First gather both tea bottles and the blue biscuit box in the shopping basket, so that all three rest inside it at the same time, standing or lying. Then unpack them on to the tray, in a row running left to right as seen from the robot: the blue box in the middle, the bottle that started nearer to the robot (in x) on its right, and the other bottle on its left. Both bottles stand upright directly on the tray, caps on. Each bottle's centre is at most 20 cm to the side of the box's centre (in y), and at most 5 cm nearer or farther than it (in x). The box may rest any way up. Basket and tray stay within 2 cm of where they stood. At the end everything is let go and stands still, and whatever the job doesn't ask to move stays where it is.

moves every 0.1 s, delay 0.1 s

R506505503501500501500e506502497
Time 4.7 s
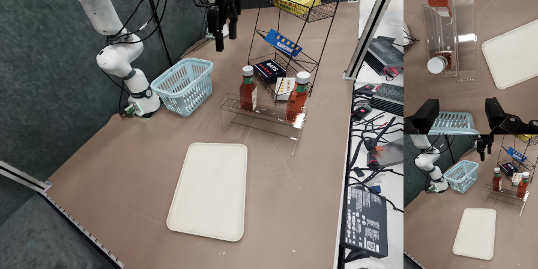C548 R509564396495600501446498416062e409498453

R519517509503500503500e522509491
R535533518505500506500e541518485
R542542522506499508500e552526482
R536538522506499508500e547527485
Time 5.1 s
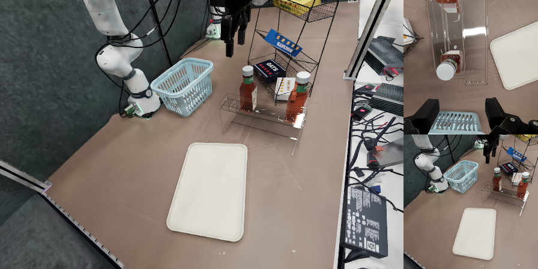C548 R518574402489599506447499415062e417502450

R521522515504500505500e530519491
R507504506e510507497
R500496501
R498496500
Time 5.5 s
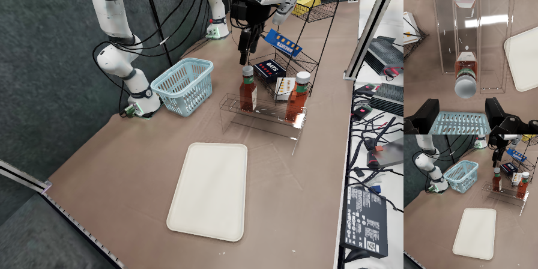C548 R526583407482598510447500415062e429509447

hold
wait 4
R500511500
R500522499
R500530499
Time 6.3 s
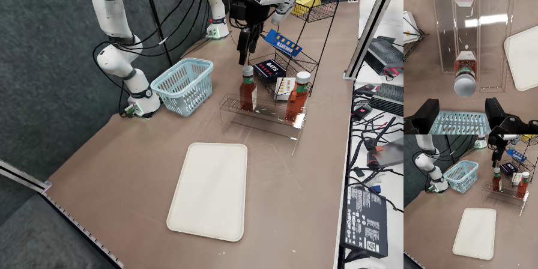C548 R525585407482598511447500415062e429508447

R501528499
R500520500
R500515500
R500509500500500500460
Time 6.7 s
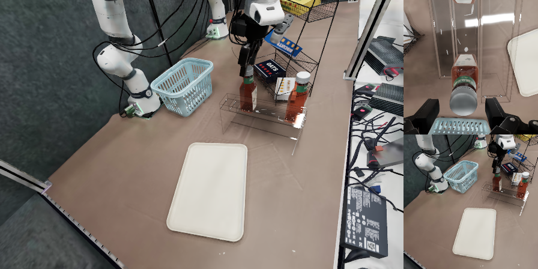C548 R525595407482598511447500415062e429509447

R501504499500500500460
R501501499500500500460
R501501499500500499460
R501501500500500500460
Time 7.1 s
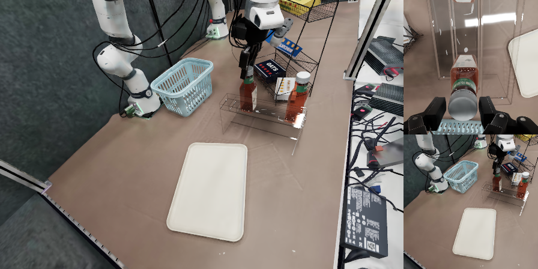C548 R525597407482598511447500415043e429509446

R501500500500500500460
R501490500500500500460
R501480500500500500460
R500460500
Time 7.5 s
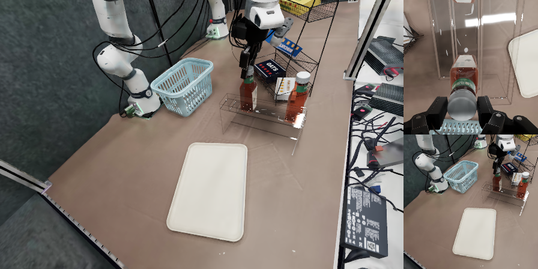C548 R526596407482598511447500415041e429509446

R499447501
R496443502
R495446502
R485453507500498500490
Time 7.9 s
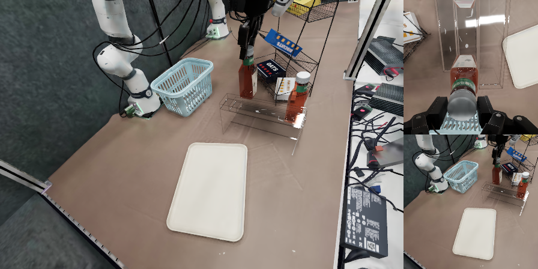C548 R525576407482598511447500415041e428508447

R476456511500496500490
R465463517500495500490
R461468518499495500490
R459473519499495500490
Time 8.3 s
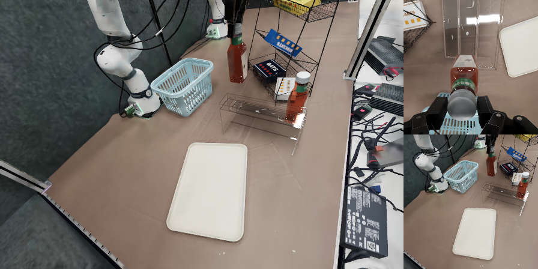C548 R514559412482598510452500412041e420503451

R460474519499494500490
R460473519500494500490
R460472518500495500490
R476483510
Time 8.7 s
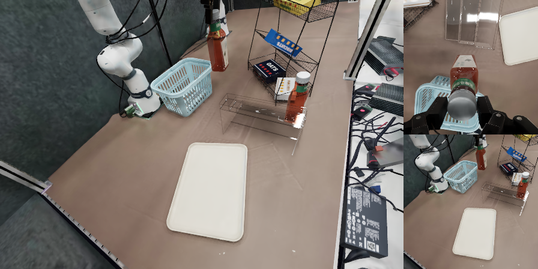C548 R498548420481598509460500408040e406497457

R493495502
R504504498
R503501498
R499495500
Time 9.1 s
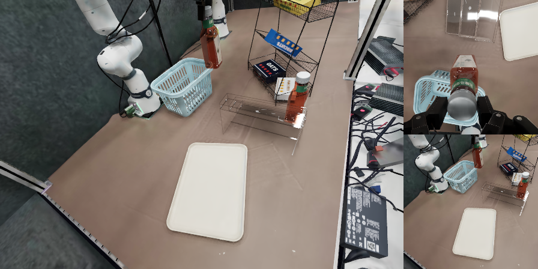C548 R494546422480598509461500408040e402495459

R498495500
hold
hold
hold
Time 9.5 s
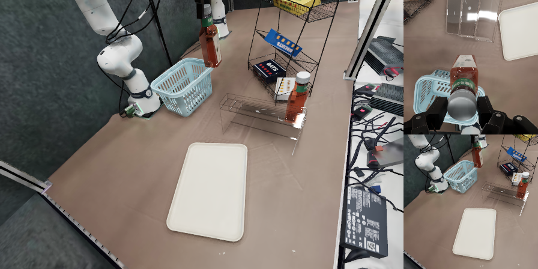C548 R494545422481598508461500408040e401495460

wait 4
R497498503e496499502
R489496509498499500490e486497506
R476494517496499500490e472495512
R464493524495499500490e456495514
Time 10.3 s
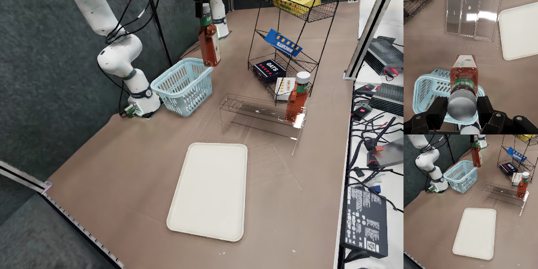C548 R491544424480598506462498408040e397495461

R456496526495499500490e446497510
R451502524496498500490e439502501
R447510522497496499490e434507492
R447518520499495499490e431514480
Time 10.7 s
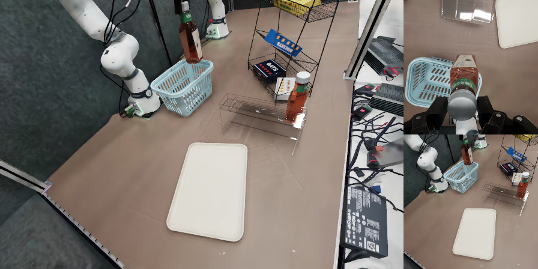C548 R472542434480598500465492407040e376495462

R450527517501494499490e435521468
R457535516503493499490e444526458
R464539515504492499490e454530454
R470538515504491500490e465532453
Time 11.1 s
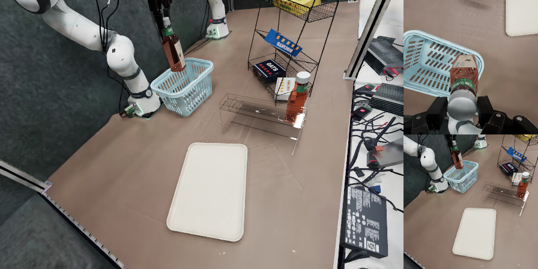C548 R452553441480598501474496403040e352503450

R478535514503492500490e477529457
R486527511502494500490e487522467
R492516507501496500490e493514481
R497505503e498505494
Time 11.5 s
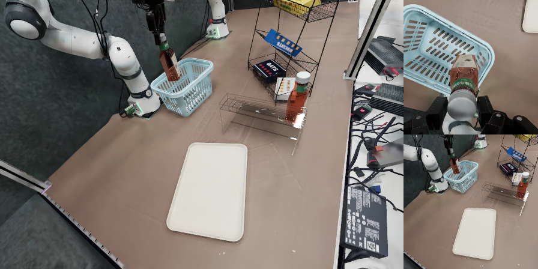C548 R443566446479598503485500401040e342514434

hold
hold
hold
hold
hold
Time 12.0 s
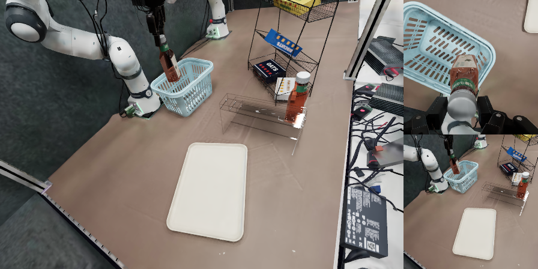C548 R443567446479598503486500401040e342515433

hold
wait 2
R501511498
R503522497
R504531497
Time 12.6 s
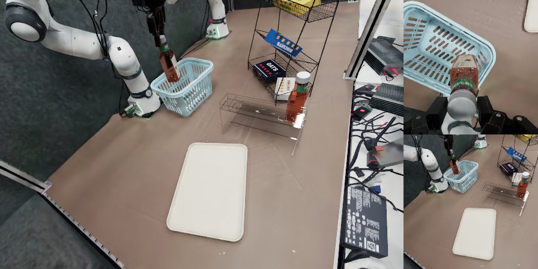C548 R443569446479598503486500401040e342515433

R503531498
R500528499
R500528499
R500528500
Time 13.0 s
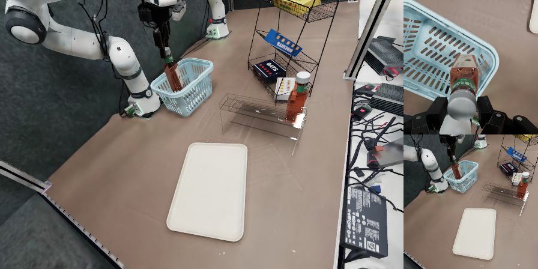C548 R443581446479598503486500401040e341516432

R501529500
R501529500
R501529500
R500528500
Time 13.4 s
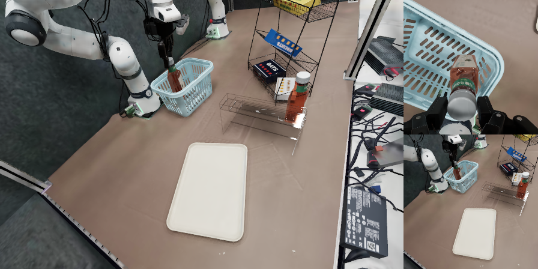C548 R443593446479598503486500401040e340516432

R500528500
R501529500
R502529500
R501529500
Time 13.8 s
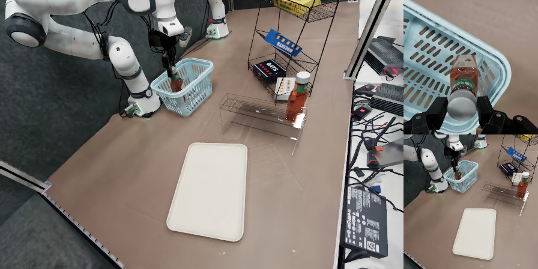C548 R443604446479598503486500401040e340517432

R501528500
R501522501
R501517501
R501509501
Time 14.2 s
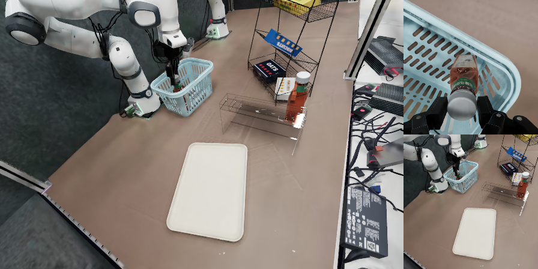C548 R443614446479598503486500401040e342515432

R500506500
R500503500e499504494
R500503501e499505493
R501502502500500499523
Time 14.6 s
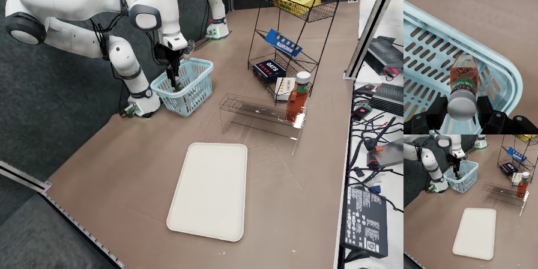C548 R443616445479598503485500401040e343515432

R500500503500500499523
R500499501500499500523
R499500501501499500517
R499495501501500500510
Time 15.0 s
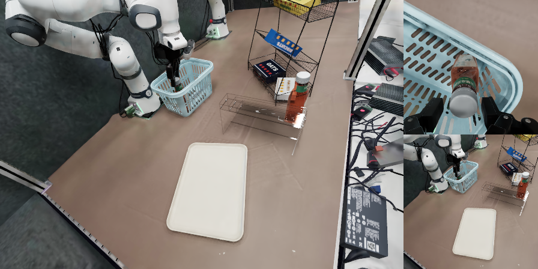C548 R444616445480598503485500401056e342516431

R500490502
R499468502
R499450502
R498464502
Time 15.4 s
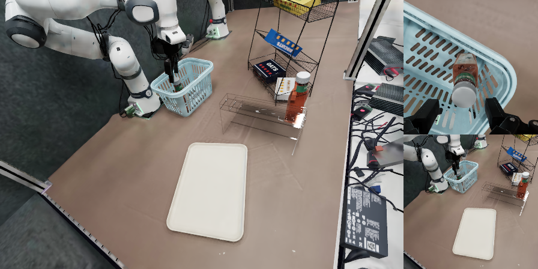C548 R444607445480598503485500401062e341517430

R498492502
R499511503
R502505501
hold
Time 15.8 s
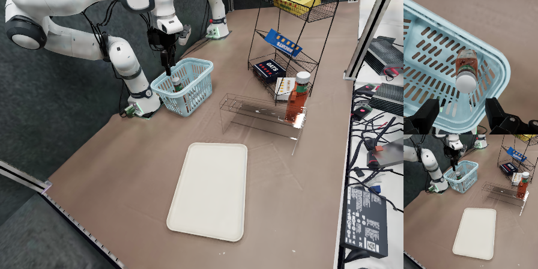C548 R443601446480598503485500401062e339518430

hold
hold
hold
hold
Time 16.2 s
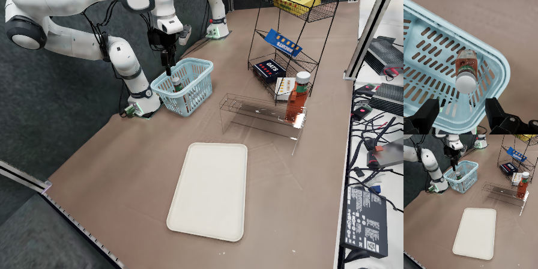C548 R443601446480598503485500401062e340517431

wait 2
R502498498e501499501
R507493493499501499500e503494506
R514484486498503498500e508487512
R520476480497505498500e513480520
R526470476496506498500e519475526
R533465473496507497500e526471530
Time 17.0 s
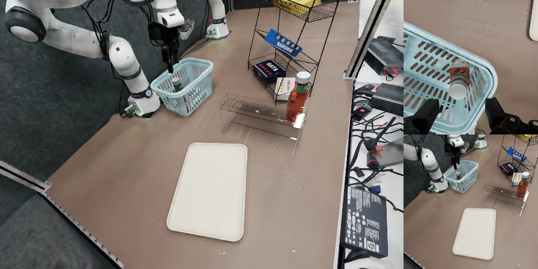C548 R450594439483599501479497402062e344513435

R539461470495507496500e532471532
R544457468495506496500e538472533
R550457469494505496500e546473532
R556458471494504496500e554476531
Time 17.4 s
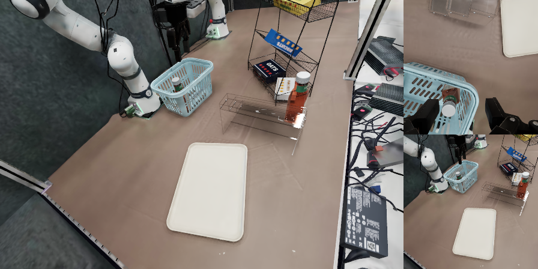C548 R468578426490599494469491405062e357501447

R561461472494503496500e559481528
R565466473495502496500e564487522
R569473474496501496500e568494516
R572482475497499496500e569501509
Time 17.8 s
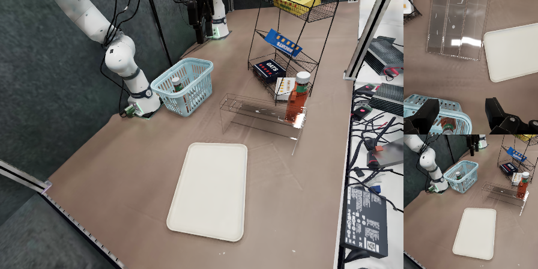C548 R495563414496599485464485408062e382495457

R573490476498498496500e569507502
R573498477499497496500e567514494
R571506477500496496500e564520488
R567513477502496495500e559525483
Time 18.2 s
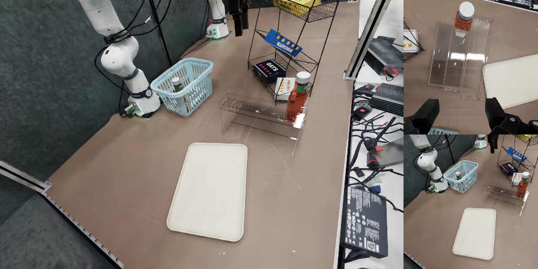C548 R526561403503598482466484407062e411498457

R561518476503497495500e553529479
R554521474504497495500e546532475
R548522476505497495500e540533474
R541523478505498495500e533533475
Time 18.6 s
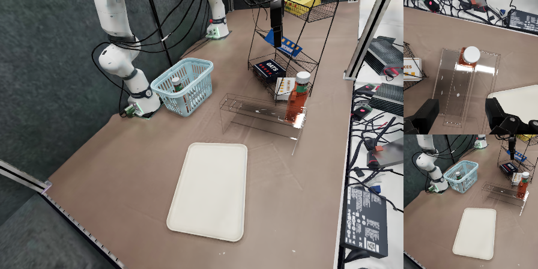C548 R551570393511598485469489406062e432510449

R533521478505498495500e525530477
R526518481504498495500e519526479
R519513484504499496500e513521483
R513508489503499497500e509516488
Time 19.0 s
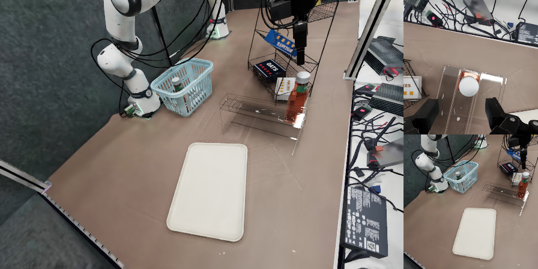C548 R564580383517598491470497405062e442522440

R508504495502499498500e505509493
R502500500e500502498
R500497502
R499497501
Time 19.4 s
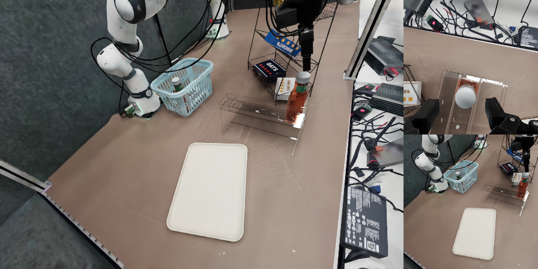C548 R567583381520598493471499404062e445526438

R499498501
hold
hold
hold
hold
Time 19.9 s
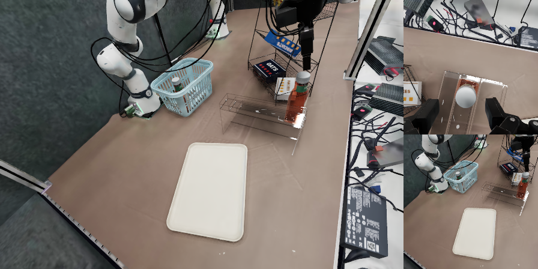C548 R567582381520598493471499404062e444526438

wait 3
R498509500
R497519499
R499525499
R500523499
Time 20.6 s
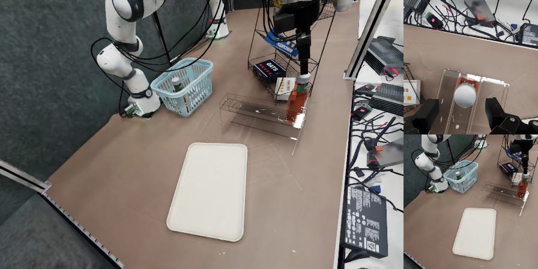C548 R566587381519598494471500404062e444525438

R501519500
R500518500
R501516500
R501513500
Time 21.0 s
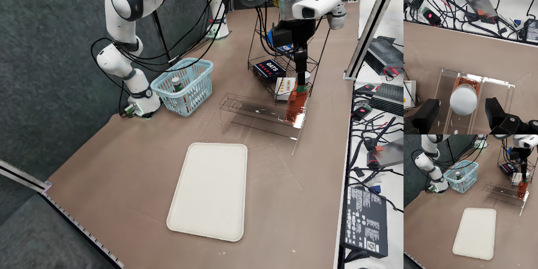C548 R566596381519598494471500404062e443524438

R501507499500500500460
R501503499500500500460
R501502499500500499460
R502502499500500499460
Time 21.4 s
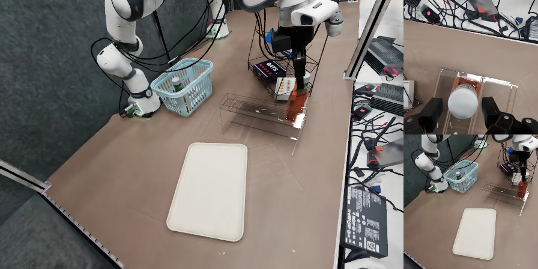C548 R566598381519598494471500404050e443524438

R501501499500500500460
R500499500500500500461
R501489500500500500461
R501479500500500500461
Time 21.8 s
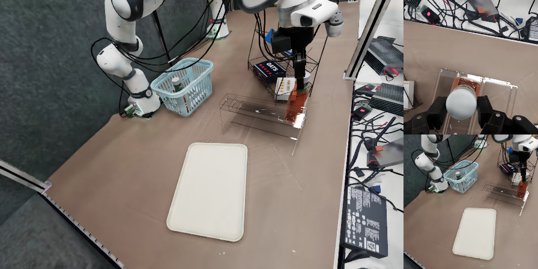C548 R566599381520598494471500404039e443524438

R501459500
R501447500
R499443501
R498446502499499500490
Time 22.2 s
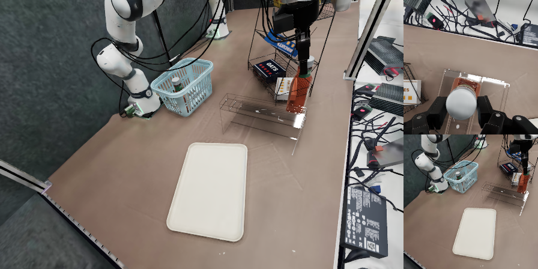C548 R565582382520598494471500404039e443524438

R490454510499496500490
R483458518500493500490
R473464527500491500490
R470467530500490499490
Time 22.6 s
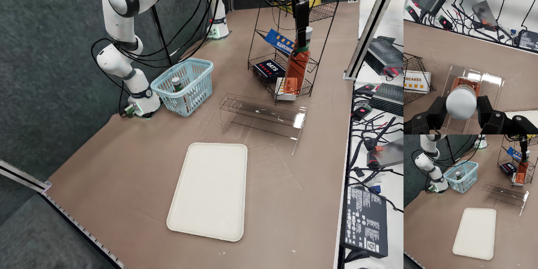C548 R560564387520598496479500402039e439519440

R468473531500490499490
R470473530500490499490
R484484515499495499490
R496495503
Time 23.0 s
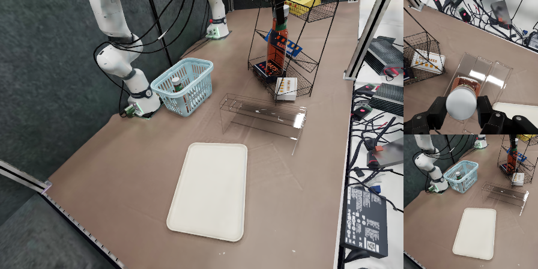C548 R547552400520598499493500400039e425506447

R505503495
R504500496
R501494499
R500494499
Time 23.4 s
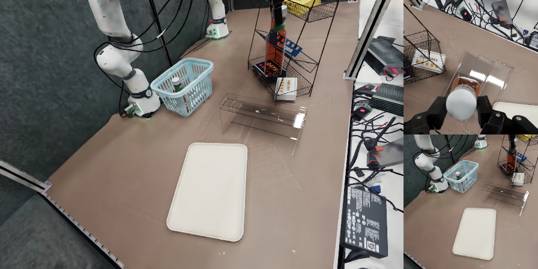C548 R547553400521598499493500400039e424505448

hold
hold
hold
hold
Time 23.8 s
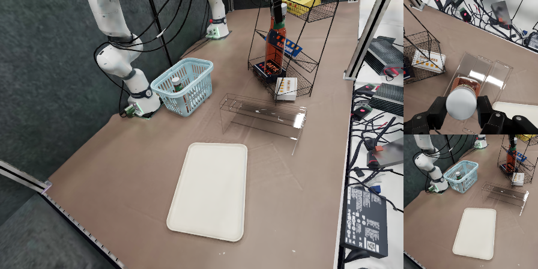C548 R547552400521598498493500400039e424505448

hold
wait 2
R499498504500499500490e500500501
R495495514499497501490e494495507
R487490529498494501490e483488516
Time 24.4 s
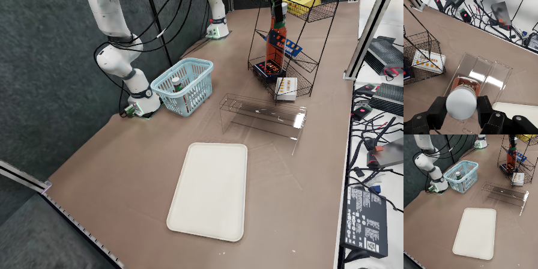C548 R547551401521598498494499400039e422504449

R477486544496491502490e470482524
R468484552496489502490e458479527
R460486556496487501490e450480526
R452491557496486501490e440483523
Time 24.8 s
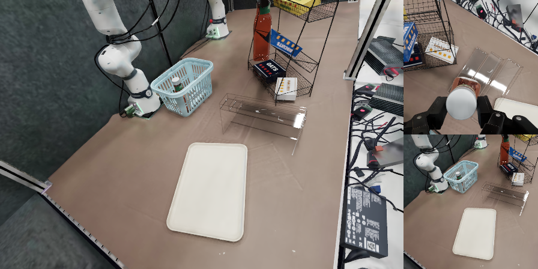C548 R538545420519598496509494401039e410499457

R444496556497485501490e431487517
R439503556498483500490e427493507
R436511551500482500490e424501496
R434519548501482500490e424508486
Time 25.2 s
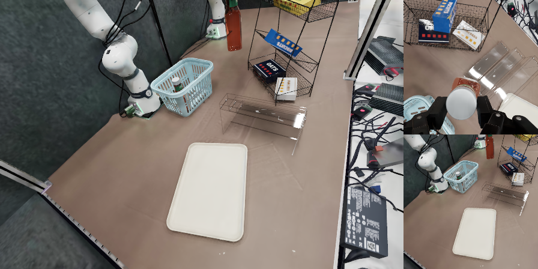C548 R514543444519598497533491406039e384494462

R436526545503481500490e430515475
R441532541503480500490e438521467
R444537538504480500490e447526462
R450537535504482500490e457528461
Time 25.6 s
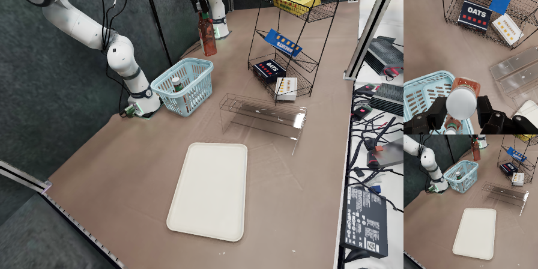C548 R487554462517598507559495420039e357501452

R457535531504483500490e467528462
R466530525503486500490e477525467
R476523519502490500490e486519475
R487513511501494500490e493511486
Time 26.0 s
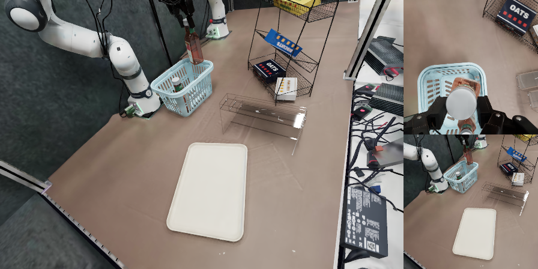C548 R470568474513598515576500435039e344511438

R495504504e497504495
hold
hold
hold
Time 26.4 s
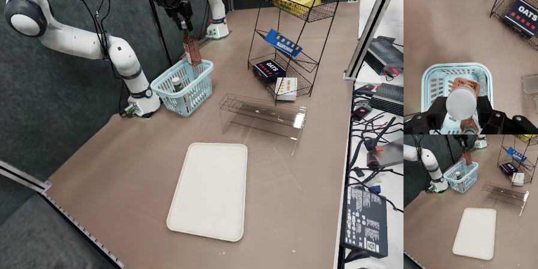C548 R468569476513598517578500438039e343513435

hold
R499512501
R499524501
R500532500
R501530499
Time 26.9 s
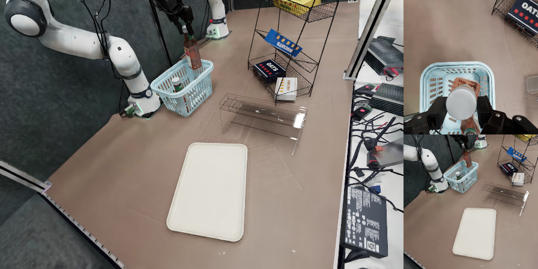C548 R468576476512598516578500438039e343513435

R500526499
R500527500
R500528500
R501528500
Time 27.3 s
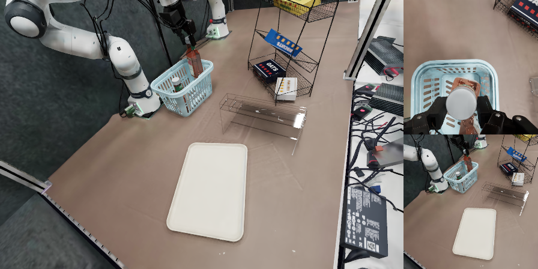C548 R468588476512598516578500438039e342513435

R501528500
R501528500
R501529500
R501528499
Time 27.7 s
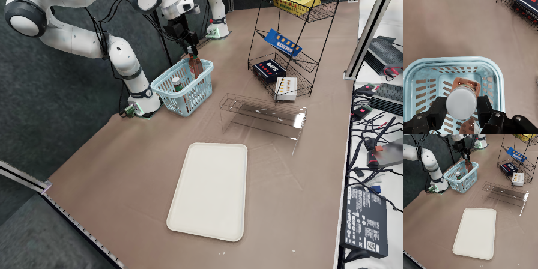C548 R468600476512598516578500438039e343512436

R501526499
R501521500
R501517500
R501510500
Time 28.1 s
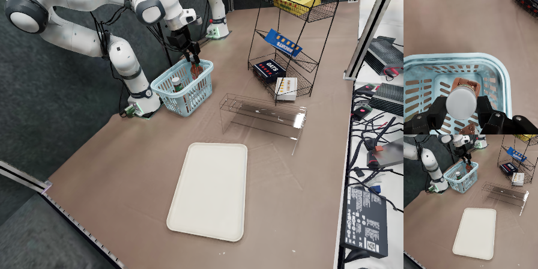C548 R468609476513598516578500438039e346510437

R500508500
R500507500
R500510500
R501509499
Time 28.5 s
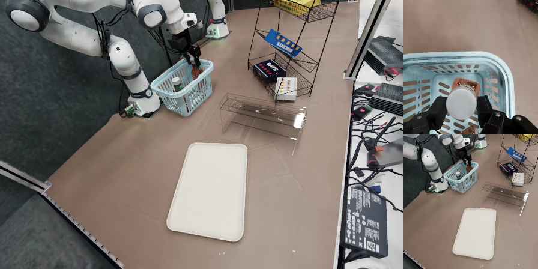C548 R468613476513598516578500438039e348509437

R501508499e503500496
R500507500e503500495
R499508501
R500505502
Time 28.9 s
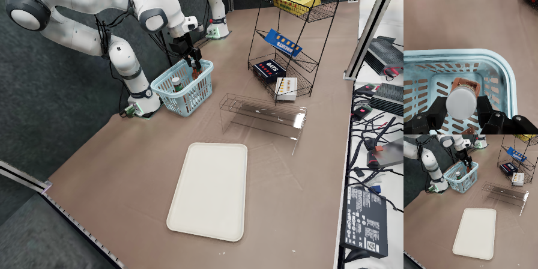C548 R468616476513598516578500438039e350508437

R501502500
hold
hold
hold
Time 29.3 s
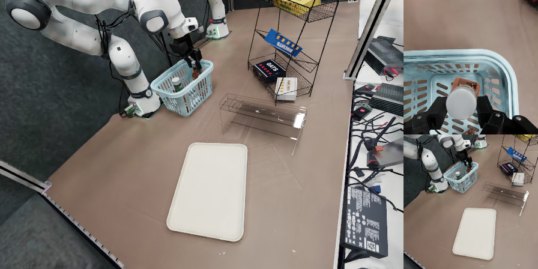C548 R468617476513598516578500438039e350507437

hold
R499503500
R499505500
R500507500
R501507500
R501506500
R500500500
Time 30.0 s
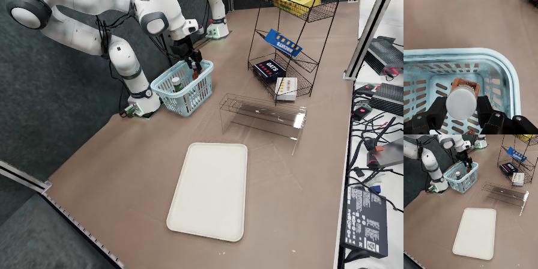C548 R468619476513598516578500438039e351507437

hold
hold
hold
R500500500500500500524
R500499500500500500524
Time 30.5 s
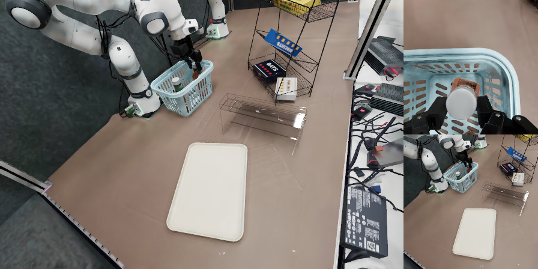C548 R468619476513598516578500438039e351507437

R500499500500500500524
R499499500500500500518
R498495501500500500511
R499488501500500500505
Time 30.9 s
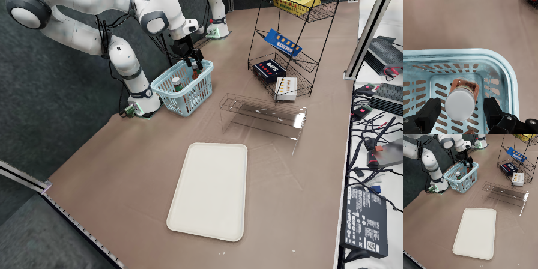C548 R468618476513598516578500438061e350508437

R499467500
R499449500
R498463500
R497491500
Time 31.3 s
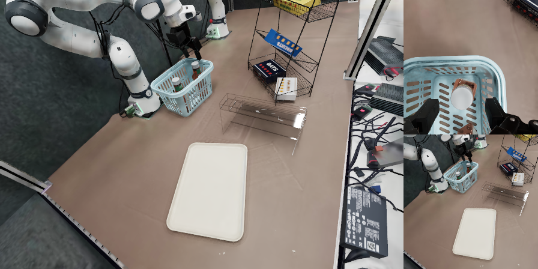C548 R469603476514598516578499438063e345511435

R500510501
R502504500
hold
hold
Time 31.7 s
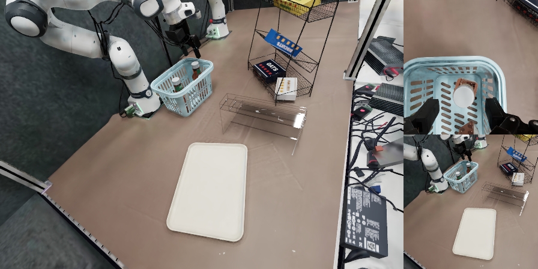C548 R468603476513598516578500438063e345512435

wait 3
R504498499500502500500e502498502
R516492497500506499500e509491507
R533485493500510497500e520482515
R548479491501514497500e531474524
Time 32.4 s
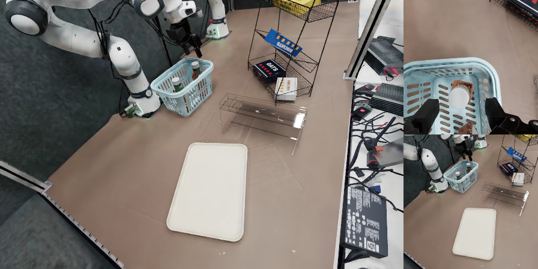C548 R473601475516597516574499433063e347510437

R559476490501518496500e541470530
R569475491501519495500e549471532
R576477494501520494500e556475533
R580481496502520493500e561480533
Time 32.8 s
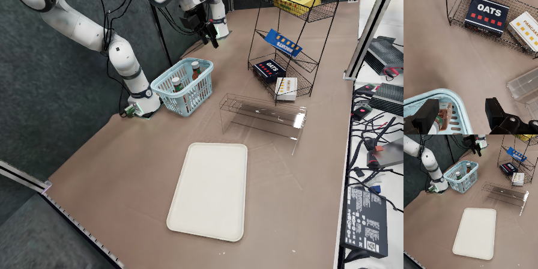C548 R498591471527596512553496415063e364499448

R581485498503519493500e564486532
R578491501504517493500e563493529
R574497503504515494500e561499524
R565502505504513494500e555504520
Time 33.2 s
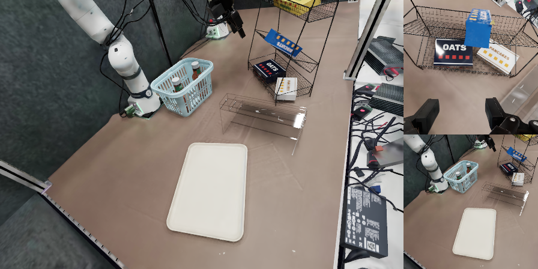C548 R532586470539592507527496404063e389494460

R554504505504511495500e545506515
R539504504503508496500e532507510
R522502504502505498500e519504505
R508500504e506502502
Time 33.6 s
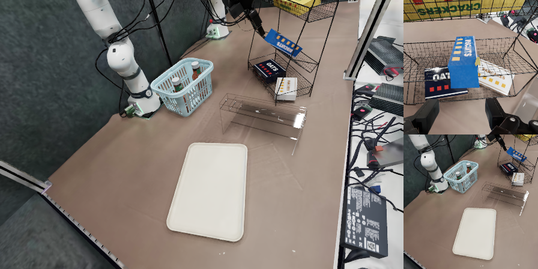C548 R552588471546589505513499401063e406496466

R501498502
hold
hold
hold
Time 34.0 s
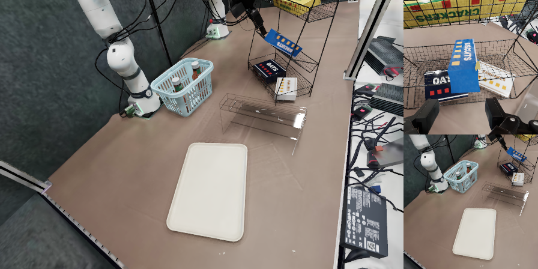C548 R553588471546588505511499401063e407497466

hold
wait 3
R509506500500499500500
R519511501500498500500
R525518501
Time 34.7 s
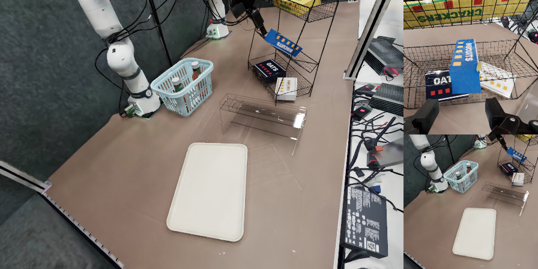C548 R554588472546589506512500401063e409497467

R524519502
R519517503
R519516503
R517514502
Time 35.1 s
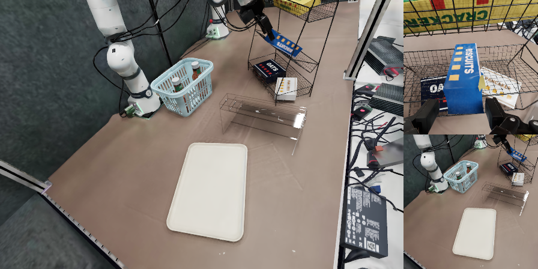C548 R563596473546589506513500401063e419501469

R514512501
R508506501500500500460
R504502500500500500460
R502501500500500500460
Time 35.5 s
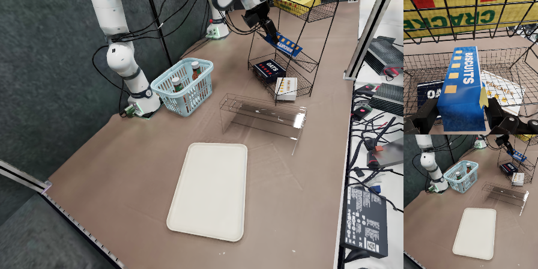C548 R567600473546589506513500401058e424503470

R502502500500500500460
R502502500500500500460
R502502500500500500460
R498496500500500500460
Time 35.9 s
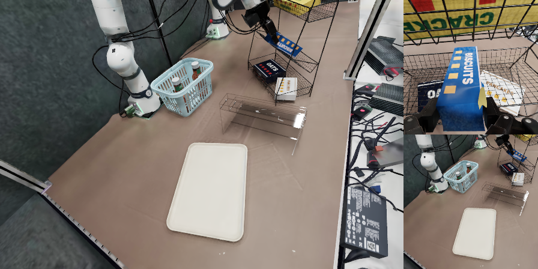C548 R567600473546589506513500401053e424503470

R494489499
R483477498
R473469496
R463466495
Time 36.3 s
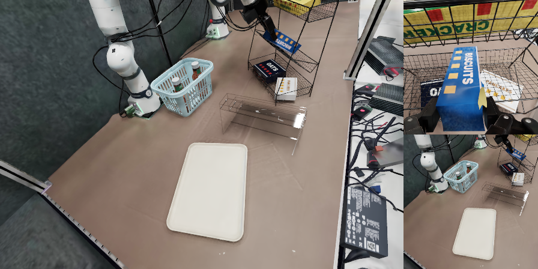C548 R564594473546589506513500401053e418501469

R459465495
R457465495
R458464494
R459464494
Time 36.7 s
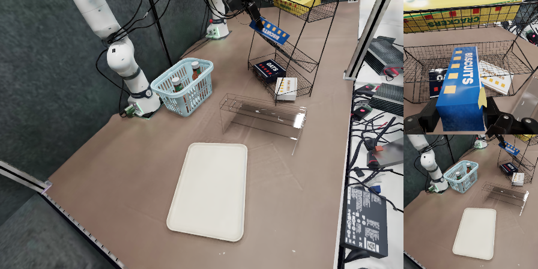C548 R547579471546589506513500401053e399495464

R459465494
R475480496
R492495499
R505506500
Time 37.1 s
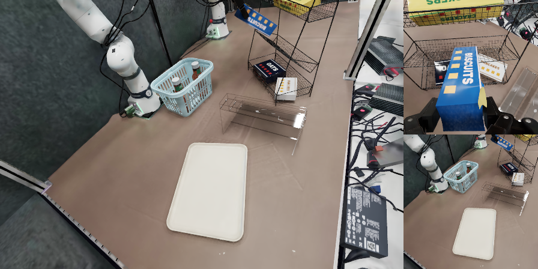C548 R534567469545589507513500401053e383494461

R504502500
R500496500
R499497500
hold
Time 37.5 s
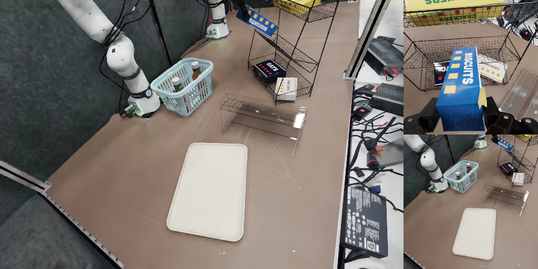C548 R535568469546589506513500401053e384494461

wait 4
R498501501e498500499
R489502504500498503490e494500499
R476504508499497506490e488501497
R463503511499496509490e481501495
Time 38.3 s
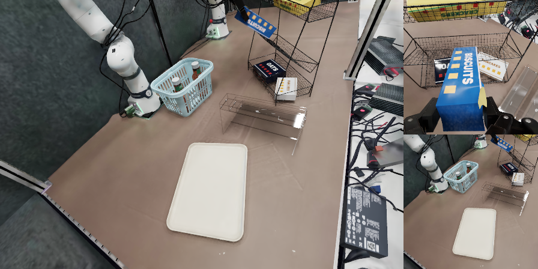C548 R532569470543590506515500401053e383494461

R453504513499496511490e476502494
R444506512499495514490e475503493
R438506510498494516490e473504492
R432504508497494516490e471506490
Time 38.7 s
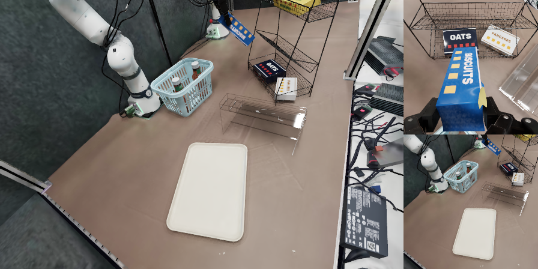C548 R512571475525597507521501402053e374495459

R427503505496494516490e470508488
R424502501495495517490e469509487
R424500498495495517490e472510486
R428498494495495516490e474511487
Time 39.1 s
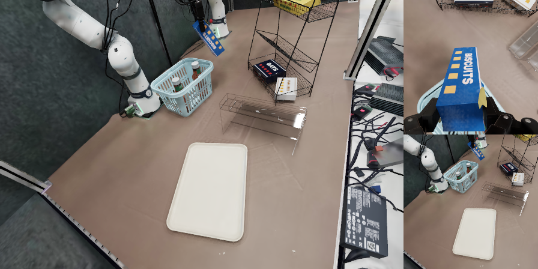C548 R481573476500600501529501404053e362498454

R432498491495496515490e475512486
R438497489495496513490e477512487
R447496490496497511490e481511488
R456496491496497509490e484510490
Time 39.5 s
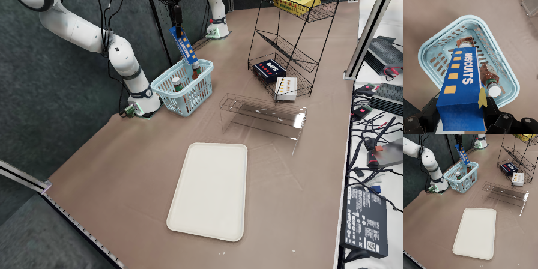C548 R454572472479598493535500406053e353502449

R467496492497498507490e489507492
R481498496498499504490e494504495
R492499498e498502498
R498500500
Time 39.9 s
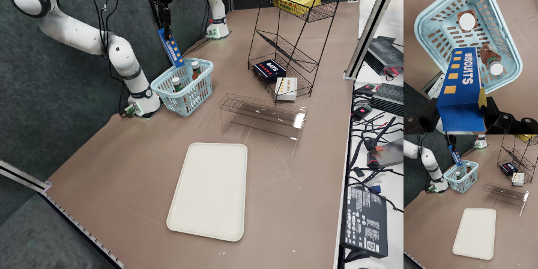C548 R443571469472595488536500407053e349505446

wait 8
R499511500
R499523500
R500532500
R501530499
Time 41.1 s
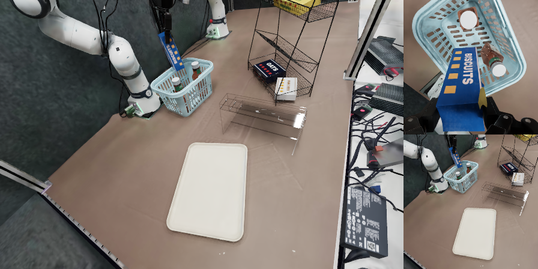C548 R442577469471595489537500407053e349505446

R501527499
R501527499
R501529499
R502528499
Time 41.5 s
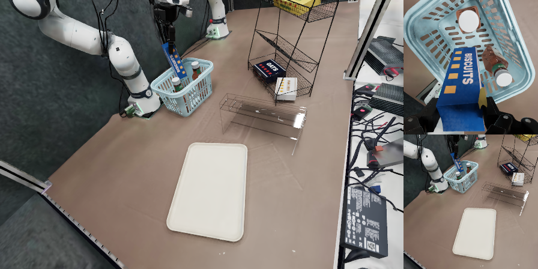C548 R442588469471595489537500407053e349505445

R502528499
R502528499
R501529499
R501528499
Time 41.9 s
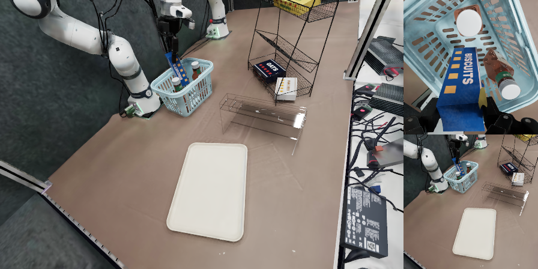C548 R442600469471595489537500407053e350505446

R502528499
R502528499
R502529498
R501529498
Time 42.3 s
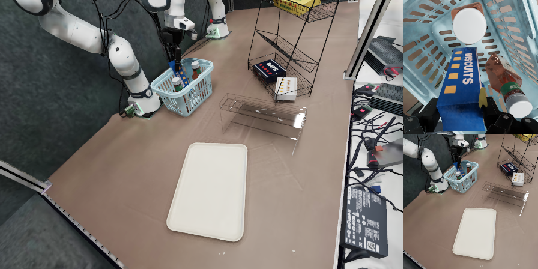C548 R442611470471595489537500407053e353503447

R501528499
R501528499
R502522499
R502517498
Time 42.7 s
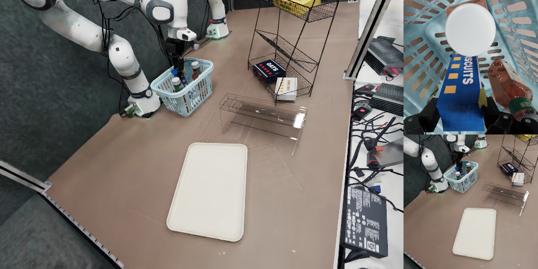C548 R442623470471595489537500407053e358500449

R502508499
R501505499
R501504499
R501505499
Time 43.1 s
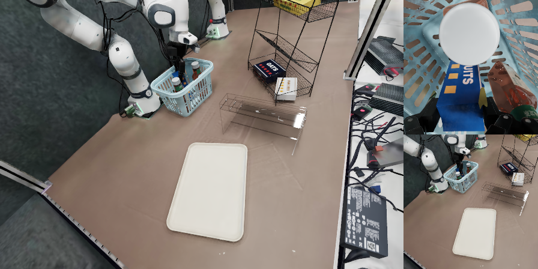C548 R442625469471595489537500407053e361499449

R501504499500500500514
R501503499500500500510
R500503499500500500510
R500502499500500500507
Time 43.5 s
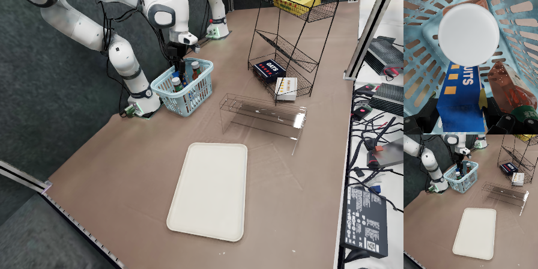C548 R442626469471595489537500407060e361499449

R500495499
R501489499
R500470498
R499456498
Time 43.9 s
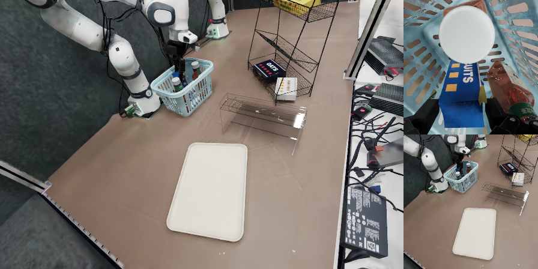C548 R442622469471595489537500407063e359500449

R499454486499500502500
R500462473498500503500
R503473462498500505500e501500500
R503474459498500505500e504498500
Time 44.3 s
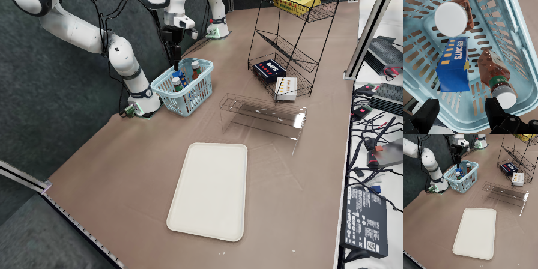C548 R442605462469594487537500407063e352503447

R503475458498500505500
R503475459498499505500
R501486476499499503500
R501497493
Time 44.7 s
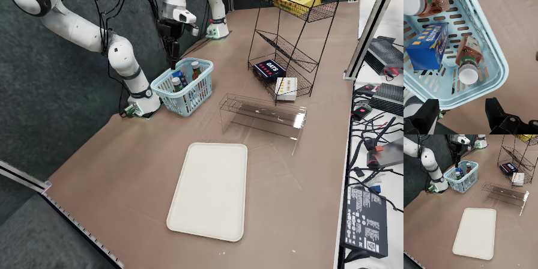C548 R444595446463592485537500407063e354502447

R500504502
R501502501
hold
hold
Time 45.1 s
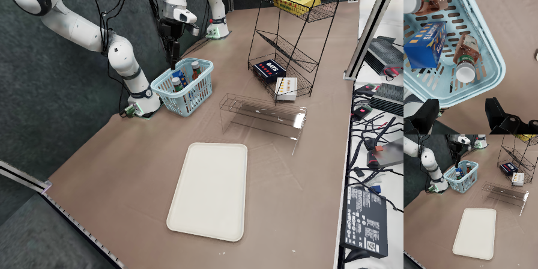C548 R444595445463592485537500407063e355502448

hold
R500512499
R499524498
R499532498
R501530499
R502527500
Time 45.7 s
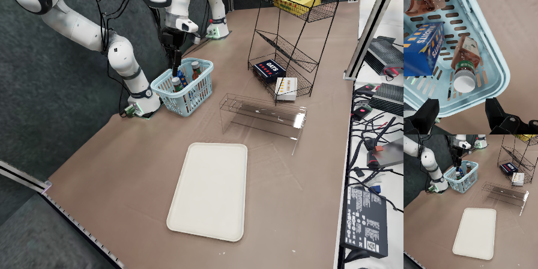C548 R443604445462591485537500407063e357501448

R501528500
R500524500
R500518499
R501509499500500500460
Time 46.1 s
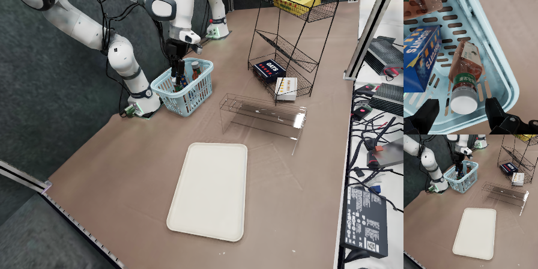C548 R443614445462591485537500407063e361499449

R501505499500500500460
R500502500500500500460
R500501500500500500460
R500501500500500500460
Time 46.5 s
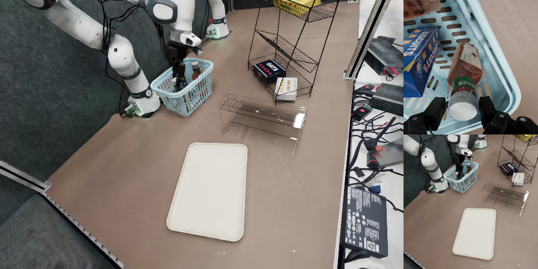C548 R444616445462591485537500407043e362499449

R500500500500500500460
R500488500500500500460
R500476500500500500460
R500454500
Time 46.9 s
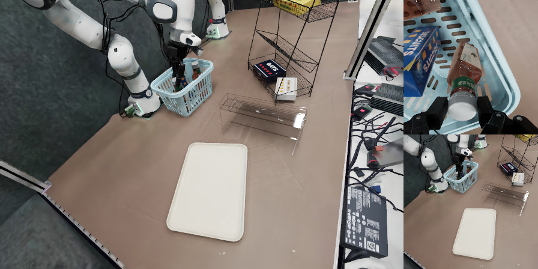C548 R444614444462591485537500407040e361499449

R499442501
R499438501
R499440501
R499442499
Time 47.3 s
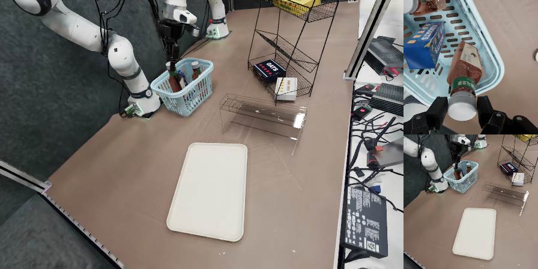C548 R444592444463592485537500407040e354502448

R499441497
R501446482
R503452470500499501490
R502474476
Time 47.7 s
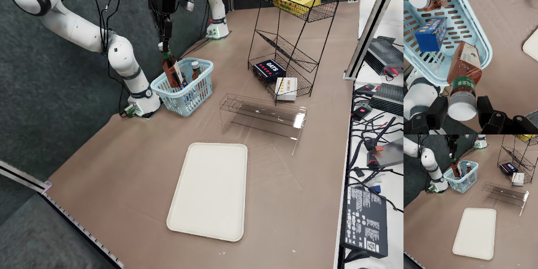C548 R444570440463592485538500407040e354502448

R501492493
R499501504
R500499502
R500496500
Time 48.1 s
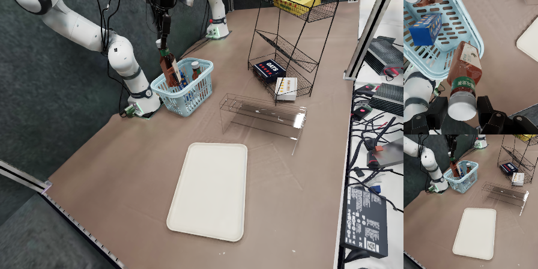C548 R445567436462591484538500408040e355502448

R499497500
R499498500
hold
hold
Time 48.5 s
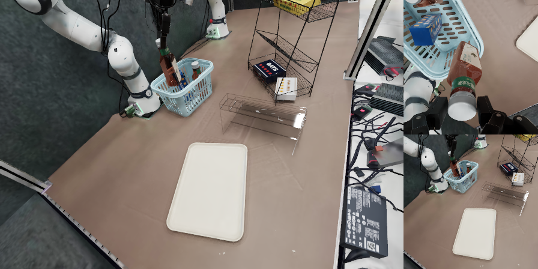C548 R445566436462591484538500408040e356501449

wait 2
R503499498e501499502
R510497491499500499490e507495508
R522496480498501498490e518490517
R534496466497501498490e530485525
R541497455497500499490e543483527
R545499443496499499490e553485524
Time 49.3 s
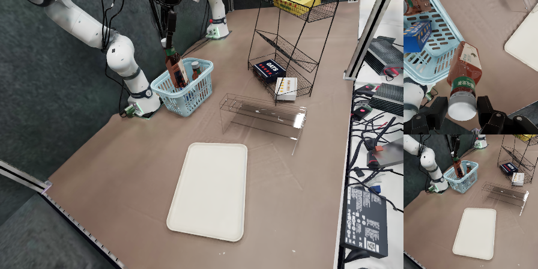C548 R455565426465592483537497407040e364498455

R546503430496498499490e560490517
R543510417497497500490e566495506
R538519405498496502490e571501492
R530527397498494503490e570509478
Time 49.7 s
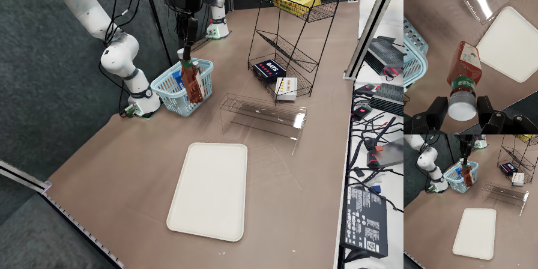C548 R473568395466591478540492409040e388495459

R520535392499494503490e563516465
R507543390501494502490e552523455
R494549391503494502490e541528446
R484553399503494501490e528532443
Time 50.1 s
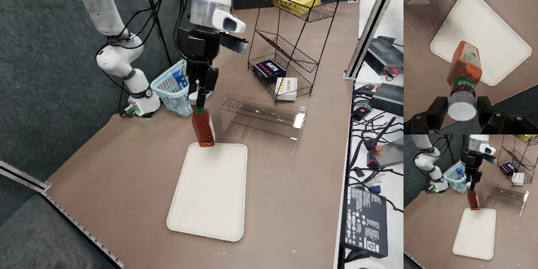C548 R479585350464590475548495412040e413502445

R477550412503494501490e517532447
R473546427503495500490e507530454
R472539441502497499490e501526461
R478530457501497499490e498520472
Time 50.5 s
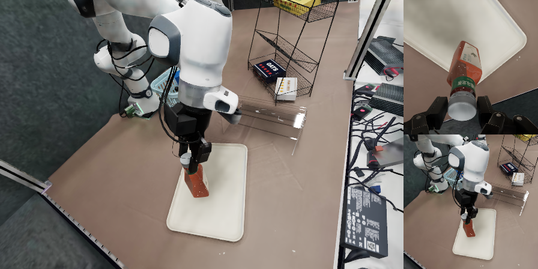C548 R468607314465591477554500416040e421514424

R488517477e499512484
R497504493e500504495
R502497500
R500498500
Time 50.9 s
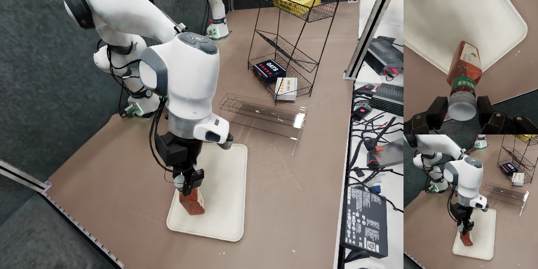C548 R464614305467592478556500417040e420519417

R497500499
R498500499
R498500499
hold
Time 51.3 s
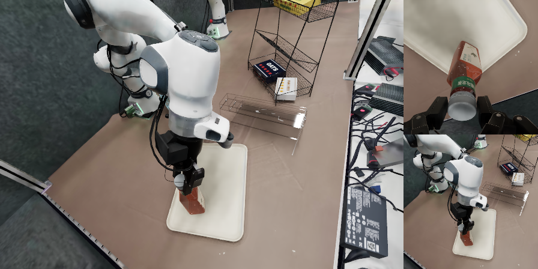C548 R464613306466592478556500417040e420519417

hold
hold
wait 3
R500506500
R500512500
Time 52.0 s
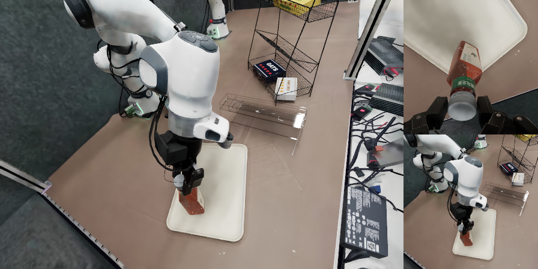C548 R464613306466591477556500417040e420519417

R500511499
R501506498
R501504500
R501504500
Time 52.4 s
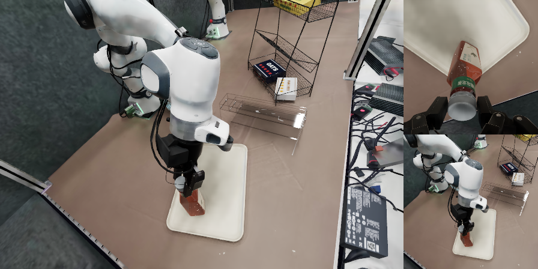C548 R463616305466591477556500417040e420520417

R501504500501500500523
R501503500501500500523
R501503500501500500523
R500502501501500500517
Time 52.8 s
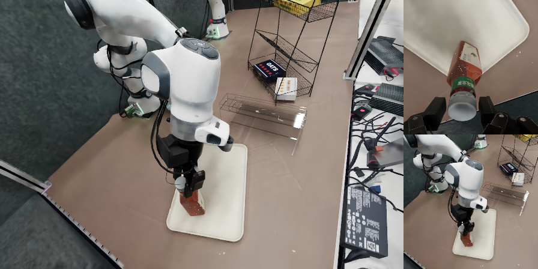C548 R464616305466591477556500417049e420520417

R500495501500500500510
R500488500
R500466501
R500449502
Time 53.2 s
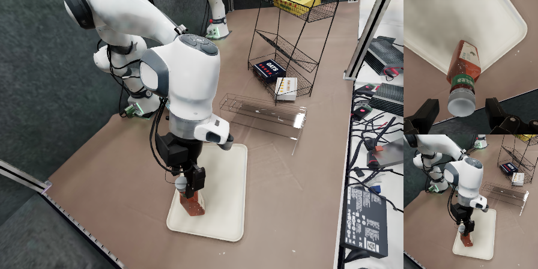C548 R464613305466591477556499417063e420519417

R500463503
R500491502
R500511499
R501505498
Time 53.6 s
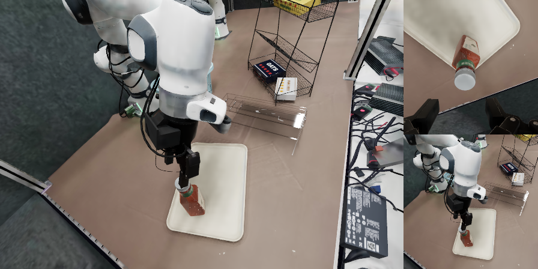C548 R464601306466591477556500417063e419517419

R500496500
R499498501
R500502501
R501502500
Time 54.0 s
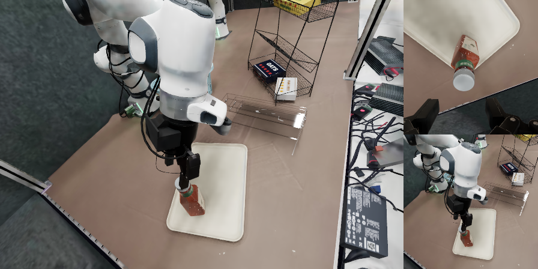C548 R463601305466591477556500417063e419517419

hold
hold
hold
R503499504e501499502
R513495518500501499500e502493510
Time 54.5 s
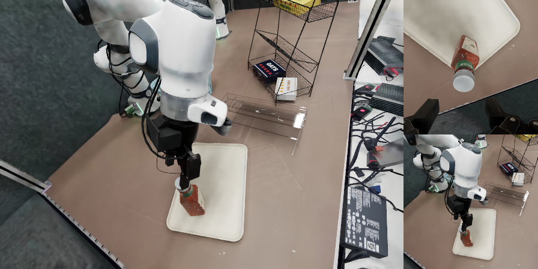C548 R464602306466591477556500417063e419517420

R527488539499502498500e502485522
R536481561499502498500e500476535
R538479578499503498500e496472544
R536481592499504497500e489471549
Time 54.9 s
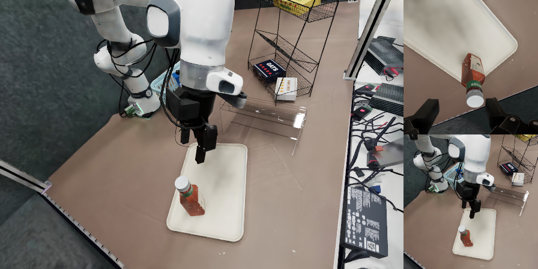C548 R477596324469592477554497416063e419511429

R531483604498504496500e480470553
R521485616499505496500e468470555
R508489622500505496500e457474551
R496495623501505496500e448480543
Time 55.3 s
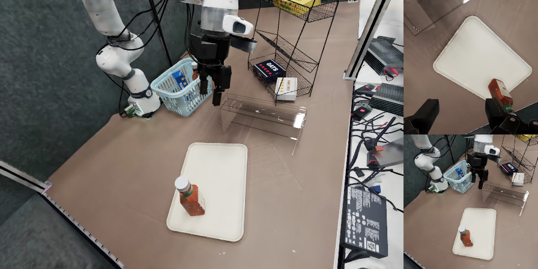C548 R489588370472593477548493413063e409499450

R482501621501505496500e439486534
R468508617502505497500e432492522
R457513609503505498500e430499508
R449519597504504499500e433505495
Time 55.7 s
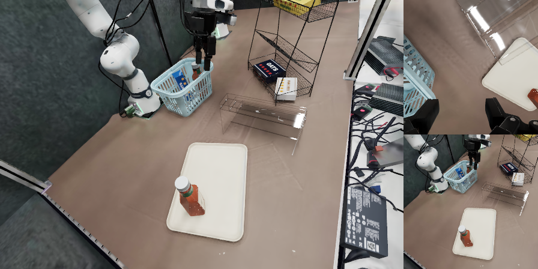C548 R481589421475595481541493409063e385494462

R445522584504503500500e438510484
R443525573503502500500e445514476
R445525560503502501500e454517471
R450524547502501502500e464517470
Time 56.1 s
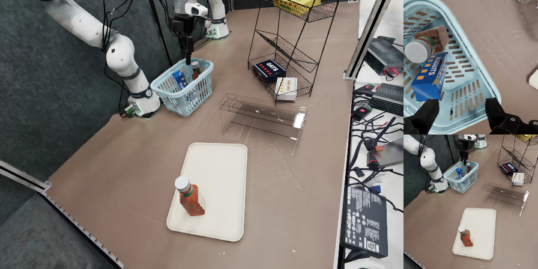C548 R458598455474596486538497407063e362498456

R459520534e475515473
R470515523501500501500e483512478
R481509513e489508486
R492503504e497503494
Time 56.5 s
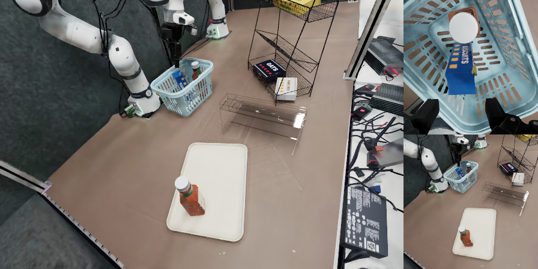C548 R443605468472595488537499407063e351504447

R498500501
hold
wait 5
R501512500
R502523501
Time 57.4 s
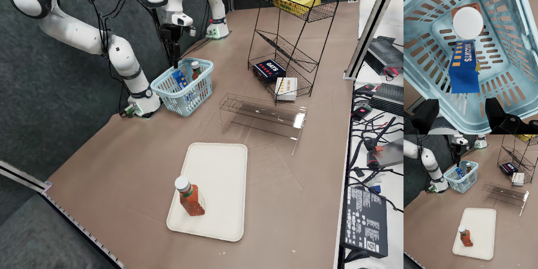C548 R441606469472595488537500407063e351504445

R503531500
R503529500
R502526499
R501527499
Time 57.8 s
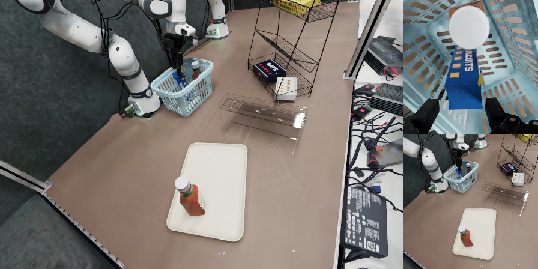C548 R442617469472595489537500407063e355502447

R501523499
R502518499
R502509499500499500460
R501505499500499500460
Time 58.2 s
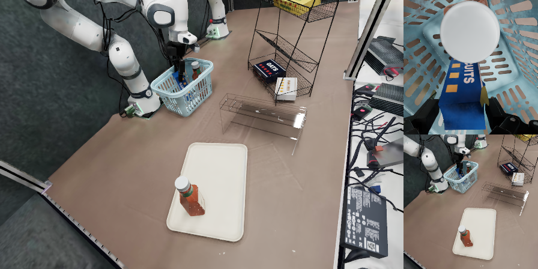C548 R442625469472595489537500407062e360500448

R501502499500500500460
R501503499500500500460
R500503499500500500460
R500502499500500500460
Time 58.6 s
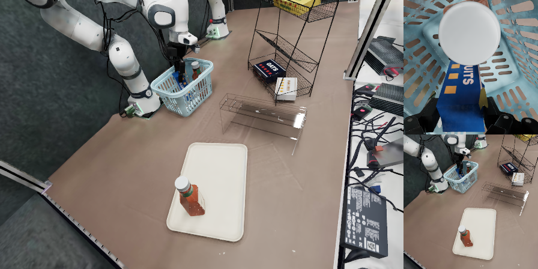C548 R442626469471595489538500407053e360500448

R500490499500500500460
R500477499
R500455500
R500443500
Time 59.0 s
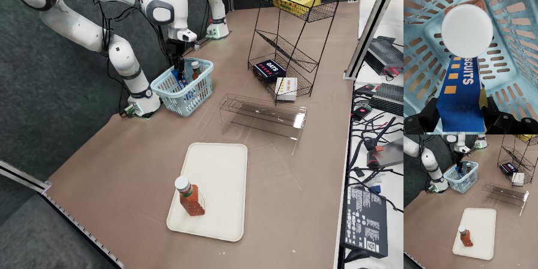C548 R442619469472595489537500407053e357501447

R499440500
R500442500
R502445491
R504446482
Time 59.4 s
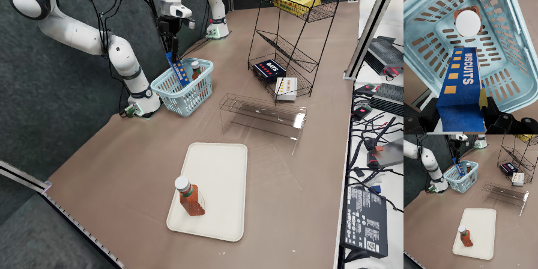C548 R442595469472595489537501407053e349505444

R507455466
R509464457
R511470452
R512470452
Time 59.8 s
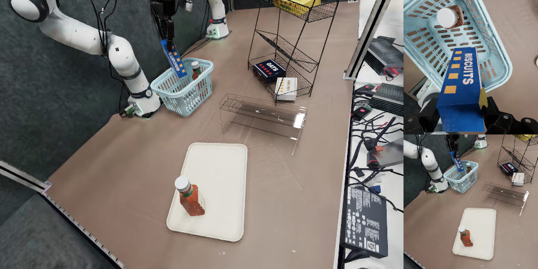C548 R445577454472595489537501407053e349506445

R513469453499501500490
R512469452
R507481472
R502494492
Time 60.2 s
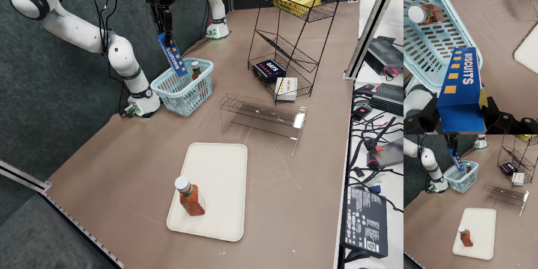C548 R450565436472595490536500407053e352504445

R500503504
hold
hold
hold
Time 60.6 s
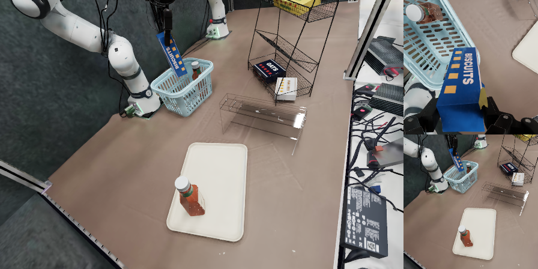C548 R450565435471595489536500407053e354503446

hold
R503499498e503498503
R509498492499501500490e509494510
R519497483497502500490e519488519
R529498474496503500490e530483527
R536500465495503500490e540482529
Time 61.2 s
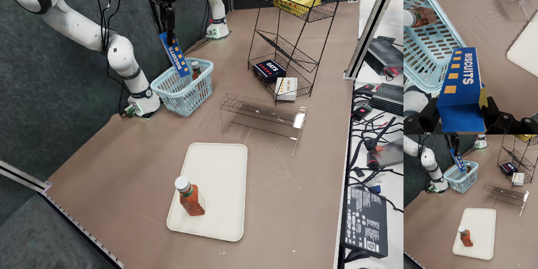C548 R455564430472595487534497406052e359500450

R539503454496502500490e549484527
R542509444496501501490e558487521
R542517434496501501490e566492511
R540527426497501502490e571499499
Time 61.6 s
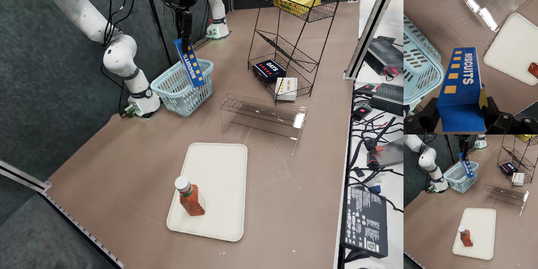C548 R472567409472594482531491405052e379495459

R533536419499500503490e571506486
R525545413501499503490e567514472
R516553411503499502490e559520462
R505558414504499500490e547526454
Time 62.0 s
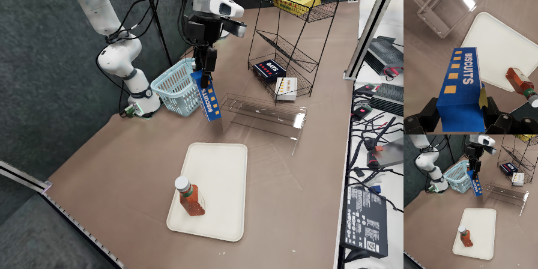C548 R484585374468593481531491405052e407498452

R496560419505499500490e535529449
R491558429504499499490e524530451
R488554441504499499490e516530455
R486546452504499498490e508525463
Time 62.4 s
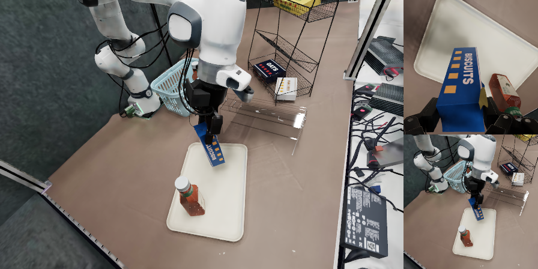C548 R481611340469594487532497405052e421509433

R487533467503500498490e503519473
R495518482e501511485
R500505496e500503496
R502499501
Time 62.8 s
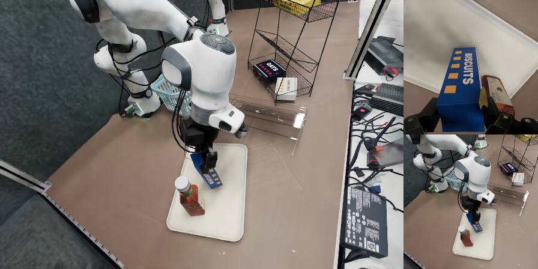C548 R476623328471595490532500405052e423517422

hold
hold
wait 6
R500506500
R500512500
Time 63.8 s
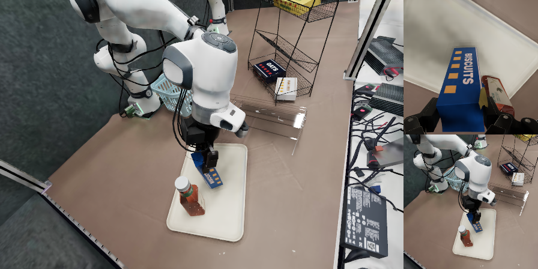C548 R476623328471595490532500405052e423517422

R501512500
R501507499
R501505500
R501506500
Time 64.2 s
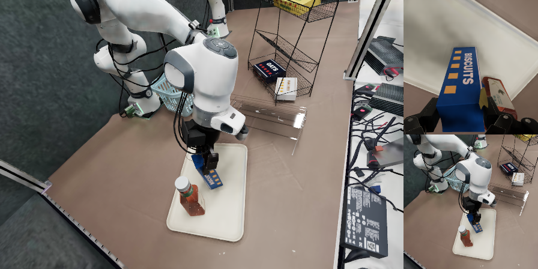C548 R476626328470595490532500405053e423518422

R501505500500500499514
R502504500500500499511
R502504500500500499511
R501503500500500499507
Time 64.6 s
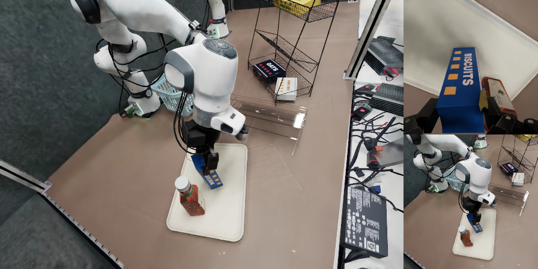C548 R476626328470595490533500405060e423517422

R501495500
R500488500
R500466500
R500449501
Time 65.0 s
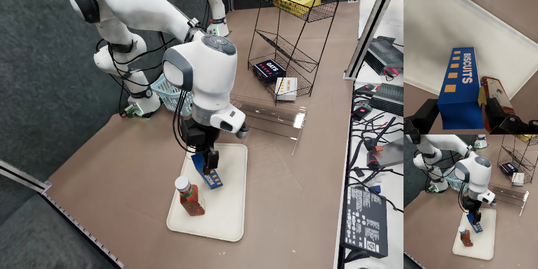C548 R476622328471595489532499405062e422516423

R500440502
R500443502
R500472500
R501494500
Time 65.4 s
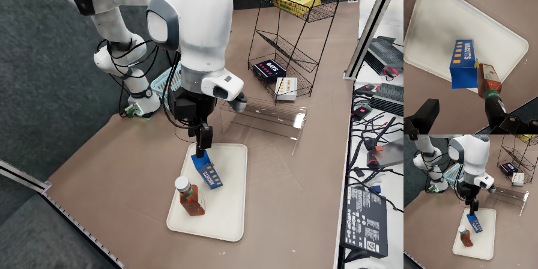C548 R476599328471595489532499405062e420512426

R501508500
R501503499
hold
hold
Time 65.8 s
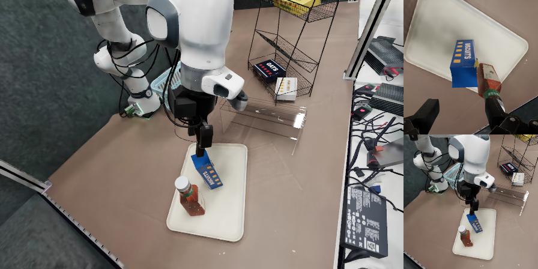C548 R476599328471595490532500405062e420513426

hold
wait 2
R506499507e502499502
R519496527e502493512
R536492557500499498500e500485527
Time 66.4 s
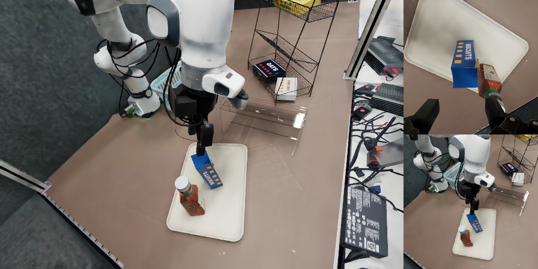C548 R478599330471595490533500405062e420511428

R545487587500499497500e494476542
R544486609500499496500e485472551
R536490625500499496500e476472554
R523494638500499496500e465474554
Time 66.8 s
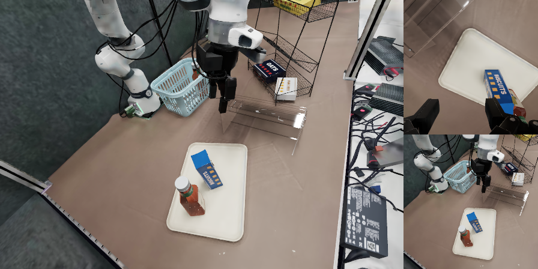C548 R496594369476596490535499406062e416503444

R505498643500499497500e453477549
R486502640501499497500e444483540
R469508630502500497500e439489529
R456512615e437494517
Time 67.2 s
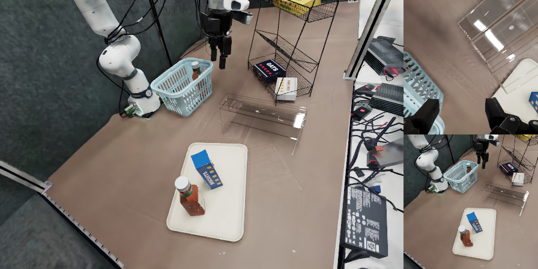C548 R496593430479597490537499407062e397495462

R448515597e439500505
R448516578501500499500e447503496
R453517557e457505491
R463513538e469506490
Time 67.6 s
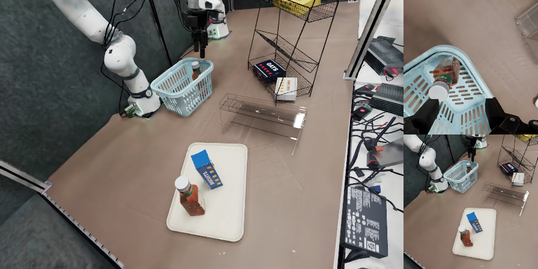C548 R475599469481598491537499407062e375494465

R478508520e483504493
R493503506e495501497
R501501500
hold
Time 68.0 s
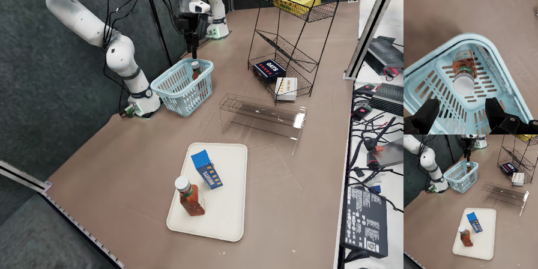C548 R467602476481598492537499407062e367496462

hold
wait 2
R501511501
R501522502
R500530501
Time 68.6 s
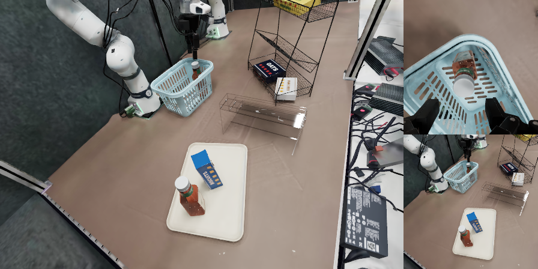C548 R467604476481598492537500407062e368496462

R500527501
R500519500
R500516500
R500510500500500500460
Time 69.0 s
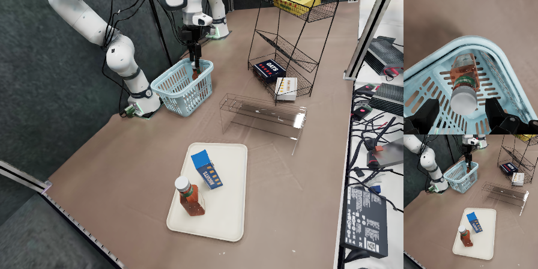C548 R467615477481598492537500407062e372495463

R500505500500500500460
R500501499500500500460
R500500499500500500460
R500500499500500500460
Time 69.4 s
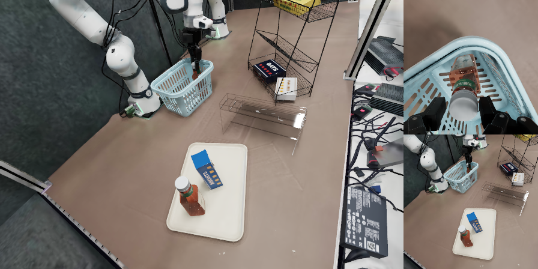C548 R467617477481598492537500407043e374495463

R500500499500500500460
R500489500500500500461
R500479500500500500461
R500458500
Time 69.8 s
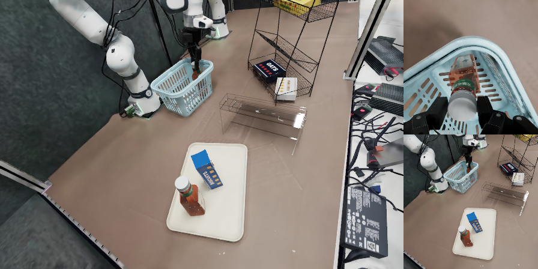C548 R467615477481598492537500407040e373495463

R499446500
R499442500
R499444500
R499446501
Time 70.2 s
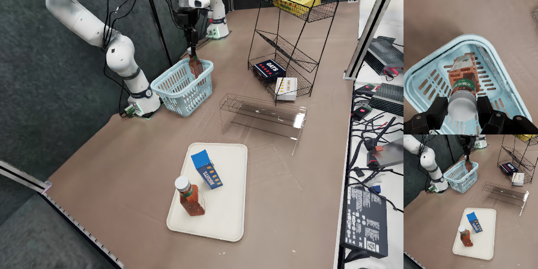C548 R467595476481598492537500407040e366496462

R499445501
R499445499
R499445497
R501449486
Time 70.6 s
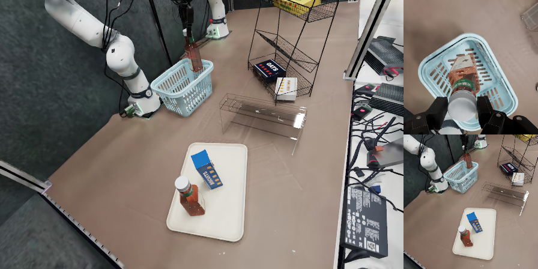C548 R467573476481598492537500407040e364497461

R503452476
R506461463
R507467459
R508470456
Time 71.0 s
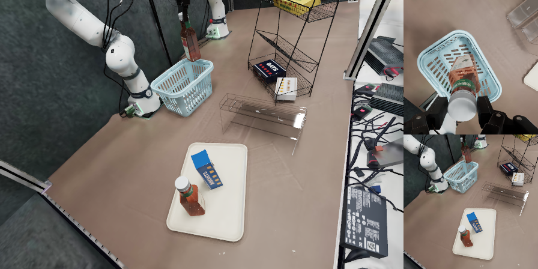C548 R469555465481598493537500407040e366496461

R507469457
R507468457
R507469457500501500490
R507469456
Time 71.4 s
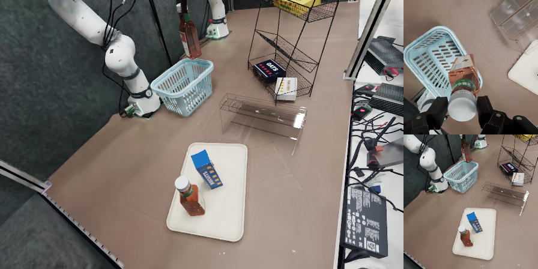C548 R473544447481598493536500407040e371495461

R507469457
R504480476
R501492494
R498499505
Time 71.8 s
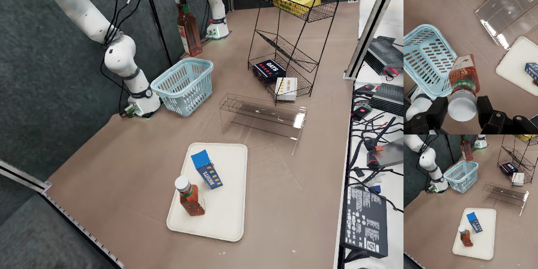C548 R475535433481598493536500407040e379494460

R498497502
R498496499
R499497499
hold
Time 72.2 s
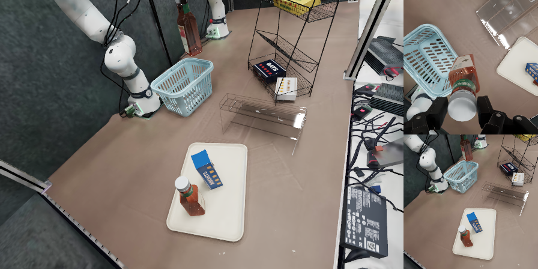C548 R475535434481598493536500407040e378494460

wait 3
R503502496e504500501
R513509485499501500490e512499503
R526520468498501500490e525498505
R536531450497501500490e538499504
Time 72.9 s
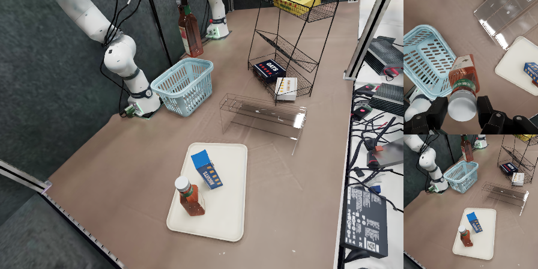C548 R478537429481598492535499406040e382494460

R537541435497501501490e545501498
R533548423e547505490
R525555414e547509481
R515561409501501500490e543512472
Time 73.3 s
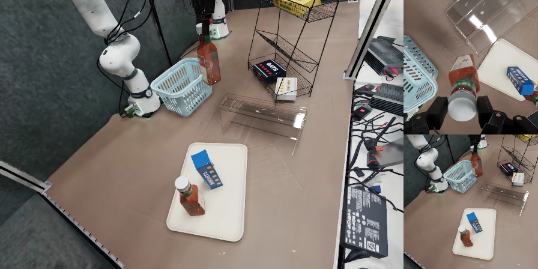C548 R492556400479597489534497406040e399495458

R504562411e536515466
R495559418502500499490e527516463
R490552432502500498490e517515465
R489540450e511513473
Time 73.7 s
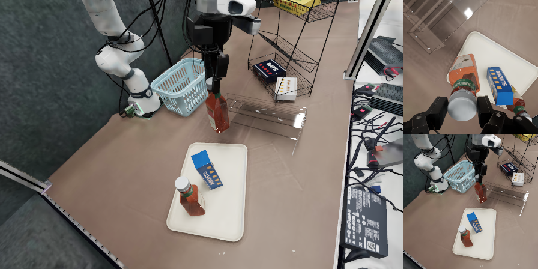C548 R492582363479598492533499405040e413501445

R495522474501500499490e506508484
R500504493e502503495
R500497502
R500498503
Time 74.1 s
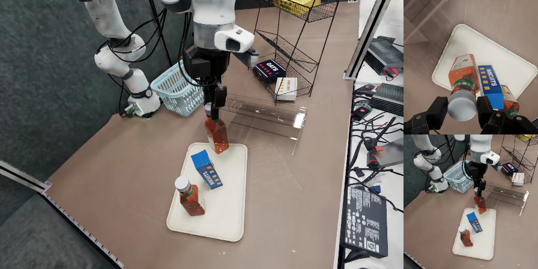C548 R490591353480598493533500405040e416505438

hold
hold
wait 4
R499511500
R499522500
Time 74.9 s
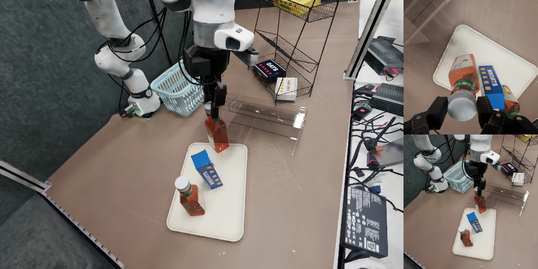C548 R490591353480598493532500405040e416504438

R500530500
R501529499
R501526499
R499526499
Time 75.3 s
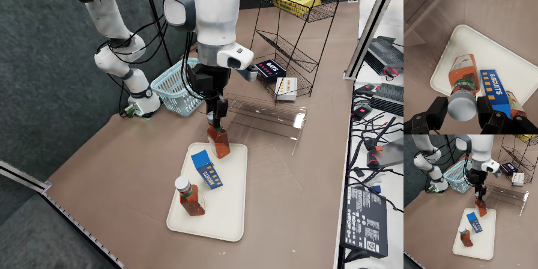C548 R490603353481598493532500405040e417505437

R500526499
R500526499
R500520499
R500515499
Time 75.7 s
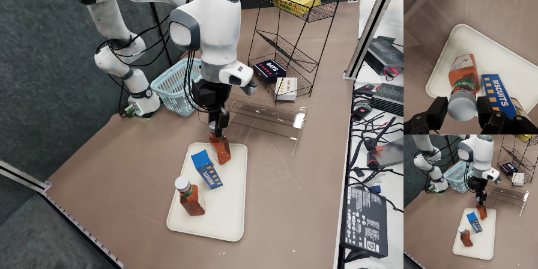C548 R490614354481598493532500405040e419507436

R500507499
R500504499
R499502499
R499503499
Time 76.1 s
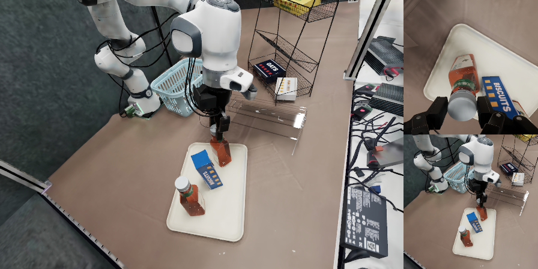C548 R490616353481598493532500405040e419507435

R499502499500500501523
R499502500500500501523
R499501500500500501523
R500501500500500500517
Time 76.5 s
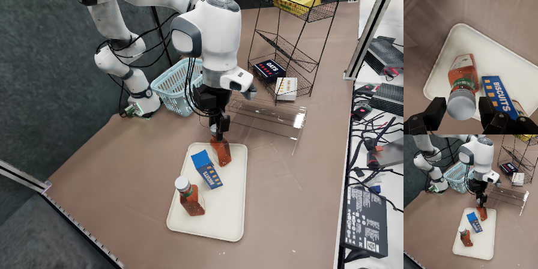C548 R490616353481598493532500405049e419507435

R500495500500500500511
R500489500
R499468501
R499451502
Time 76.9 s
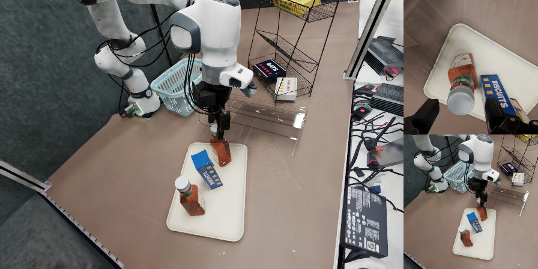C548 R490612353481598493532499405063e418507436

R500441502
R500444503
R501473501
R500496501
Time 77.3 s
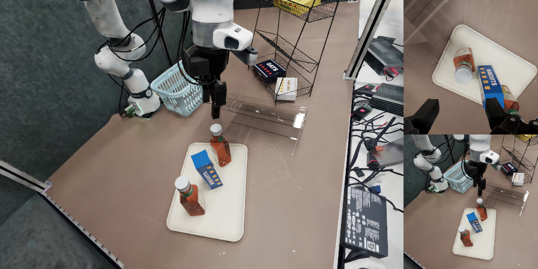C548 R490589353481598492532499405063e415504439

R500509501
R501504500
hold
hold
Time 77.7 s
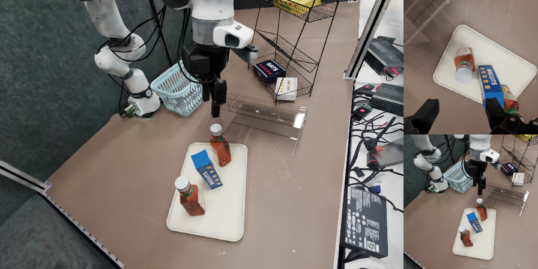C548 R490589353481598493532499405063e415504439

hold
hold
hold
hold
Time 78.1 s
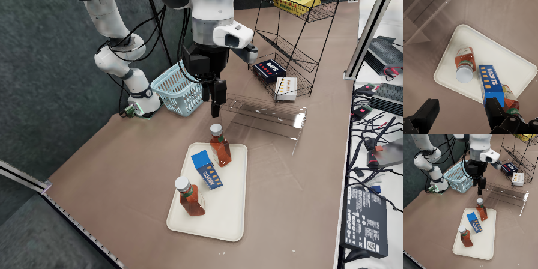C548 R490589353481598493532500405063e415504439

hold
hold
hold
hold
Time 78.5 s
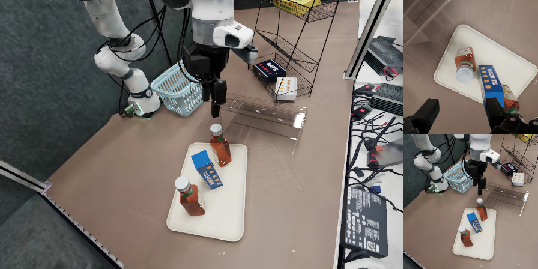C548 R490589353480598493532500405063e415504439

hold
hold
hold
hold
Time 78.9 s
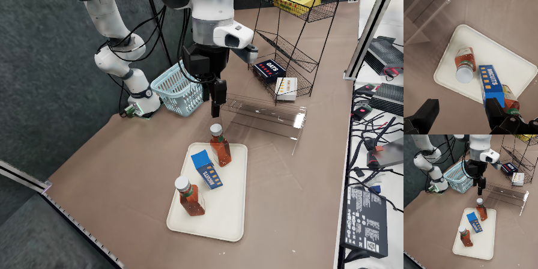C548 R490589353480598493532500405063e415504439

done
